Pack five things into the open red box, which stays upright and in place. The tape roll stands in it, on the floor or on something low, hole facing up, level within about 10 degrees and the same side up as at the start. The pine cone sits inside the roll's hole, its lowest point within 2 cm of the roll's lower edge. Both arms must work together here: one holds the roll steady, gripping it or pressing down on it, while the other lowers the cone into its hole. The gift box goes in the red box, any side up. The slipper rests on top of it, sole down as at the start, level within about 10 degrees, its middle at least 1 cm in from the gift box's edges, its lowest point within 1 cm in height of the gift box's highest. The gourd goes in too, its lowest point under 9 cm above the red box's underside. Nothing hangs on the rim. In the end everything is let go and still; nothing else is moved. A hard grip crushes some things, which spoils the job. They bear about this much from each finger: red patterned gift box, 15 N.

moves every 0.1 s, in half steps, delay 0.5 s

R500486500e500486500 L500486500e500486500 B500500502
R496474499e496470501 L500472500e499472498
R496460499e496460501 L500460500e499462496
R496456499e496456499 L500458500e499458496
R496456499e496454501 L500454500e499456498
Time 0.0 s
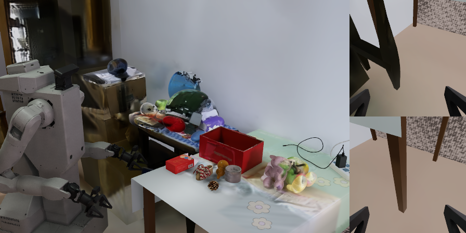C520 R413777659587538470467500406089e264762716 L453773776589535471469501405089e300763820 E500527

R496454499e496452501 L500454500e499456498
R495456497e496452501 L502454499e499456496
R495454497e496452499 L502454499e501454496
R495454497e496452501 L500454500e499454496
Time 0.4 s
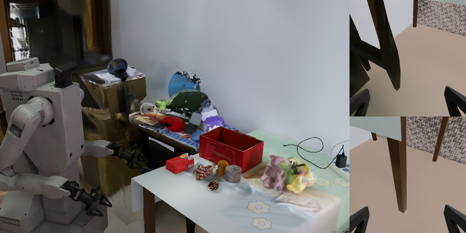C520 R413775659587538470467500406089e264760716 L453770776589535471469501405089e300760820 E500527

R495456497e496454501 L500454500e499454498
R495456497e496454501 L500454500e499456498
R495456497e496454499 L500454500e499456496
R495456497e496452499 L500454500e499454496
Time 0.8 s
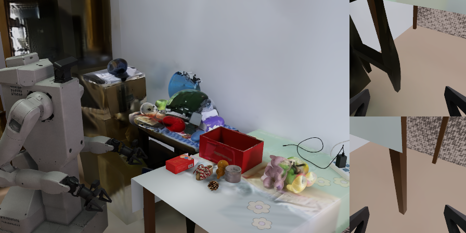C520 R413767659587538470467500406089e264752716 L453762776589535471469501405089e300753820 E500527

R495454497e496452501 L500454500e499454496
R495454497e496452501 L500454500e499454498
R495456497e496454501 L500454500e499456498
R495456497e496454501 L502454499e499456496
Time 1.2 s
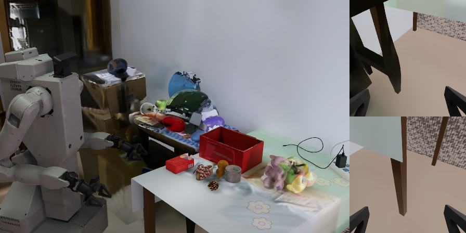C520 R413760659587538470467500406089e264745716 L453755776589535471469501405089e300746820 E500527

R495456497e496452501 L502454499e499456496
R496454499e496452499 L500454500e499454496
R497454499e497454499 L500456500e499454498
R497454499e498454501 L500456500e499454496
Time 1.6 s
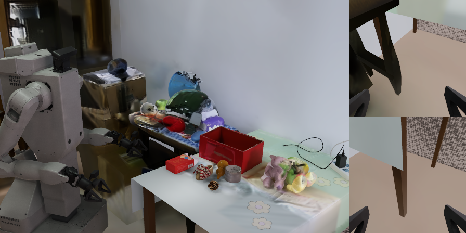C520 R413753659587538470467500406089e264738716 L453748776589535471469501405089e300738820 E500527

R500454500e500454500 L500456500e499454496
R500454500e500454500 L500454500e499454496
R499454498e500454500 L500454500e499456498
R497456499e498454501 L500454500e499456498
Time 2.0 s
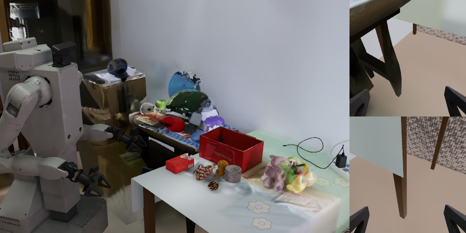C520 R413746659587538470467500406089e264731716 L453741776589535471469501405089e300732820 E500527

R497456499e498454501 L500456500e499456496
R498456501e498454501 L502454499e499456496
R500454500e500454500 L501454497e499454496
R499454498e500454500 L499454498e499454496
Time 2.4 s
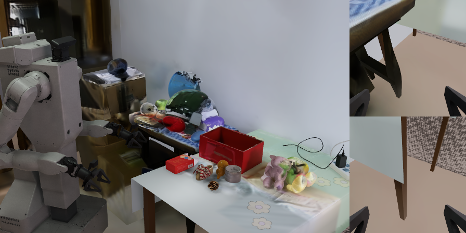C520 R413739659587538470467500406089e264724716 L453734776589535471469501405089e300724820 E500527

R499454498e500454500 L500456500e499454496
R497456499e498454501 L500456500e499456498
R497456499e498454501 L500454500e499456498
R497456499e497454499 L500454500e499456496
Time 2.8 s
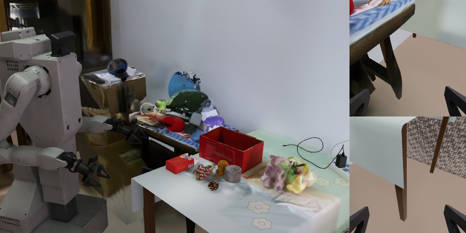C520 R413732659587538470467500406089e264717716 L453727776589535471469501405089e300718820 E500527

R499454498e499454498 L500454500e499454496
R499454498e500454500 L500454500e499454496
R500454500e500454500 L500454500e499454498
R498456501e498454501 L502454499e499456498
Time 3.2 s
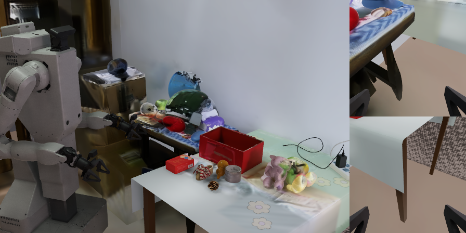C520 R413726659587538470467500406089e264711716 L453721776589535471469501405089e300711820 E500527

R497456499e498454501 L502454499e499456496
R499456498e500454500 L500454500e499454496
R500454500e500454500 L500456500e499454496
R498454501e500454500 L500456500e499454496
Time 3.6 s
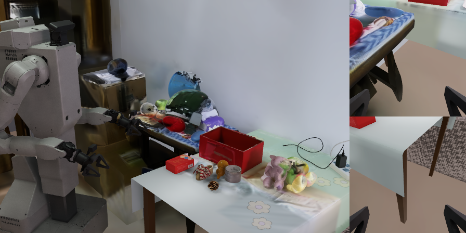C520 R413718659587538470467500406089e264703716 L453713776589535471469501405089e300704820 E500527

R497456499e498454501 L500456500e499456496
R499456498e500454500 L500454500e499456498
R500454500e500454500 L500456500e499454498
R498456501e498454501 L500456500e499454498
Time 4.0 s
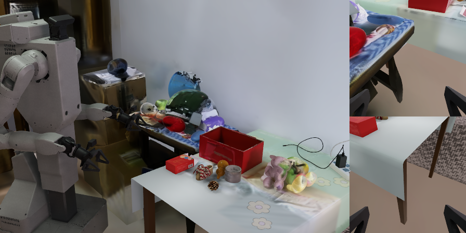C520 R413712659587538470467500406089e264697716 L453707776589535471469501405089e300697820 E500527

R497456499e498454501 L499454498e499456498
R497456499e500454500 L501454497e501456497
R499454498e500454500 L502454499e499454498
R499454498e500454500 L501454502e499454498
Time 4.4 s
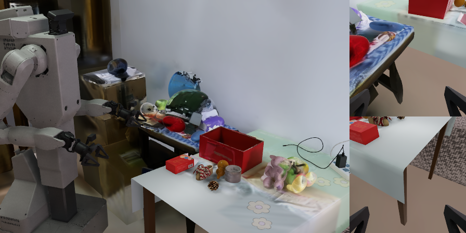C520 R413704659587538470467500406089e264689716 L453699776589535471469501405089e300690820 E500527

R499456498e500454500 L500456500e499454498
R497456499e497454499 L500456500e499456498
R497456499e498454501 L500454500e499456498
R499456498e500454500 L500454500e499454498
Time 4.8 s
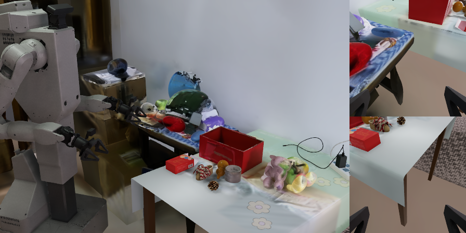C520 R413697659587538470467500406089e264682716 L453692776589535471469501405089e300683820 E500527

R500454500e500454500 L500456500e499454498
R497454499e500454500 L500456500e499454498
R497456499e498454501 L500456500e499456498
R500456500e500454500 L501454502e499456498
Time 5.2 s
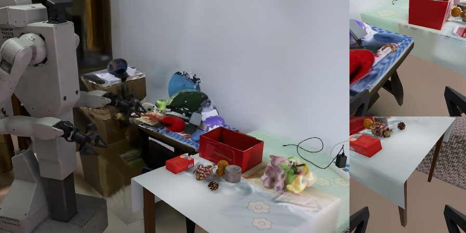C520 R413690659587538470467500406089e264675716 L453685776589535471469501405089e300676820 E500527

R499466498e499466498 L502466499e499468498
R497482499e500480500 L500480500e499482498
R497494499e498490501 L500492500e499492498
Re500494500 Le499494498
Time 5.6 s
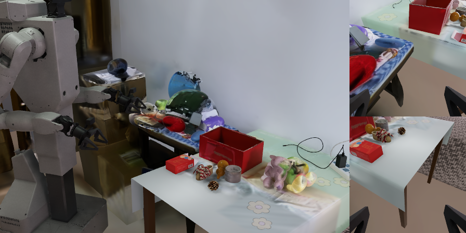C520 R413683659587538470467500406089e264668716 L453678776589535471469501405089e300669820 E500527

Re500494500 Le499496498
Re500494500 Le499496498
hold
hold
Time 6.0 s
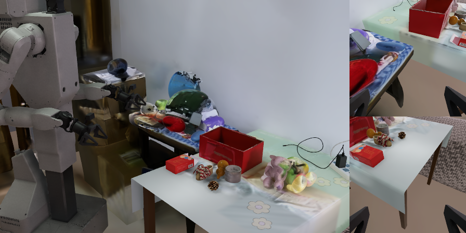C520 R413678659588538470467500406089e264663716 L453673776589535471469501405089e300664820 E500527

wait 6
B505500502
B510500504
B515500505
R502496499 B518500505
R502496499 B519500505
R500496500 B519500505
B519499505
B520499505
B520499505
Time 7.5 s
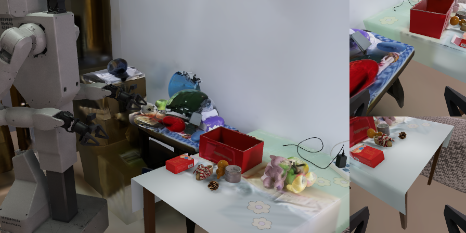C520 R415678659588538470468500405089e266663715 L454673776589535472470501405089e301664819 E500527

B520500506
B520500506
B519500505
B519499505
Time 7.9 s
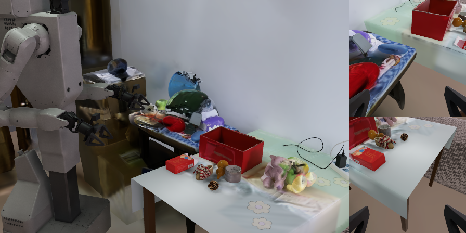C520 R421678659588538471469500405089e272663713 L459673776590535473471501404089e305664817 E500527

B519499505
B520500505
B520500505
B520500505
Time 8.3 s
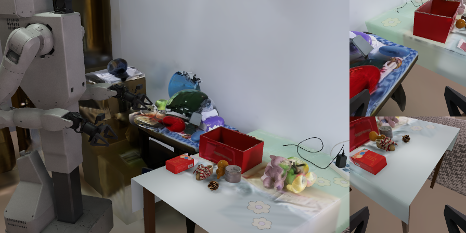C520 R427678658588538472470500405089e277663711 L464673776590535474472501404089e309664815 E500527

B520500505
B519500505
B519500506
B519500506
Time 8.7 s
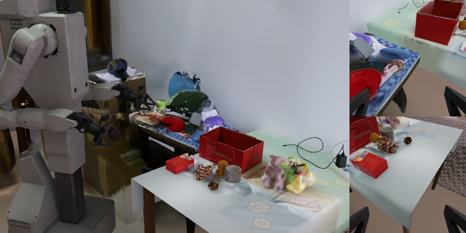C520 R432678658589538473471500404089e281663709 L467673776590535475473501404089e312664814 E500527

B520500505
B520501505
B520501505
B520501505
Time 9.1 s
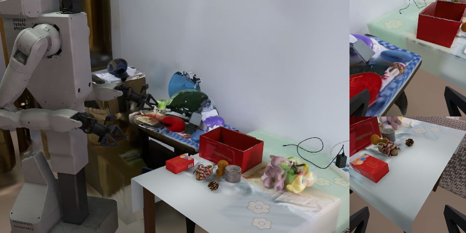C520 R438678657589538474472500404089e287663706 L472673776591535476474501403089e317664812 E500527

B520501505
B519501506
B519501506
B519501505
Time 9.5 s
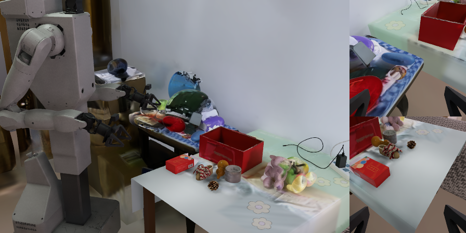C520 R444678657589538475473500404089e292663704 L477673776591535477475501403089e321664810 E500527

B520501505
B520501505
B520501505
B520501505
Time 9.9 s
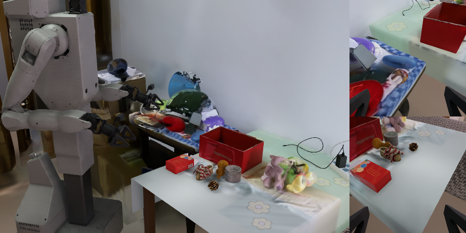C520 R450678657589538476474500403089e297663702 L481673776591535478476501403089e325664808 E500527

B520501505
B520501505
B520501506
B519501506
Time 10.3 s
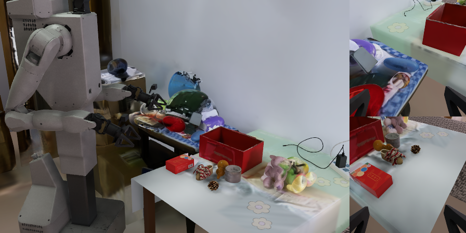C520 R455678656590538477475500403089e303663700 L486673776591535479477501403089e329664807 E500527

B519501505
B519501505
B520501505
B520502505
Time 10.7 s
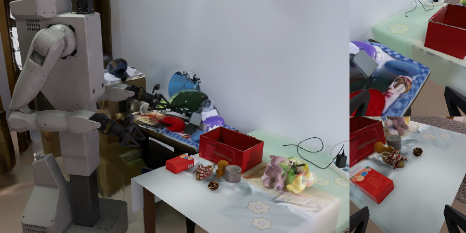C520 R461678656590538478476500403089e308663698 L490673776592535480478501402089e333664805 E500527

B520502505
B520502505
B520501505
B520501506
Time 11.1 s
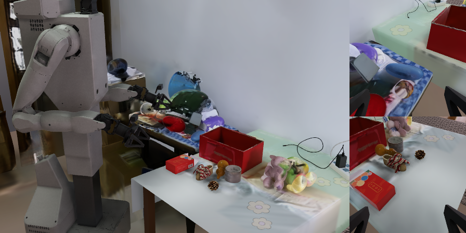C520 R466678656590538479477500403089e312663697 L494673777592535481479501402089e337664804 E500527

B520501506
B520501506
B520501505
B519501505
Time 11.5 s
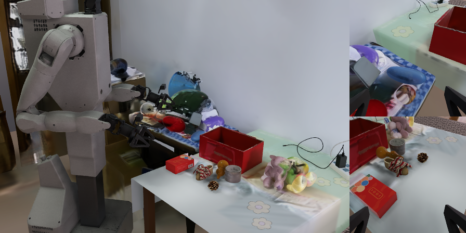C520 R473678656590538480478500402089e319663695 L499673777592535482481501402089e341664802 E500527

B519501505
B519501505
B520501505
B520501505
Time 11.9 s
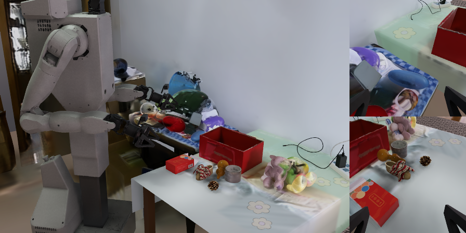C520 R479678657591538481480500402089e324663693 L503673778592535483482501402089e346664801 E500527

B520501505
B520501505
B520501506
B520501506
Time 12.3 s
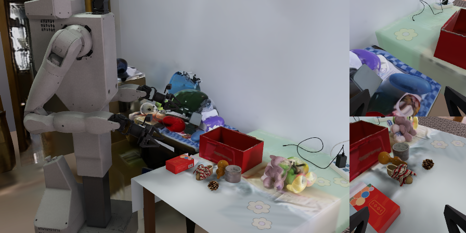C520 R484678657591538482481500402089e329663692 L508673778592535484483501401089e350664800 E500527

B520501505
B520501505
B519501505
B519501505
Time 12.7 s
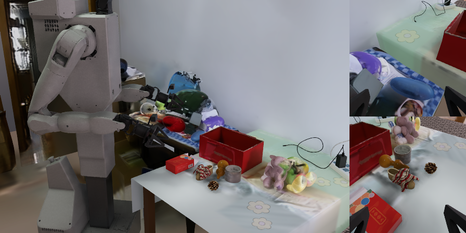C520 R490678657591538483482500402089e335663690 L512673778593535485484501401089e354664798 E500527

B519501505
B520501505
B520501505
B520501506
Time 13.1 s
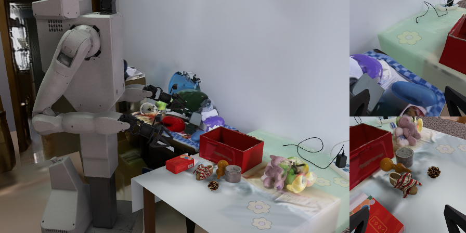C520 R496678657591538484483500401089e340663689 L516673779593535486485501401089e358664797 E500527

B520501506
B520501506
B520501505
B520501505
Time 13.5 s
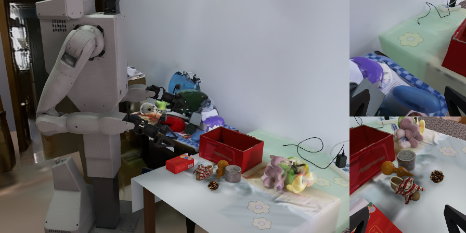C520 R501678657591538485484500401089e345663688 L521673780593535487486501401089e362664796 E500527

B520501505
B520501505
B520501505
B520501505
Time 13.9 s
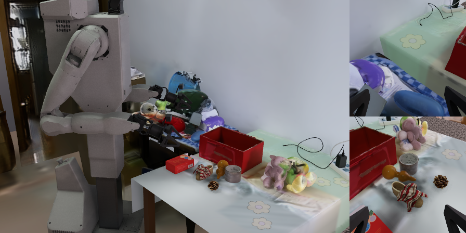C520 R506678658592538486485500401089e350663686 L525673780593535488487501401089e366664795 E500527

B520501505
B520501505
B520501506
B520501506
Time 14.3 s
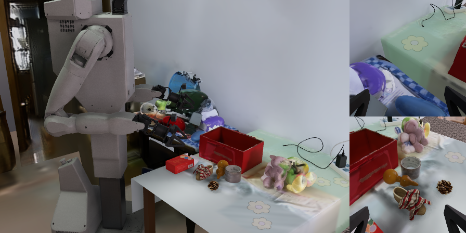C520 R513678658592538487486500401089e356663685 L530673781593535489488501401089e371664794 E500527

B519501505
B519501505
B519501505
B520501505
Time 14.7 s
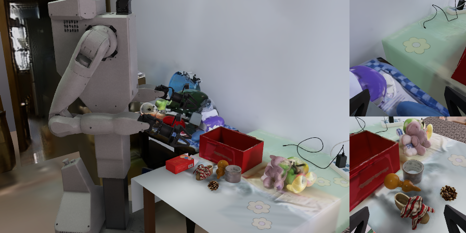C520 R519678659592538488487500401089e362663684 L534673782593535490490501401089e375664793 E500527

B520501505
B520501505
B520501505
B520501506
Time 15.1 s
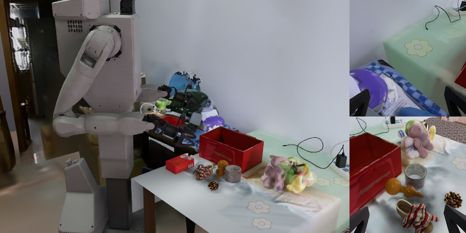C520 R524678660592538489488500401089e367663683 L538673782593535491491501400089e379664792 E500527

B520501506
B520501505
B520501505
B515501504
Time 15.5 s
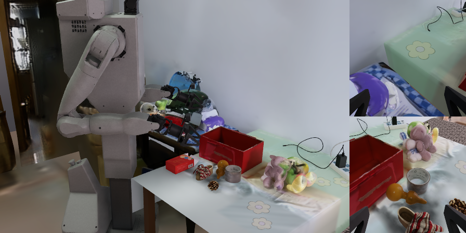C520 R530678660592538490489500401089e373663682 L543673783593535493492501400089e383664791 E500527

B510501502
B505501501
hold
hold
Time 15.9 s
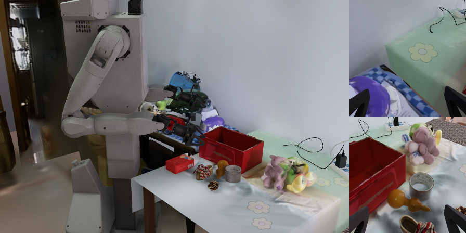C520 R536678661592538491491500400089e378663681 L547673784593535494493501400089e387664790 E500527

hold
E414668
E414668
E451624
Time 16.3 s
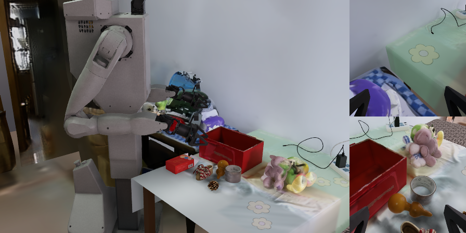C520 R539678661592538492491500400089e381663680 L549673785593535494493501400089e390664789 E498530

E493550
E499509
hold
hold
R501500491495486504500 L499496487506508504500
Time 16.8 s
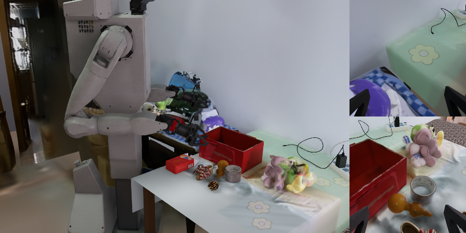C520 R539678661592538492491500400089e381663680 L549673785593535494493501400089e390664789 E484551

R502502482489474506500 L501494474512516508500
R502500465484468508500 L499488453523530515500
R501502463484468508500 L503480445528538517500
R501502474486466508500 L503478435533544519500
R503500475488470507500 L507480463523528510500
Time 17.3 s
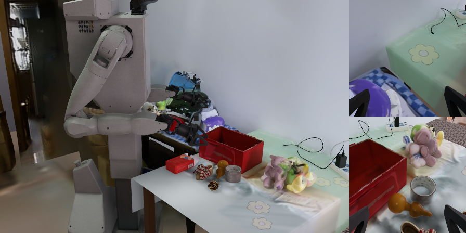C520 R539678662592538493493500400089e381663678 L549673784593536494493501400089e391664791 E483560

R503500473488470507500 L507480457525532514500e577498590
R503498475488472507500 L505486473517520511500
R503500473485472506493 L504482456522530513500e586492579
R503498475487474505493 L506484476518520508500
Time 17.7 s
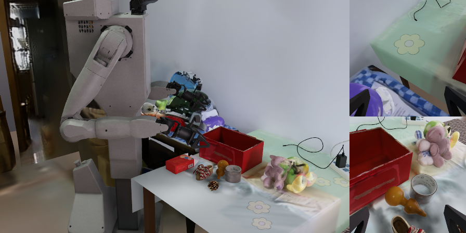C520 R538680657589544510515492401089e381662659 L548673774586548481472512405089e396665803 E483560

R503500473488470507500 L504482456522532513500e552522452
R503498473489472506500 L506484476516520509500
R503498469487470505500 L502488448522528517500e541536384
R503498473487474505500 L498490449514522514500e533526406
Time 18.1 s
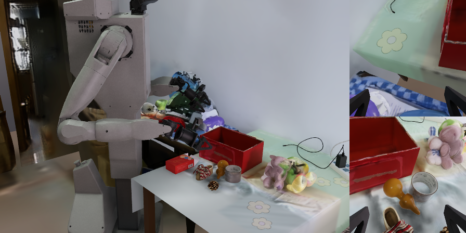C520 R538681653584549523533487406089e384658642 L548673766577558473455520413089e406665816 E483560

R503502473486470508500 L503484441523532517500e573520440
R503500475489474506500 L507486461515522511500
R505500468486470508495 L509482452521530511500e588506496
R503498475487474505495 L508488469516520509500e556504485
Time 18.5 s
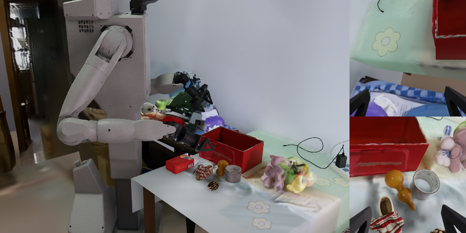C520 R538682648575555537554482418082e389651624 L548671762568567471440528426089e416667816 E483560

R503500473486466508500 L512484459521526509500
R503498475489474506500 L506490472515518507500
R504500466486468508500 L504492449523534510500e590490513
R506498472489474504500 L514488480519520504500e555498481
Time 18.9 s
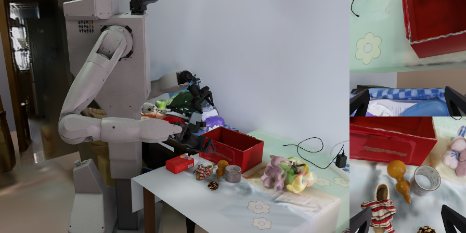C520 R538682643564562546570479432081e395643610 L547670751554577467424528441089e425671805 E483560

R504500466484464508500 L517484461521526505500
R506500455480454510495 L498494428527540513500
R506498455480452510495 L501496414537554514500e685440564
R516486453482468503500 L518488452529536504500e647450553
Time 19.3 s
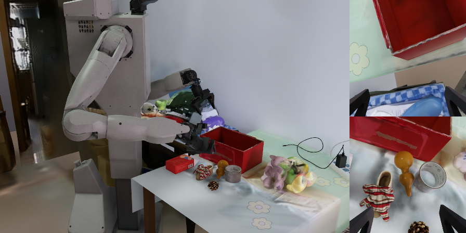C520 R537683639550568554584479450078e403635599 L546670743542585469413528459089e438671806 E483560

R517486461484470502500 L517494444536546505500e697408586
R508494476489474504500 L512496459527536505500e656422567
R502504476490470508500 L509502439534546506500e694388561
R505498474489476506500 L512500457529536504500e659404547
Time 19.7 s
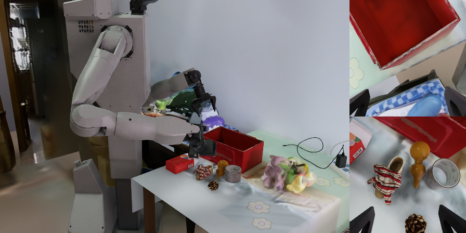C520 R535686634528576558596482477075e413628591 L545670733530591472405526480089e451670806 E483560

R509494469487472505495 L513504437537548503500e679390520
R513488473490476502500 L512502453530540501500e645406511
R512490465487466505500 L513508433537552501500e660394482
R507500463484460508500 L514512413542564499500e659396450
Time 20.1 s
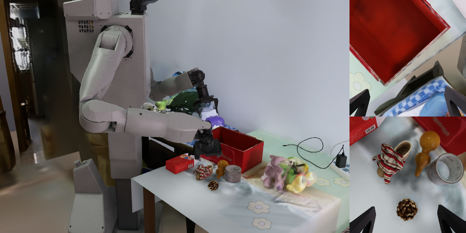C520 R537686628513583555599484500073e423623587 L546669725525594478403526500089e470663813 E483560

R506510459482456509500 L514518392547576495500e654400416
R516514470487466505500e554490501 L516522374548586490500e642404390
R516522479491474504500e544486498 L512524356548592486500e633406370
R509522484494486500500 L513530349544596481500e617410363
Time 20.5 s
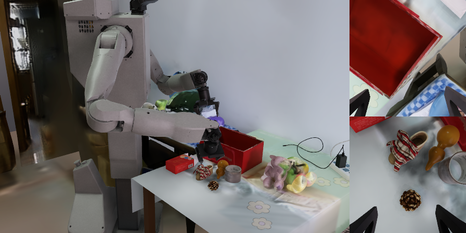C520 R537686623499587550597490521069e431623587 L545671717520597484404523519089e487654815 E483560

R512516487 L516534346539596474500e599414362
R505510496 L515536349534594472500e578424368
Re507478491 L513536354527590470500e558436377
Re508472486 L508534364520580473500e537452390
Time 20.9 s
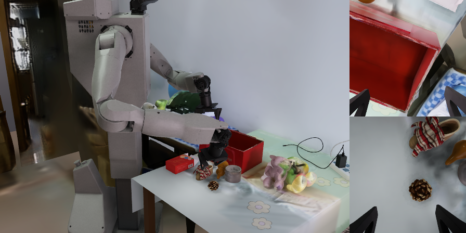C520 R536691617481591538588499547069e440623588 L545675706518598496414517548089e502645808 E483560

R500492496 L506530380515568477500e516470406
R511482489 L504526398511558479500
R505490496 L501528408510554481500
Re505480492 L514534424511544483500
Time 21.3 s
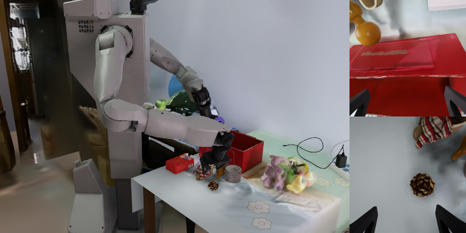C520 R537695615480591535587500550069e443622588 L546683685530595504451512586089e515635791 E483560

R494502502e507476489 L528534432508536486500e471518447
R502494499 L537530456505520492500e462534463
R511486494 L527540475502508499500
R504494499 L514542491
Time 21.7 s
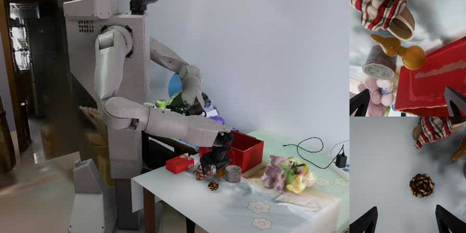C520 R538694614481592535587500550069e443620586 L546691662545589495499506600089e519630773 E483560

R494502502 L520524497e477522490
R494504502 L514506497e479520495
Re504484494 L500506500
Re504486494 L489508500
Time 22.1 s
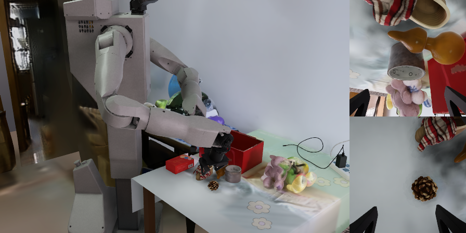C520 R537695615479592535586500550069e444618585 L553697650551585488521501598089e515632763 E483560

R503492497 L493504498
R504492499 L497500499
hold
R496502501 L497498499
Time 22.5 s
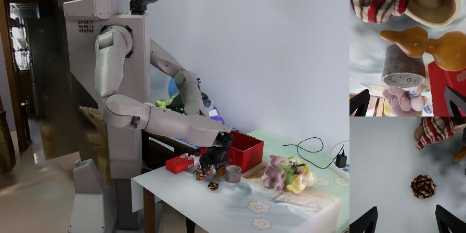C520 R537695615479591535586501551069e444617585 L558701650551585489521500598089e512635762 E483560

hold
hold
hold
hold
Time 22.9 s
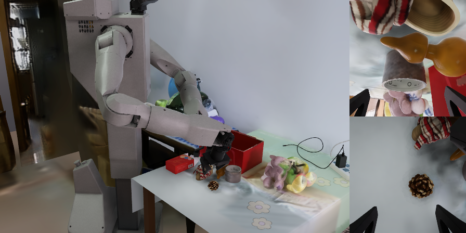C520 R538694615480592535587500550069e444616585 L557702650551585489521500598089e512636762 E483560

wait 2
L510508498500510500500
L521518494500518500500
L540526498502518499500
L554524497501514497500e489504489
L554520495500506496500e481510479
L538526494
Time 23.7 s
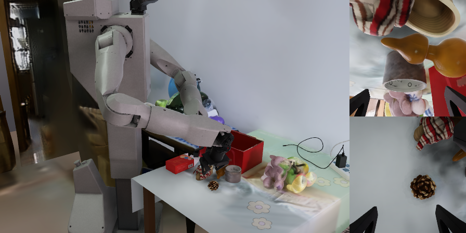C520 R537695615479592535586500550069e444616584 L556703649550586488523501597089e512636761 E483560

Re506484493 L515526488
Re506482493 L513514489
R505490496 L512502493501500497483
R507490495 L510496498501500497483e487508494
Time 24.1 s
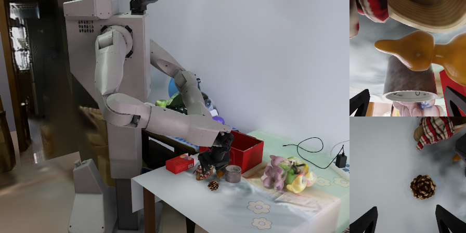C520 R537695615479592535586500550069e444616584 L564708648548586482534501594089e511636760 E483560

L506494500502500499491e489508500
R496502501 L501500502500500500492
R496500501 L499502503500500500492
L503496503
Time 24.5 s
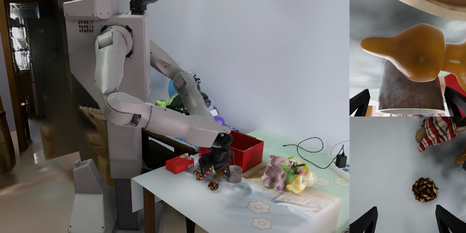C520 R537696615479591535586501550069e445615584 L567713646548586482534501594086e509637756 E483560

L503476503
L503458503
L502420506500504500490
L510392515499506498490
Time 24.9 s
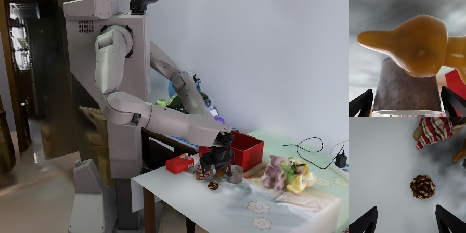C520 R537695615479592535586500550069e445614584 L568713646548586482535500594081e508638755 E483560

L517366523499506496490
L520358529499506496490
R508500514e511494500 L516364543499514498490
R514502527e517500506 L517370556499520498490
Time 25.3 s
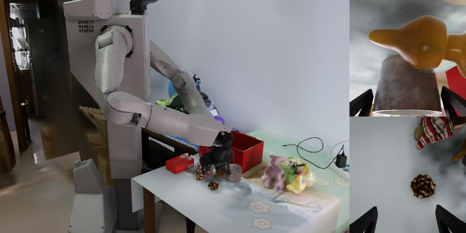C520 R537695614479592534586501550069e445614584 L566708645547586482536501593081e509637757 E483560

R524502534502502499500 L525406593501530497490
R527502537 L532440618500536496490
R516512530 L533474637501540497490e530442664
R510516520 L532492651501542497490e525428672
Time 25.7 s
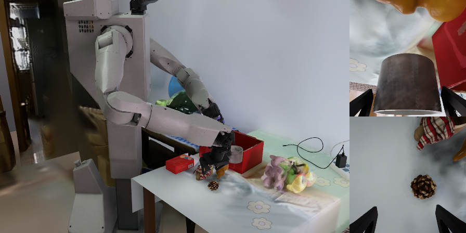C520 R537695615479592534586501550069e445614584 L566684649546586479541501591081e516632767 E483560

R504510505 L530498647501538497490e519422664
L533494644501532497490e513418651
R502498499 L531510616503520497490e507436613
R501496497 L526528586503512497490e499460575
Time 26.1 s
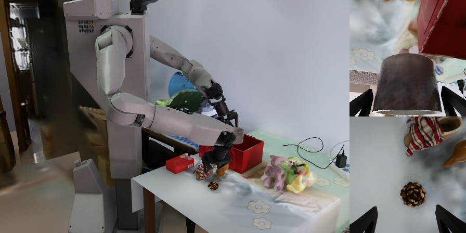C520 R540696621480591536587500549069e448616585 L569668662541586469558502582081e524624785 E483560

R501496497 L519528544
Re507488495 L503526507
Re507488495 L493510488
R503494497 L497500493
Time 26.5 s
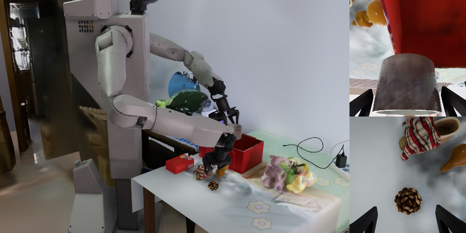C520 R541698623479591536587500550069e450618587 L571671681533586461573503568081e526616806 E483560

R504494499 L504494499
L504494500
L504494499
L504492499
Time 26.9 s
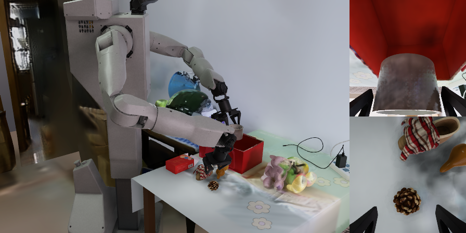C520 R541699624479591536586500550069e450618587 L574677691533587462575500566081e526612815 E483560

L504494499
L503494501
L500496500
hold
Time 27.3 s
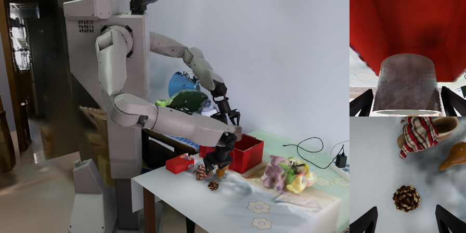C520 R542698623480591536587500550069e450617586 L573678691532587462575501566081e525613815 E483560

R498518501 L502512506
R498536501 L506528511
R496554501 L510556520
R499560509501496502500 L507580525
R495560508 L502594523
R496556508 L500594517e471552492
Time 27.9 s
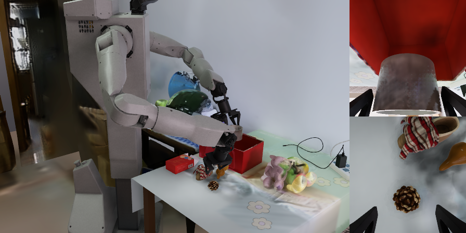C520 R542699623480591536587500550069e451617587 L574677690533586461575500566081e525613815 E483560

R498540505 L499584509e470554488
R497530503 L489580500
R497516503500500500467 L486566497
R499506503500500500467 L494548496
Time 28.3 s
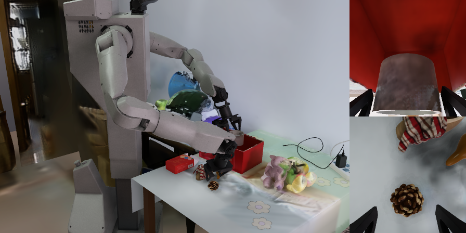C520 R543706622480591535587500550069e452620589 L576685692534585460576500565081e524615815 E483560

R499502503500500500481 L500530496e479532489
R498500501500500500492 L502524499e476532492
R498500501500500500492 L490520502
R498500501500498500492 L484518504
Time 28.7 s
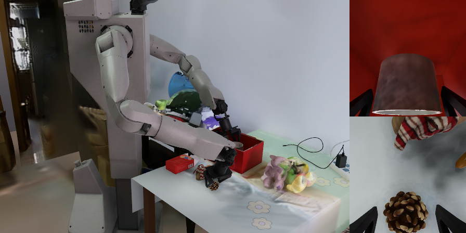C520 R542715623479591536586500550069e454625592 L577703696534586462575500566081e519624813 E483560

R501482504 L494504500
R502462506
R519432529503498501490
R535410542505496502490
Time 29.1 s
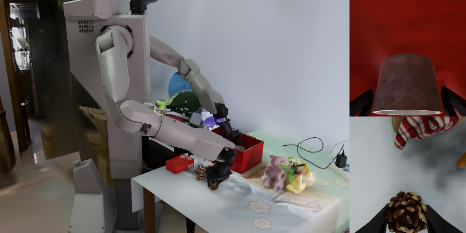C520 R542716623479591535587500550044e454625592 L578709695535585461575500567081e516629811 E483560

R556392562507494502490 Le492508501
R565382576509494501490 Le492508501
R568388590511492500490
R568396594511492502490 L493506503
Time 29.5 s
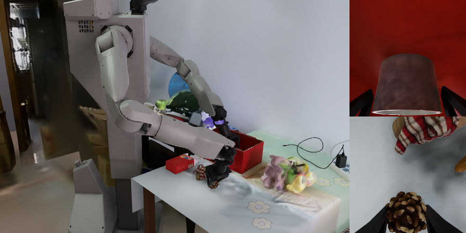C520 R541713625477591535586502551044e454624592 L576712696534586461575501566081e516630811 E483560

R573416603515490505490
R581430613515488505490e604488555 L502494499
R586460621515488507490e613488568
R590474626516486509490e622490586
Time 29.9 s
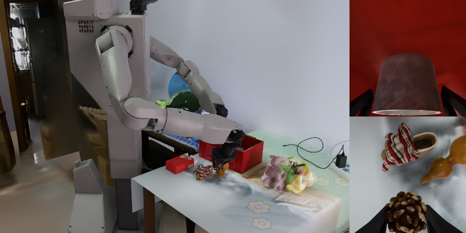C520 R549695635473589538584503554044e461623593 L577710695534586461575500566081e515631811 E483560

R600482625513490506490e623492601
R598490634514488503490e619492611
R584498627512490504490e604490606
R571506610508492504490e589486601
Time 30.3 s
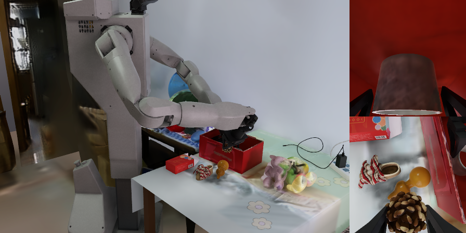C520 R560682651467584542581502558044e474624601 L576712695533586462575500566081e515631811 E483560

R546516581504496500490e559488572
R523522560
R504520528
R495524508
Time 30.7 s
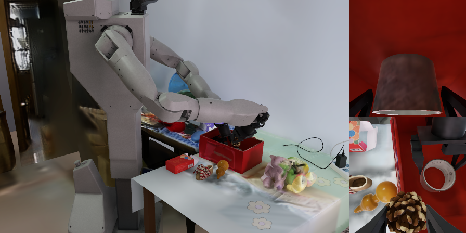C520 R575682672460579547577501563044e493624616 L576712695533586461575500566081e515631811 E483560

R494514502e507484497
R494506502e509482495
R501492497
R514478497
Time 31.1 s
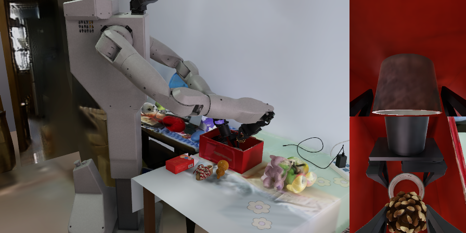C520 R583686688459577549575499566044e504623629 L576712696534586462575500566081e515631811 E483560

R510484498
R503492501
R500494500
R501494502
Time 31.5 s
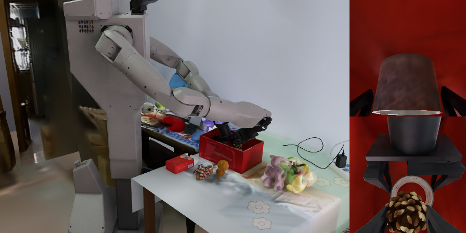C520 R580692689456577547575502566044e504623630 L576712696534586462575500566081e515631811 E483560

R500496500
R502496499
R502496499
R500496500
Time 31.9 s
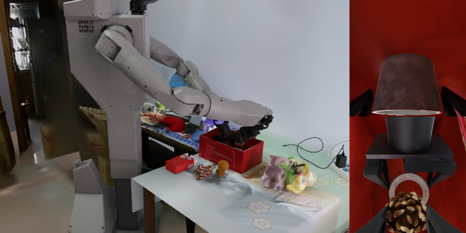C520 R582690688458577548575501566044e505622629 L576712696534586462575500566081e515631811 E483560

R501496502
R500496500
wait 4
R495514510501498502490
R490530519
R484546525
R479552536e503506514
R474556529e502504512
R481542518
R493528511
R496528508
R493530505
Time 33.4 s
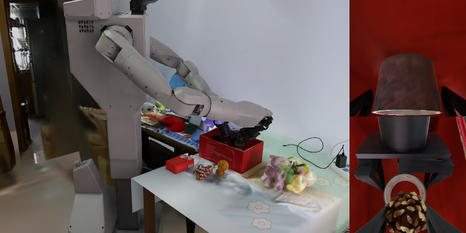C520 R582692690458577549576499566044e505623631 L576712696534586462575500566081e515631811 E483560

R493530503
R489522506501500502514e506494504
R491514505501500502510e506488500
R498502501500498500507
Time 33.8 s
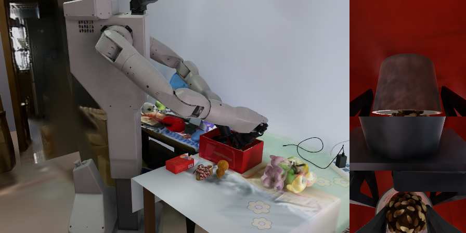C520 R578702695457576548575500566044e505625634 L576712696534586462575500566081e515631811 E483560

R507494497 L502496499
R504496499
hold
hold
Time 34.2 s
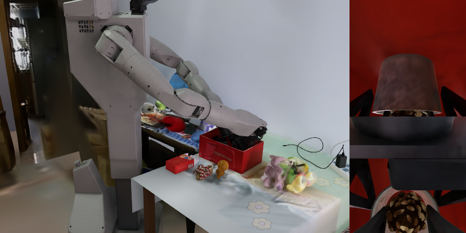C520 R577708696457576549575500566050e506626635 L576712696533586462575500566081e515631811 E483560

hold
R499480496
R502462493
R513430482
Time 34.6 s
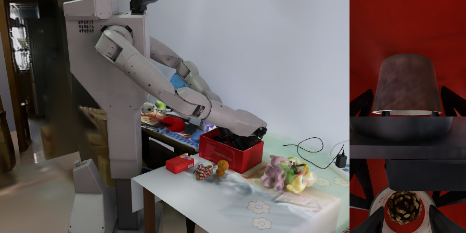C520 R577708696457576549575500566053e506625635 L576712696533586462575501566081e515631811 E483560

R529404468
R538388460499504498500
R536388459499506498500
R495420470497520499500e479444422
R457452476493534498500e447454394
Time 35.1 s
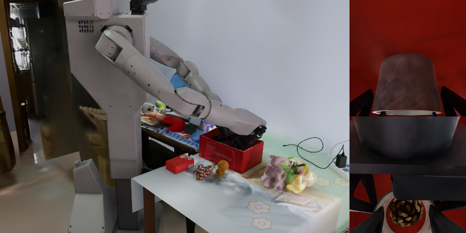C520 R576705696456576548574501567053e506623633 L576712696533586462575501566081e515631811 E483560

R414476470487550500507e405466367
R396494466487554505507e387480369
R406500471488548502500e398484393
R401500475488550502506e393484401
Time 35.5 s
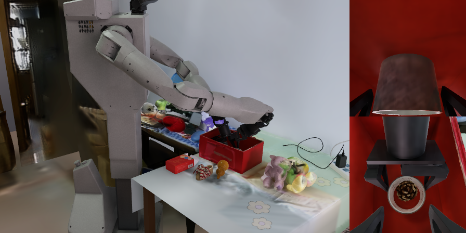C520 R582685689458576549577501564053e506616625 L576712696533586461575501566081e515631811 E483560

R422498480492540501506e414486425
R418494480492544501500e408486430
R438496483493532503500
R426500485493536505506
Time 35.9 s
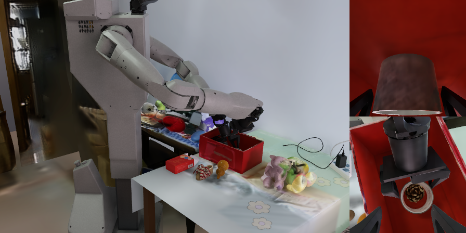C520 R573680687472579555590503543059e495610608 L576712696533586462575501566081e515631811 E483560

R454500492494528502506
R425496494495534504500
R420502481488554502506 L511494489
R390500486489560506505 L522492479
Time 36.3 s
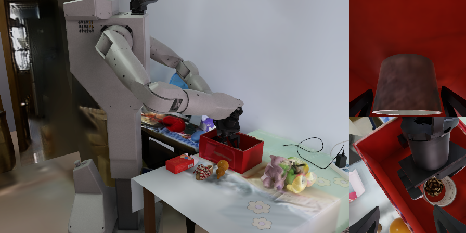C520 R559680684488583555599504515064e479608594 L576712696533586461575501566081e515631811 E483560

R378514477488560509509 L532492467
R378520477488562507508 L538492458
R369526481487560505510e402484473 L538494458
R352534481488560507507e404480476 L537494461
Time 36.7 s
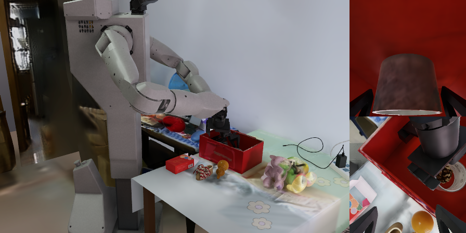C520 R550679682504585552599503487070e467606587 L576712696533586462575501566081e515631810 E483560

R345546479488554509507e409478479 L527496469
R344552477488548509505e418476481 L519498478
R373558479490536508500e438486489 L510498488500500500514
R405564486494524507500e458498496 L505496496500500500509
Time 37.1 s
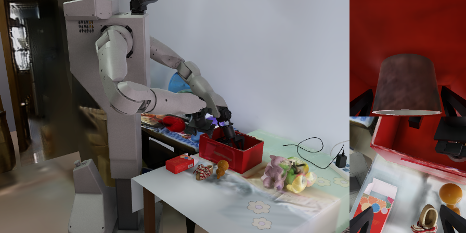C520 R535680679520588543588503453079e451604580 L581712691533586461575501566081e517631804 E483560

R443556496498510507500 L502496499500500500507
R484538502
R508510504
R503500503
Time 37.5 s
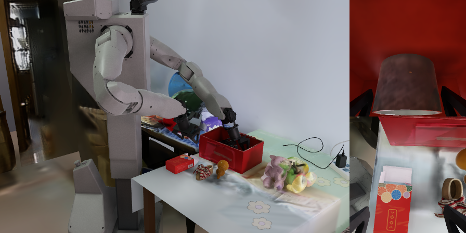C520 R518685677530590532573500431088e440602578 L587712685533586461575501566081e519630796 E483560

R501496502
R501496502
R498496501
R500496500
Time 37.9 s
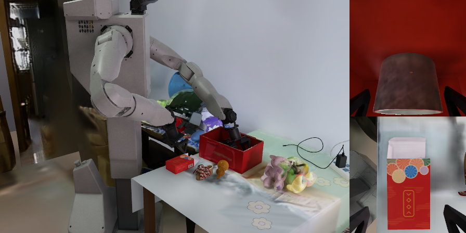C520 R505697675529592526565501424088e434604578 L587712684533586461575501566088e519630795 E483560

R501496502
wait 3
R505510502 L493488511
R508522504501498497500 L486478520
R508532504 L481464529
R501536504 L484458538
R499532503 L490424531
R497526503 L494398519
R494514502 L498370511
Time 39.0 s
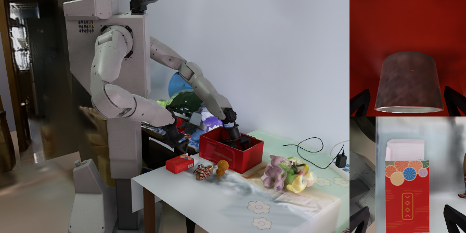C520 R505698675530592526565501424088e435604578 L587711684533586461575501566088e519630796 E483560

R496504501 L501360515e533424543
L489384545e526416569
L487398580500500496500e512418594
L490434621500496494500
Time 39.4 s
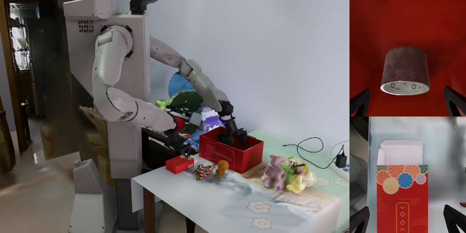C520 R508703675532591526565499424088e436608579 L583704689533586461575501566088e519628805 E483560

L488472644500494496500
L472496652499494498500e444458635
L464500657499494498500e433456639
L465490661497494497500e422454639
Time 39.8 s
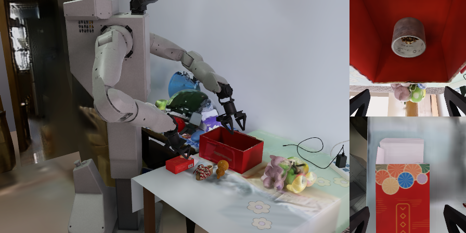C520 R508705675532591526565499424088e436609580 L580677693532586459576502565088e523617816 E483560

Re510492498 L472480669496494495500e408452640
Re510490498 L473480671498494494500e399454635
R507494497 L467484673499494496500e391456629
R516490496 L467488660499494498500e391458614
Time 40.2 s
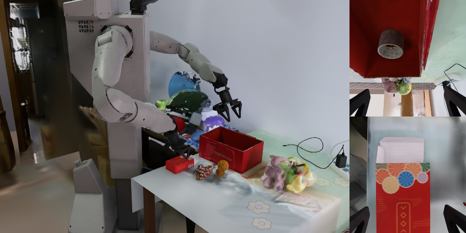C520 R507705675532591526565499424088e435609580 L579671713536585460574500567088e519609834 E483560

L466490648e394462603
R494502500 L472496622499496498500e410468579
R496500500 L478496594e428474559
L483498567
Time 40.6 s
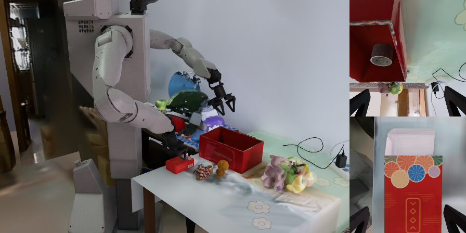C520 R505706676530591527565501424088e436609580 L574669737538583459573500568088e506603855 E483560

L487498545498496501500
L490496519
L493500509
L496500500
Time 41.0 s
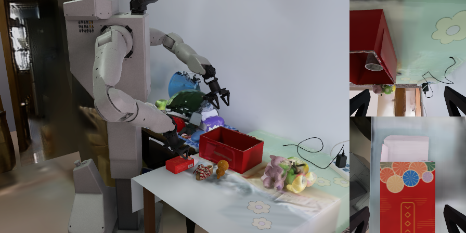C520 R506706676531591527565500424088e436609580 L569668759540582460572499570088e492597869 E483560

L494500496
L494500496
L496500495
hold
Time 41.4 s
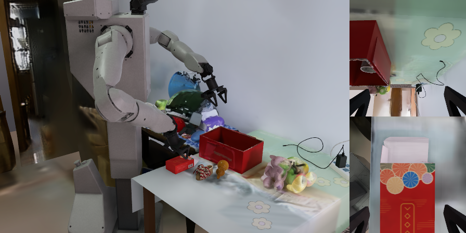C520 R507706676531591527566500424088e437609580 L568668767541582460570500571088e485595875 E483560

hold
hold
hold
hold
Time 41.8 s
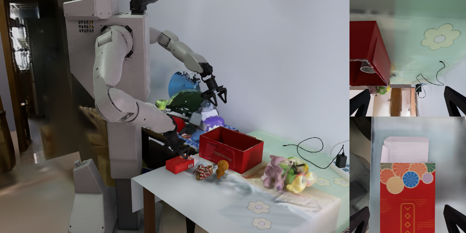C520 R506706676531591527565500424088e437609580 L567668768541582460570500571088e484594875 E483560

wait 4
R499510498
R499522498498500501500
R497534499
R500536504
R498528507
R497522503
R497510503501500502495
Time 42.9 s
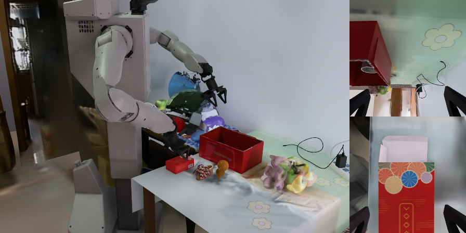C520 R507707675531591527565500424088e437609580 L567668767541582460570500571088e484595875 E483560

R497504503500500500495
R498500505500500500495
R496500506501498502495
R498498505501498502495
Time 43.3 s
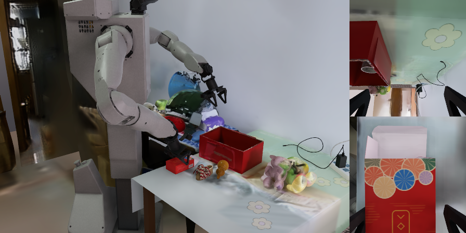C520 R508713675532591525565499424088e438612581 L567668767541582460570500571088e484595875 E483560

R499498503500500500495
R498498501500500500495
R499498503502500499495
R501478502500498500500
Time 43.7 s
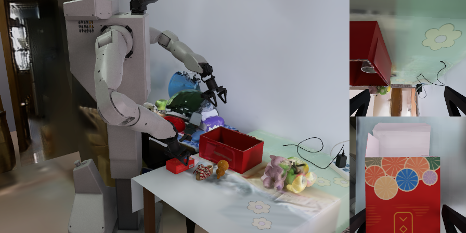C520 R507714675531591525565499424082e438612582 L567668767541582460570500571088e484595875 E483560

R503458501
R514420508500490500500
R528390506501484497500
R547364506500480496500
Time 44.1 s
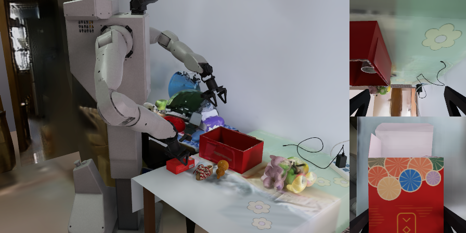C520 R507714675531591526565499424075e438612582 L567668767541582460570500571088e484595875 E483560

R550358507500478496500
R559368516500464496500
R572380522500452494500
R586406525498442494500
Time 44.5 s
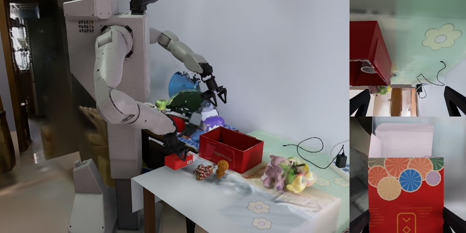C520 R506706677527592527569501427074e438609580 L567668767541582460570500571088e484595875 E483560

R599418535499432496500e604492521
R608438538499422496500e625496532
R616448542499410496500e643496544
R630458545496400495500e661498559
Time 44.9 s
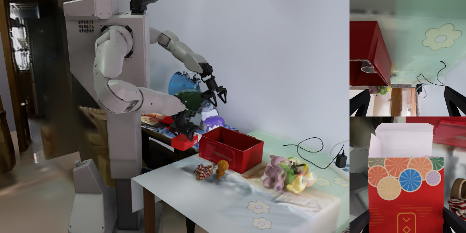C520 R514682680521592534582502443074e442601578 L567668767541582460570500571088e484595875 E483560

R641466545496392495500e678500574
R645474546494390496500e683502589
R622480533492412495500e651498578
R617484533492416495500e646498586
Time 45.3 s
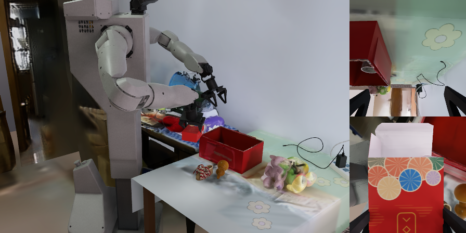C520 R524674684511591540595502468074e453600580 L567668767541582460570500571088e484595875 E483560

R588486524492440497500e606498567
R588494529497448497500e598502572
R564496527499466498500
R561502531501468497500
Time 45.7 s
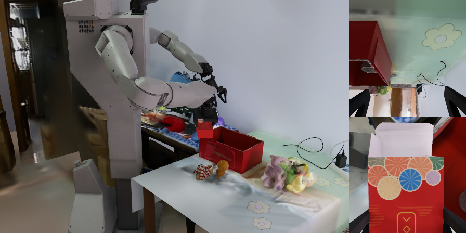C520 R539671691495590544600501509074e471602587 L567668767541582460570500571088e484595875 E483560

R543500522499472498500
R563510521499474498500
R571508535502468499500
R563526532499478498500
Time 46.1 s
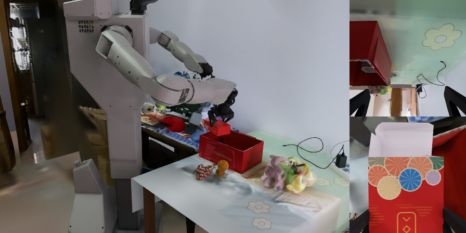C520 R555671695480591536588500547074e490602599 L567668767541582460570500571088e484595875 E483560

R538536528499488498500
R512538515500494500500
R506536498
R498520494
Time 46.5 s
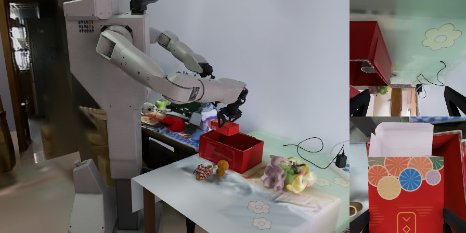C520 R563673698475591531578500562074e499603608 L567668767541582460570500571088e484595875 E483560

R497506499
hold
R502496499
R502494499
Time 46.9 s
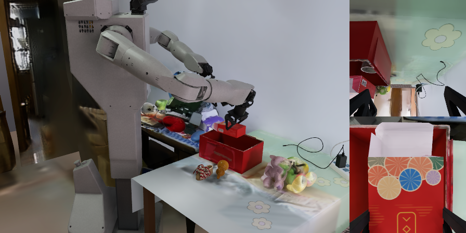C520 R573679704472592528570500571074e508606619 L567668768541582460570500571088e484595875 E483560

R502494499
R502496499
R500496500
R502496499
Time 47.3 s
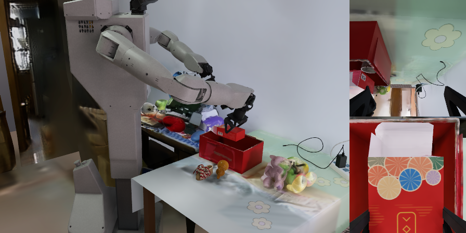C520 R572682703471591528571501571074e507607619 L567668768541582460570500571088e484595875 E483560

R500496500
R500496500
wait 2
R504512505510500492500
R506526511517500483500
R502548510520500480500
R493570509523500481500
R486576509515500490500
R484570508
R494564507
R504556516
R502554512e498534529
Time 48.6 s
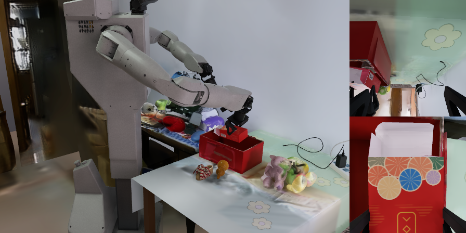C520 R576686706485590540569481570074e504610617 L567668768541582460570500571088e484595875 E483560

R500554506e495534526
R491546505
R489538500
R494518500500500500513
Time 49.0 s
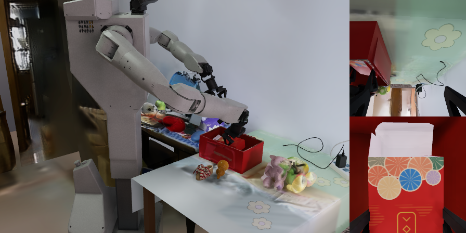C520 R574701707487589544569476569074e501617619 L567668768541582460570500571088e484595875 E483560

R496508501500500500513
R500500500500500500508
hold
hold
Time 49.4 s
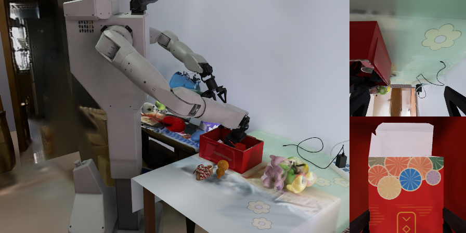C520 R575709708487589544569476569074e501622623 L567668768541582460570500571088e484595875 E483560

hold
hold
hold
hold
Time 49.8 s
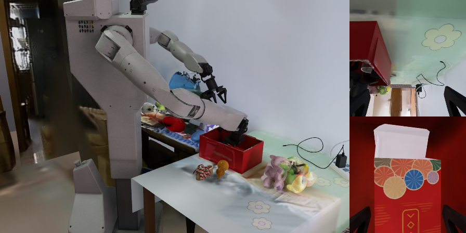C520 R574712708487589544569476569085e500623624 L567668768541582460570500571088e484595875 E483560

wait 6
R499480496
R496462491
R496428482500504500500
R500402466500508500500
R496390444499526503495
R496428455499524503495
R483432442496530508495
R473444429496548512495
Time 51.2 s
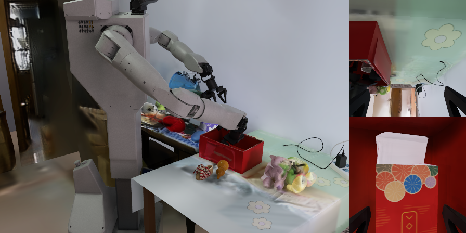C520 R573708708486589544568476569085e500621621 L567668768541582460570500571088e484595875 E483560

R461446425497558514495e422484424
R470472402494564513495e416490429
R460500404496564517495
R450522408496562518495
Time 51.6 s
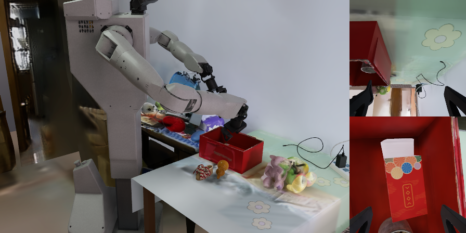C520 R573690702492589546576476560081e496614611 L567668768541582460570500571088e484595875 E483560

R453522409496560517495
R459530407495558515495
R455544404495554515495
R458562415496540512495
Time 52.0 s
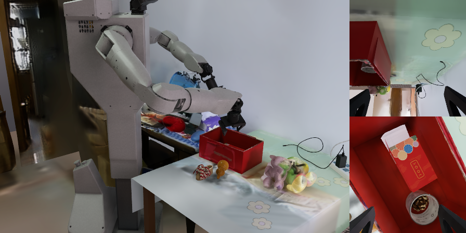C520 R569680686504590544596485522074e482610598 L567668768541582460570500571088e484595875 E483560

R460570427497528510495e446512486
R474566454498516505495e467520497
R482564479500508504495
R483554494501504504495
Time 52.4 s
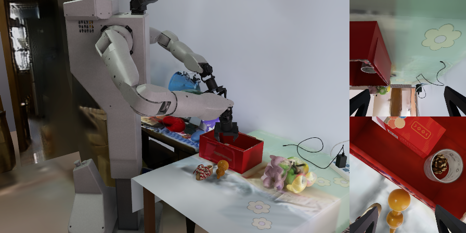C520 R562684669512591539598495480067e468609589 L567668768541582460570500571088e484595875 E483560

R493536503501502502495
R494518502501500502495
R497504503
hold
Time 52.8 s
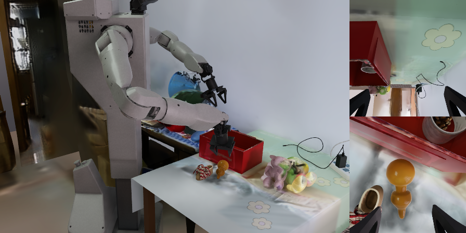C520 R558695656516593534593498463060e459611586 L567668768541582460570500571088e484595875 E483560

hold
hold
hold
hold
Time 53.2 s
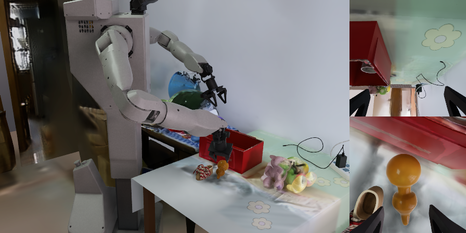C520 R556703655515593534592499462053e459614587 L567668768541582460570500571088e484595875 E483560

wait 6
R499512498498498501500
R497528499496498501500
R496544501494496502500
R496550506497496503500
R498550505
R499546503
R498534501
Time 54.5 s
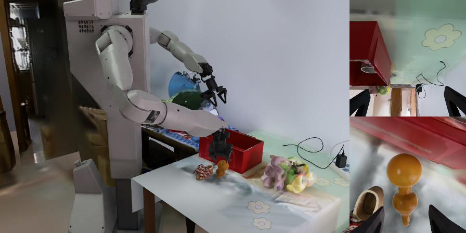C520 R556704655514593534593499462053e459614588 L567668768541582460570500571088e484595875 E483560

R497526503
R499512503500500500462
R499506503500500500462
R498500501500500500477
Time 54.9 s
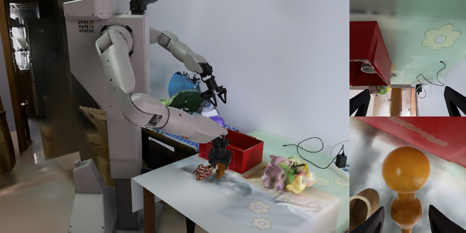C520 R555714655512594532593500464053e461618590 L567668768541582460570500571088e484595875 E483560

R500500500500500500478
R500500500500500500478
R500500500500500500478
R500482500
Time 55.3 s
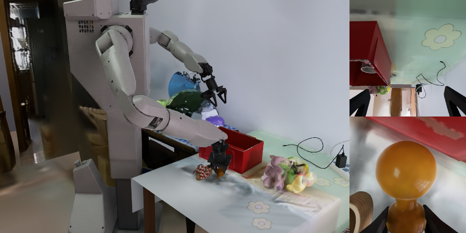C520 R555718655512594532593501464038e462620592 L567668768541582460570500571088e484595875 E483560

R500464500
R500426500
R502398495
R512368491
R516356492499500496490e484450470
R512360508499486496490e499456479
R508374522499472496490
R512410543500456500490
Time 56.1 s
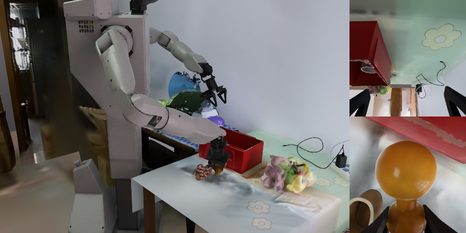C520 R553712657510594532594502465038e461617590 L567668768541582460570500571088e484595875 E483560

R524432557501444497490
R531460565502440495490
R528476569503440497490
R526486569501442497490
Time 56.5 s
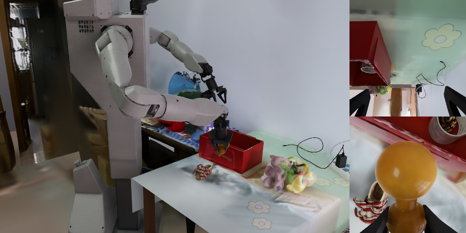C520 R554686657509594532595501470038e460609585 L567668768541582460570500571088e484595875 E483560

R524490570501442497490
R526490574501440497490e571522559
R527490573501442497490e573520564
R525498578502452499490
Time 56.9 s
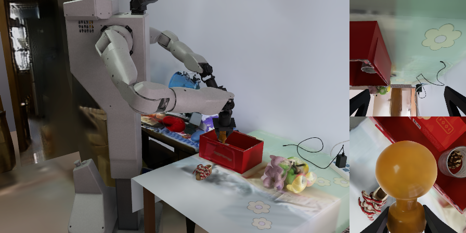C520 R557676667496594534600501509038e470607589 L567668767541582460570500571088e484595875 E483560

R523502577500458500490
R519516555499474498490
R513530534501486497490
R504532509
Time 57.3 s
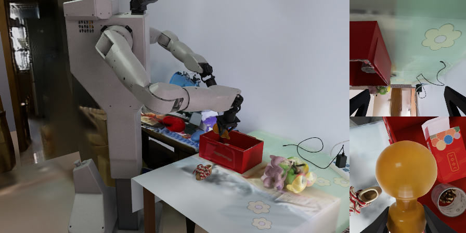C520 R559677678484594530589501545038e482610597 L567668767541582460570500571088e484595875 E483560

R502528495
R499514496
Re506488498
R502494499e506486498
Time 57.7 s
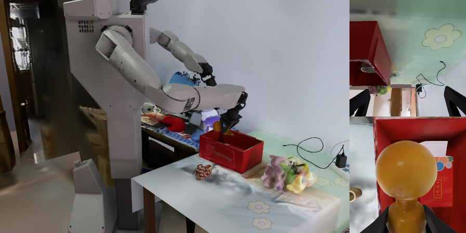C520 R564679693476594525571500570038e494614609 L567668768541582460570500571088e484595875 E483560

R503492497
R508486499
R506488500
R503492501
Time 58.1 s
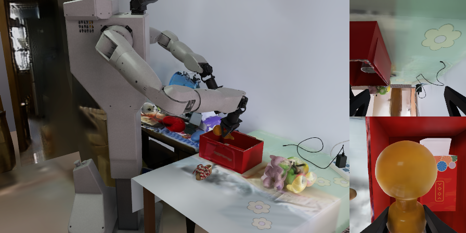C520 R564685693476594524571500570038e495616611 L567668768541582460570500571088e484595875 E483560

R500496500
hold
hold
hold
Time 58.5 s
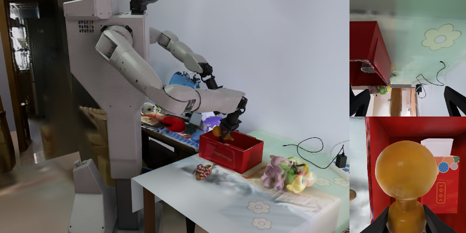C520 R564686693476594524571500571038e495615611 L567668768541582460570500571088e484595875 E483560

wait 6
R499506498489500500490
R499516498478498500490
R497530499463494497490
R496540506454492496490
R496548508451492495490
R499552509451492495490e553494568
R500558506464494496490e539502558
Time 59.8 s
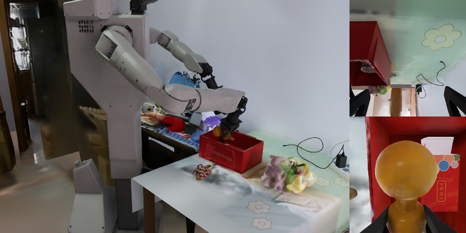C520 R564686692476595520571503570038e496615612 L567668768541582460570500571088e484595875 E483560

R505554507478496498490
R507546506491498499490
R499552496
R497538497
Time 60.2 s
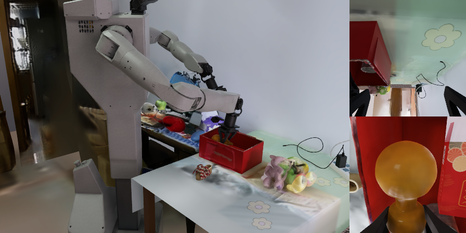C520 R563695690477597491568522570038e502615619 L567668768541582460570500571088e484595875 E483560

R493530498
R496516500500500500514e489518504
R499506503499500498512e491516504
R496504501500500500510
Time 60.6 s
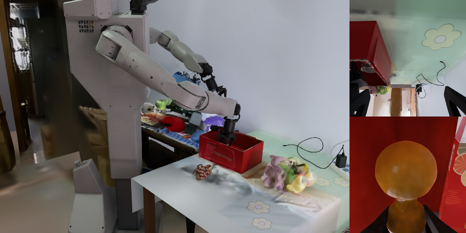C520 R563705691480594472566534567038e508617629 L567668768541582460570500571088e484595875 E483560

R493504498
R496502500
hold
hold
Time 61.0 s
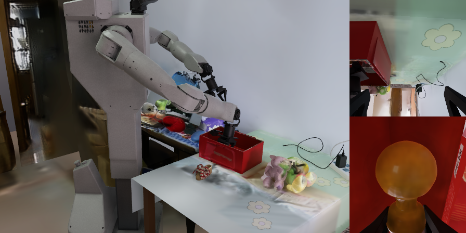C520 R564711690480594472567534566043e507620631 L567668768541582460570500571088e484595875 E483560

hold
hold
hold
hold
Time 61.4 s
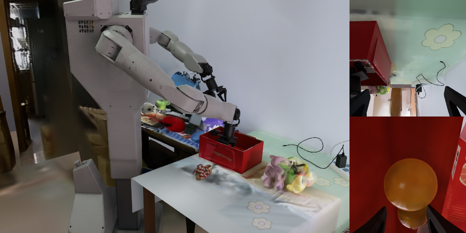C520 R563711691480594472567534566047e506621631 L567668768541582460570500571088e484595875 E483560

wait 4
R504482505
R508466510
R513436517
R519410523
R517382511504512494500
R506372493505522492500
R487404466507540489505
R479440450507554485505e468448416
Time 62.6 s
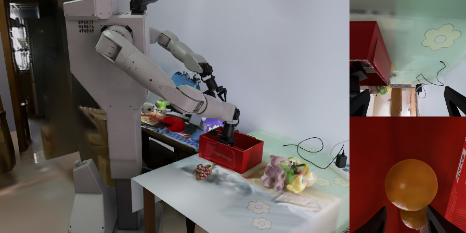C520 R562710691479593471566536566047e506620630 L567668768541582460570500571088e484595875 E483560

R469472445508558486500e458456415
R466482444506556487500
R471488451510558486500
R465496453510558486500
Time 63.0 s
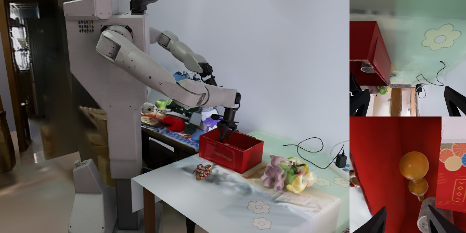C520 R563688694480595476574531560048e507613625 L567668768541582460570500571088e484595875 E483560

R458508450508558488500
R455512448509556490500
R456514444516550492505
R468510465505534496505
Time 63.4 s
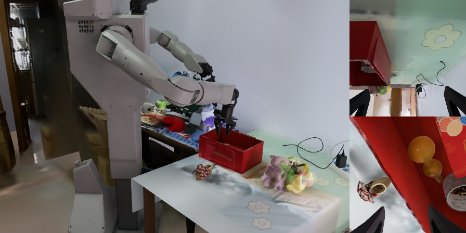C520 R559682686483598490595519526051e499608610 L567668768541582460570500571088e484595875 E483560

R463512463502544493500e321750603
R452520458504562488500e275772653
R432530440510584486500e221782702
R419554405511600485505e189786725 L500492500
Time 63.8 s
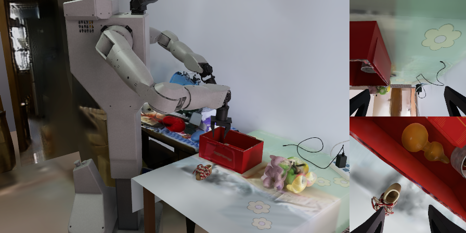C520 R553681678492600503599508488052e485612600 L567668768541582460570500571088e484595875 E483560

R405584369511614483505e161796751 L498492501
R399620352510614488500e158792754
R385652338510614492500e156778755
R383664326507612497500e166756748 L500504500
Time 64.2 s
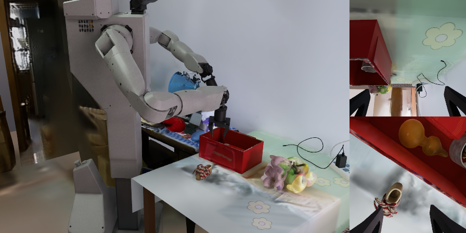C520 R552680677496600506598505483055e476620600 L567668767541582460570500571088e485594875 E483560

R384668317504608500500e179732742
R381664310503604503500e197702722
R378660309501598508500e214676700
R373656313500592511500e234648680
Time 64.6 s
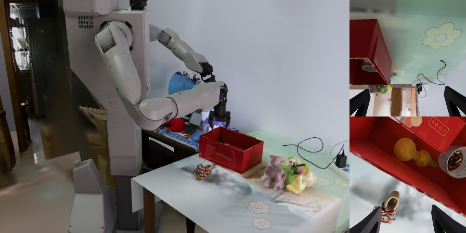C520 R554676683503599510598499479059e470630608 L567667767541582460570500571088e485591874 E483560

R376648318499584513500e258624656
R378636330497576516500e284600635
R384622347496566517500e312578614
R395606371495554515500e343560594
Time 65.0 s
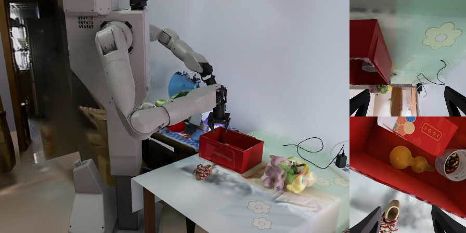C520 R555678684510598514595495470059e461644618 L567667767541582460570500571088e485591874 E483560

R408586398497542514500e374542573
R426564430498530511500e408526552
R450542463499516509500e444514532
R478516498
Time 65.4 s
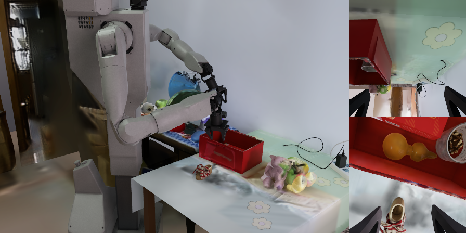C520 R552685675513598514589495454059e447655629 L567667767541582460570500571088e485591874 E483560

R501494513
R510486503
R506490500
R502494499
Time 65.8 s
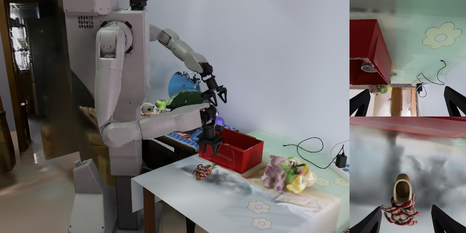C520 R541697660509599509577499436059e432661638 L567667767541582460570500571088e485591874 E483560

R502496499
R502496499
R500496500
hold
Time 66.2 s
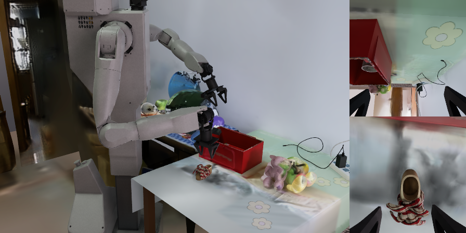C520 R538699661507599510577501436059e429662640 L567667767541582460570500571088e485591874 E483560

hold
R504516500
R508534499501498497500
R507552502
R502560506e494514556
R496560506e494514556
R495556510
R493542509
R494530502
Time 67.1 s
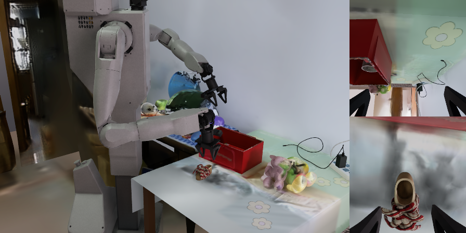C520 R541702660510599510578498437059e429663642 L567667767541582460570500571088e485591874 E483560

R496516501501500502460e498504529
R498506501501500502460e499504530
R498504507500500500473
R497502510500498500479
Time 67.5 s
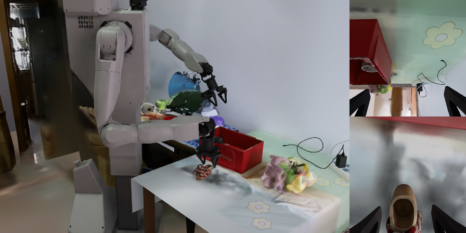C520 R542711661510599511578499437059e429665651 L567667767541582460570500571088e485591874 E483560

R496502506501498502479
R495502504501500502479
R498482505500498500490
R498464507
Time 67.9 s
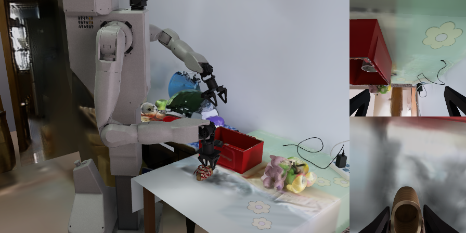C520 R542715660510599510577499437040e428666655 L567667767541582460570500571088e485591874 E483560

R506432521500484500490
R518408525499474498490
R528384530497464497490
R540366532496462495490
R542366537498456494490
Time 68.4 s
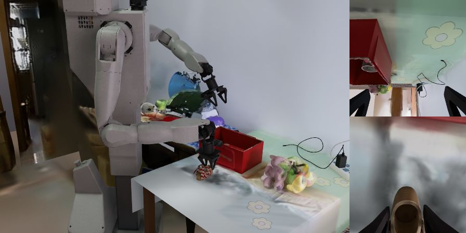C520 R541714661509599511578500438039e429666654 L567667767541582460570500571088e485591874 E483560

R537364541497450497490e624394325
R539364547495436498490e642380339
R544358560495424498490e661370362
R549374567497414497490e665374394
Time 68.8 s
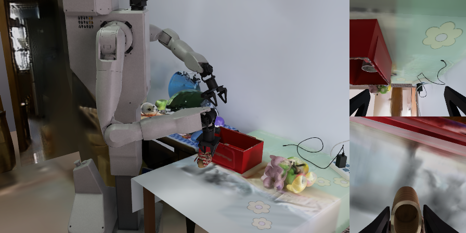C520 R542698670505599514589502454039e434663646 L567667767541582460570500571088e485591874 E483560

R549392578497402497490e664384425
R551416583495394498490e662392453
R556434590495388498490e660400477
R564454600497386497490e662408503
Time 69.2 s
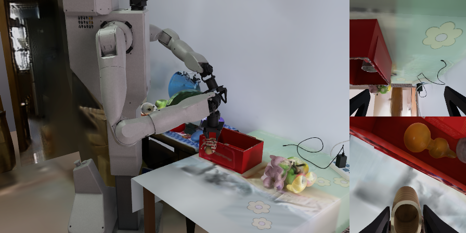C520 R547684677503599515597501475039e448655629 L567667767541582460570500571088e485591874 E483560

R571470612497384497490e662414526
R573488618497392497490e656422543
R575500623499402498490e649428559
R565518608499424498490e622438552
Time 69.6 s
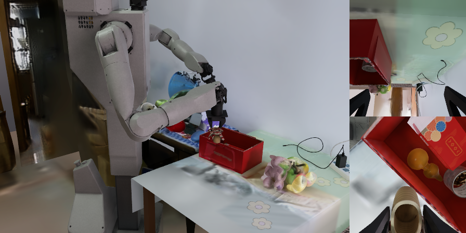C520 R551674687498599516600501508039e463645622 L567667767541582460570500571088e485591874 E483560

R555532584499444498490e597446542
R541534551499466496490e566454522
R529526521499486496490e538466505
R516502498
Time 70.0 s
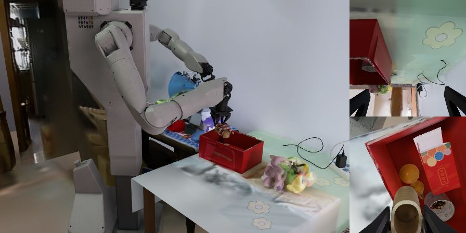C520 R556673698492599513589501546039e478638623 L567667767541582460570500571088e485591874 E483560

R511490489
R504494494
R503494497
R503494497
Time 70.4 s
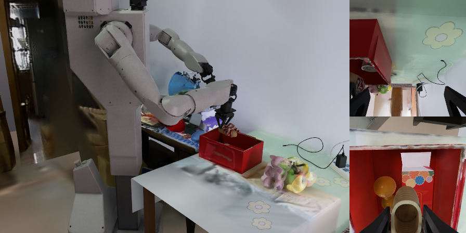C520 R563681712489599511571500570039e492631629 L567667767541582460570500571088e485591874 E483560

R504494499
R502496499
hold
hold
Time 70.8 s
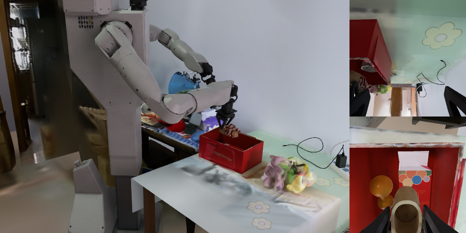C520 R564681712490599510571500571039e493630629 L567667767541582460570500571088e485591874 E483560

hold
R504510505
R509524512500498500490
R513542517
R512556527501496502490e519494523
R507558525e518492519
R509550512
R512534504
R504536505
R497532503
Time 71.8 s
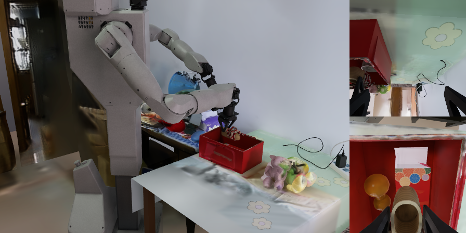C520 R567687712490599510571500571039e494630631 L567667767541582460570500571088e485591874 E483560

R495524504
R493514505500498500516e504492499
R498506505500498500516e507488495
R498500501500500500513
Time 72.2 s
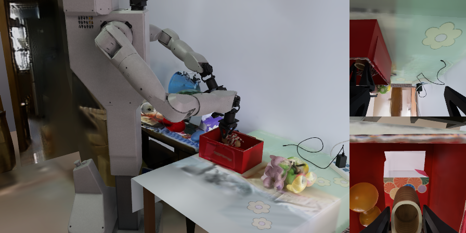C520 R569697714490599510570500571039e496631634 L567667767541582460570500571088e485591874 E483560

R506490500
R504494500
hold
hold
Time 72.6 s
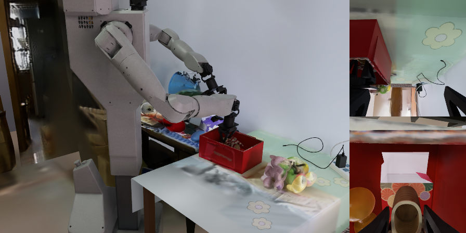C520 R567703715489599510569501572046e496632635 L567667767541582460570500571088e485591874 E483560

R499496503
hold
hold
R500482500
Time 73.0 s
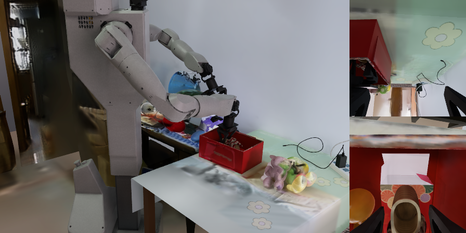C520 R567702715489599510569501572053e497631635 L567667767541582460570500571088e485591874 E483560

R500466500
R499436496
R498414490
R481406467
R462410444e486448418
R441420422e470440398
R438422408
R432434404
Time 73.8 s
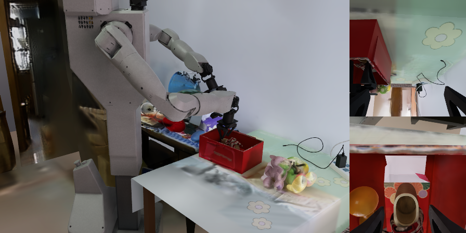C520 R566695716489599510570500572053e497629632 L567667767541582460570500571088e485591874 E483560

R423452403
R420478406e428446405
R418498407e422448412
R427506414e425454426
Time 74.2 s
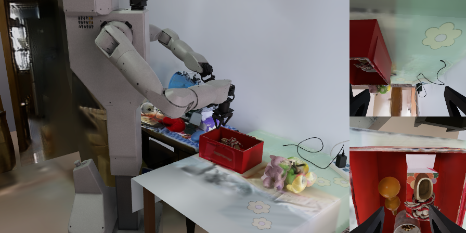C520 R558678707490599511569499572053e493620618 L567667767541582460570500571088e485591874 E483560

R435506424
R448506441
R455508453
R465508470
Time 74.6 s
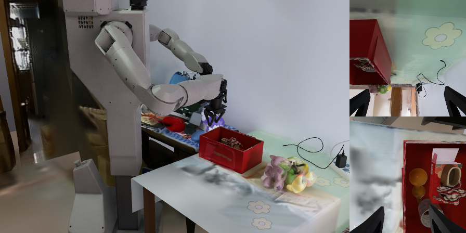C520 R546669690491599511569499572053e482612601 L567667767541582460570500571088e485591874 E483560

R474506476
R484502487
R492500495
R494500500
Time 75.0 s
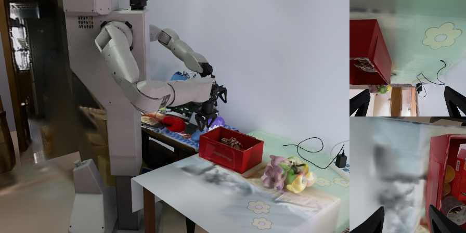C520 R535670677491599510570499571053e470605590 L567667767541582460570500571088e485591874 E483560

R494500502
R494500502
R496500501
R496500500
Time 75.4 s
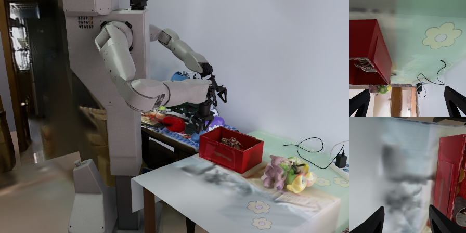C520 R531671673491599510570500571053e465603587 L567667767541582460570500571088e485591874 E483560

hold
hold
hold
hold
hold
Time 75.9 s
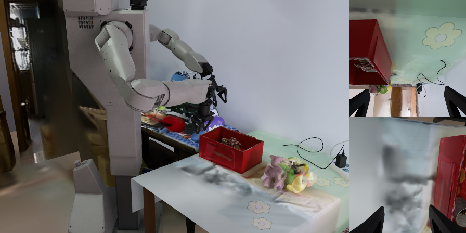C520 R531671673490599510570500571053e465603587 L567667767541582460570500571088e485591874 E483560

hold
hold
hold
hold
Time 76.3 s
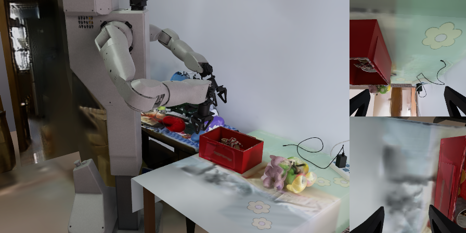C520 R531671673490599510570500571053e465603587 L567667767541582460570500571088e485591874 E483560

hold
hold
hold
hold
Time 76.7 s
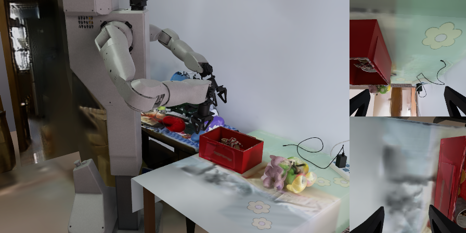C520 R531671673490599510570500571053e465603587 L567667767541582460570500571088e485591874 E483560

hold
hold
hold
hold
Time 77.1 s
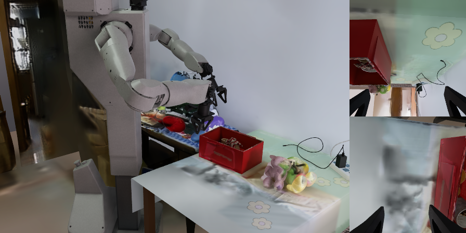C520 R531671673490599510570500571053e465603587 L567667767541582460570500571088e485591874 E483560

done
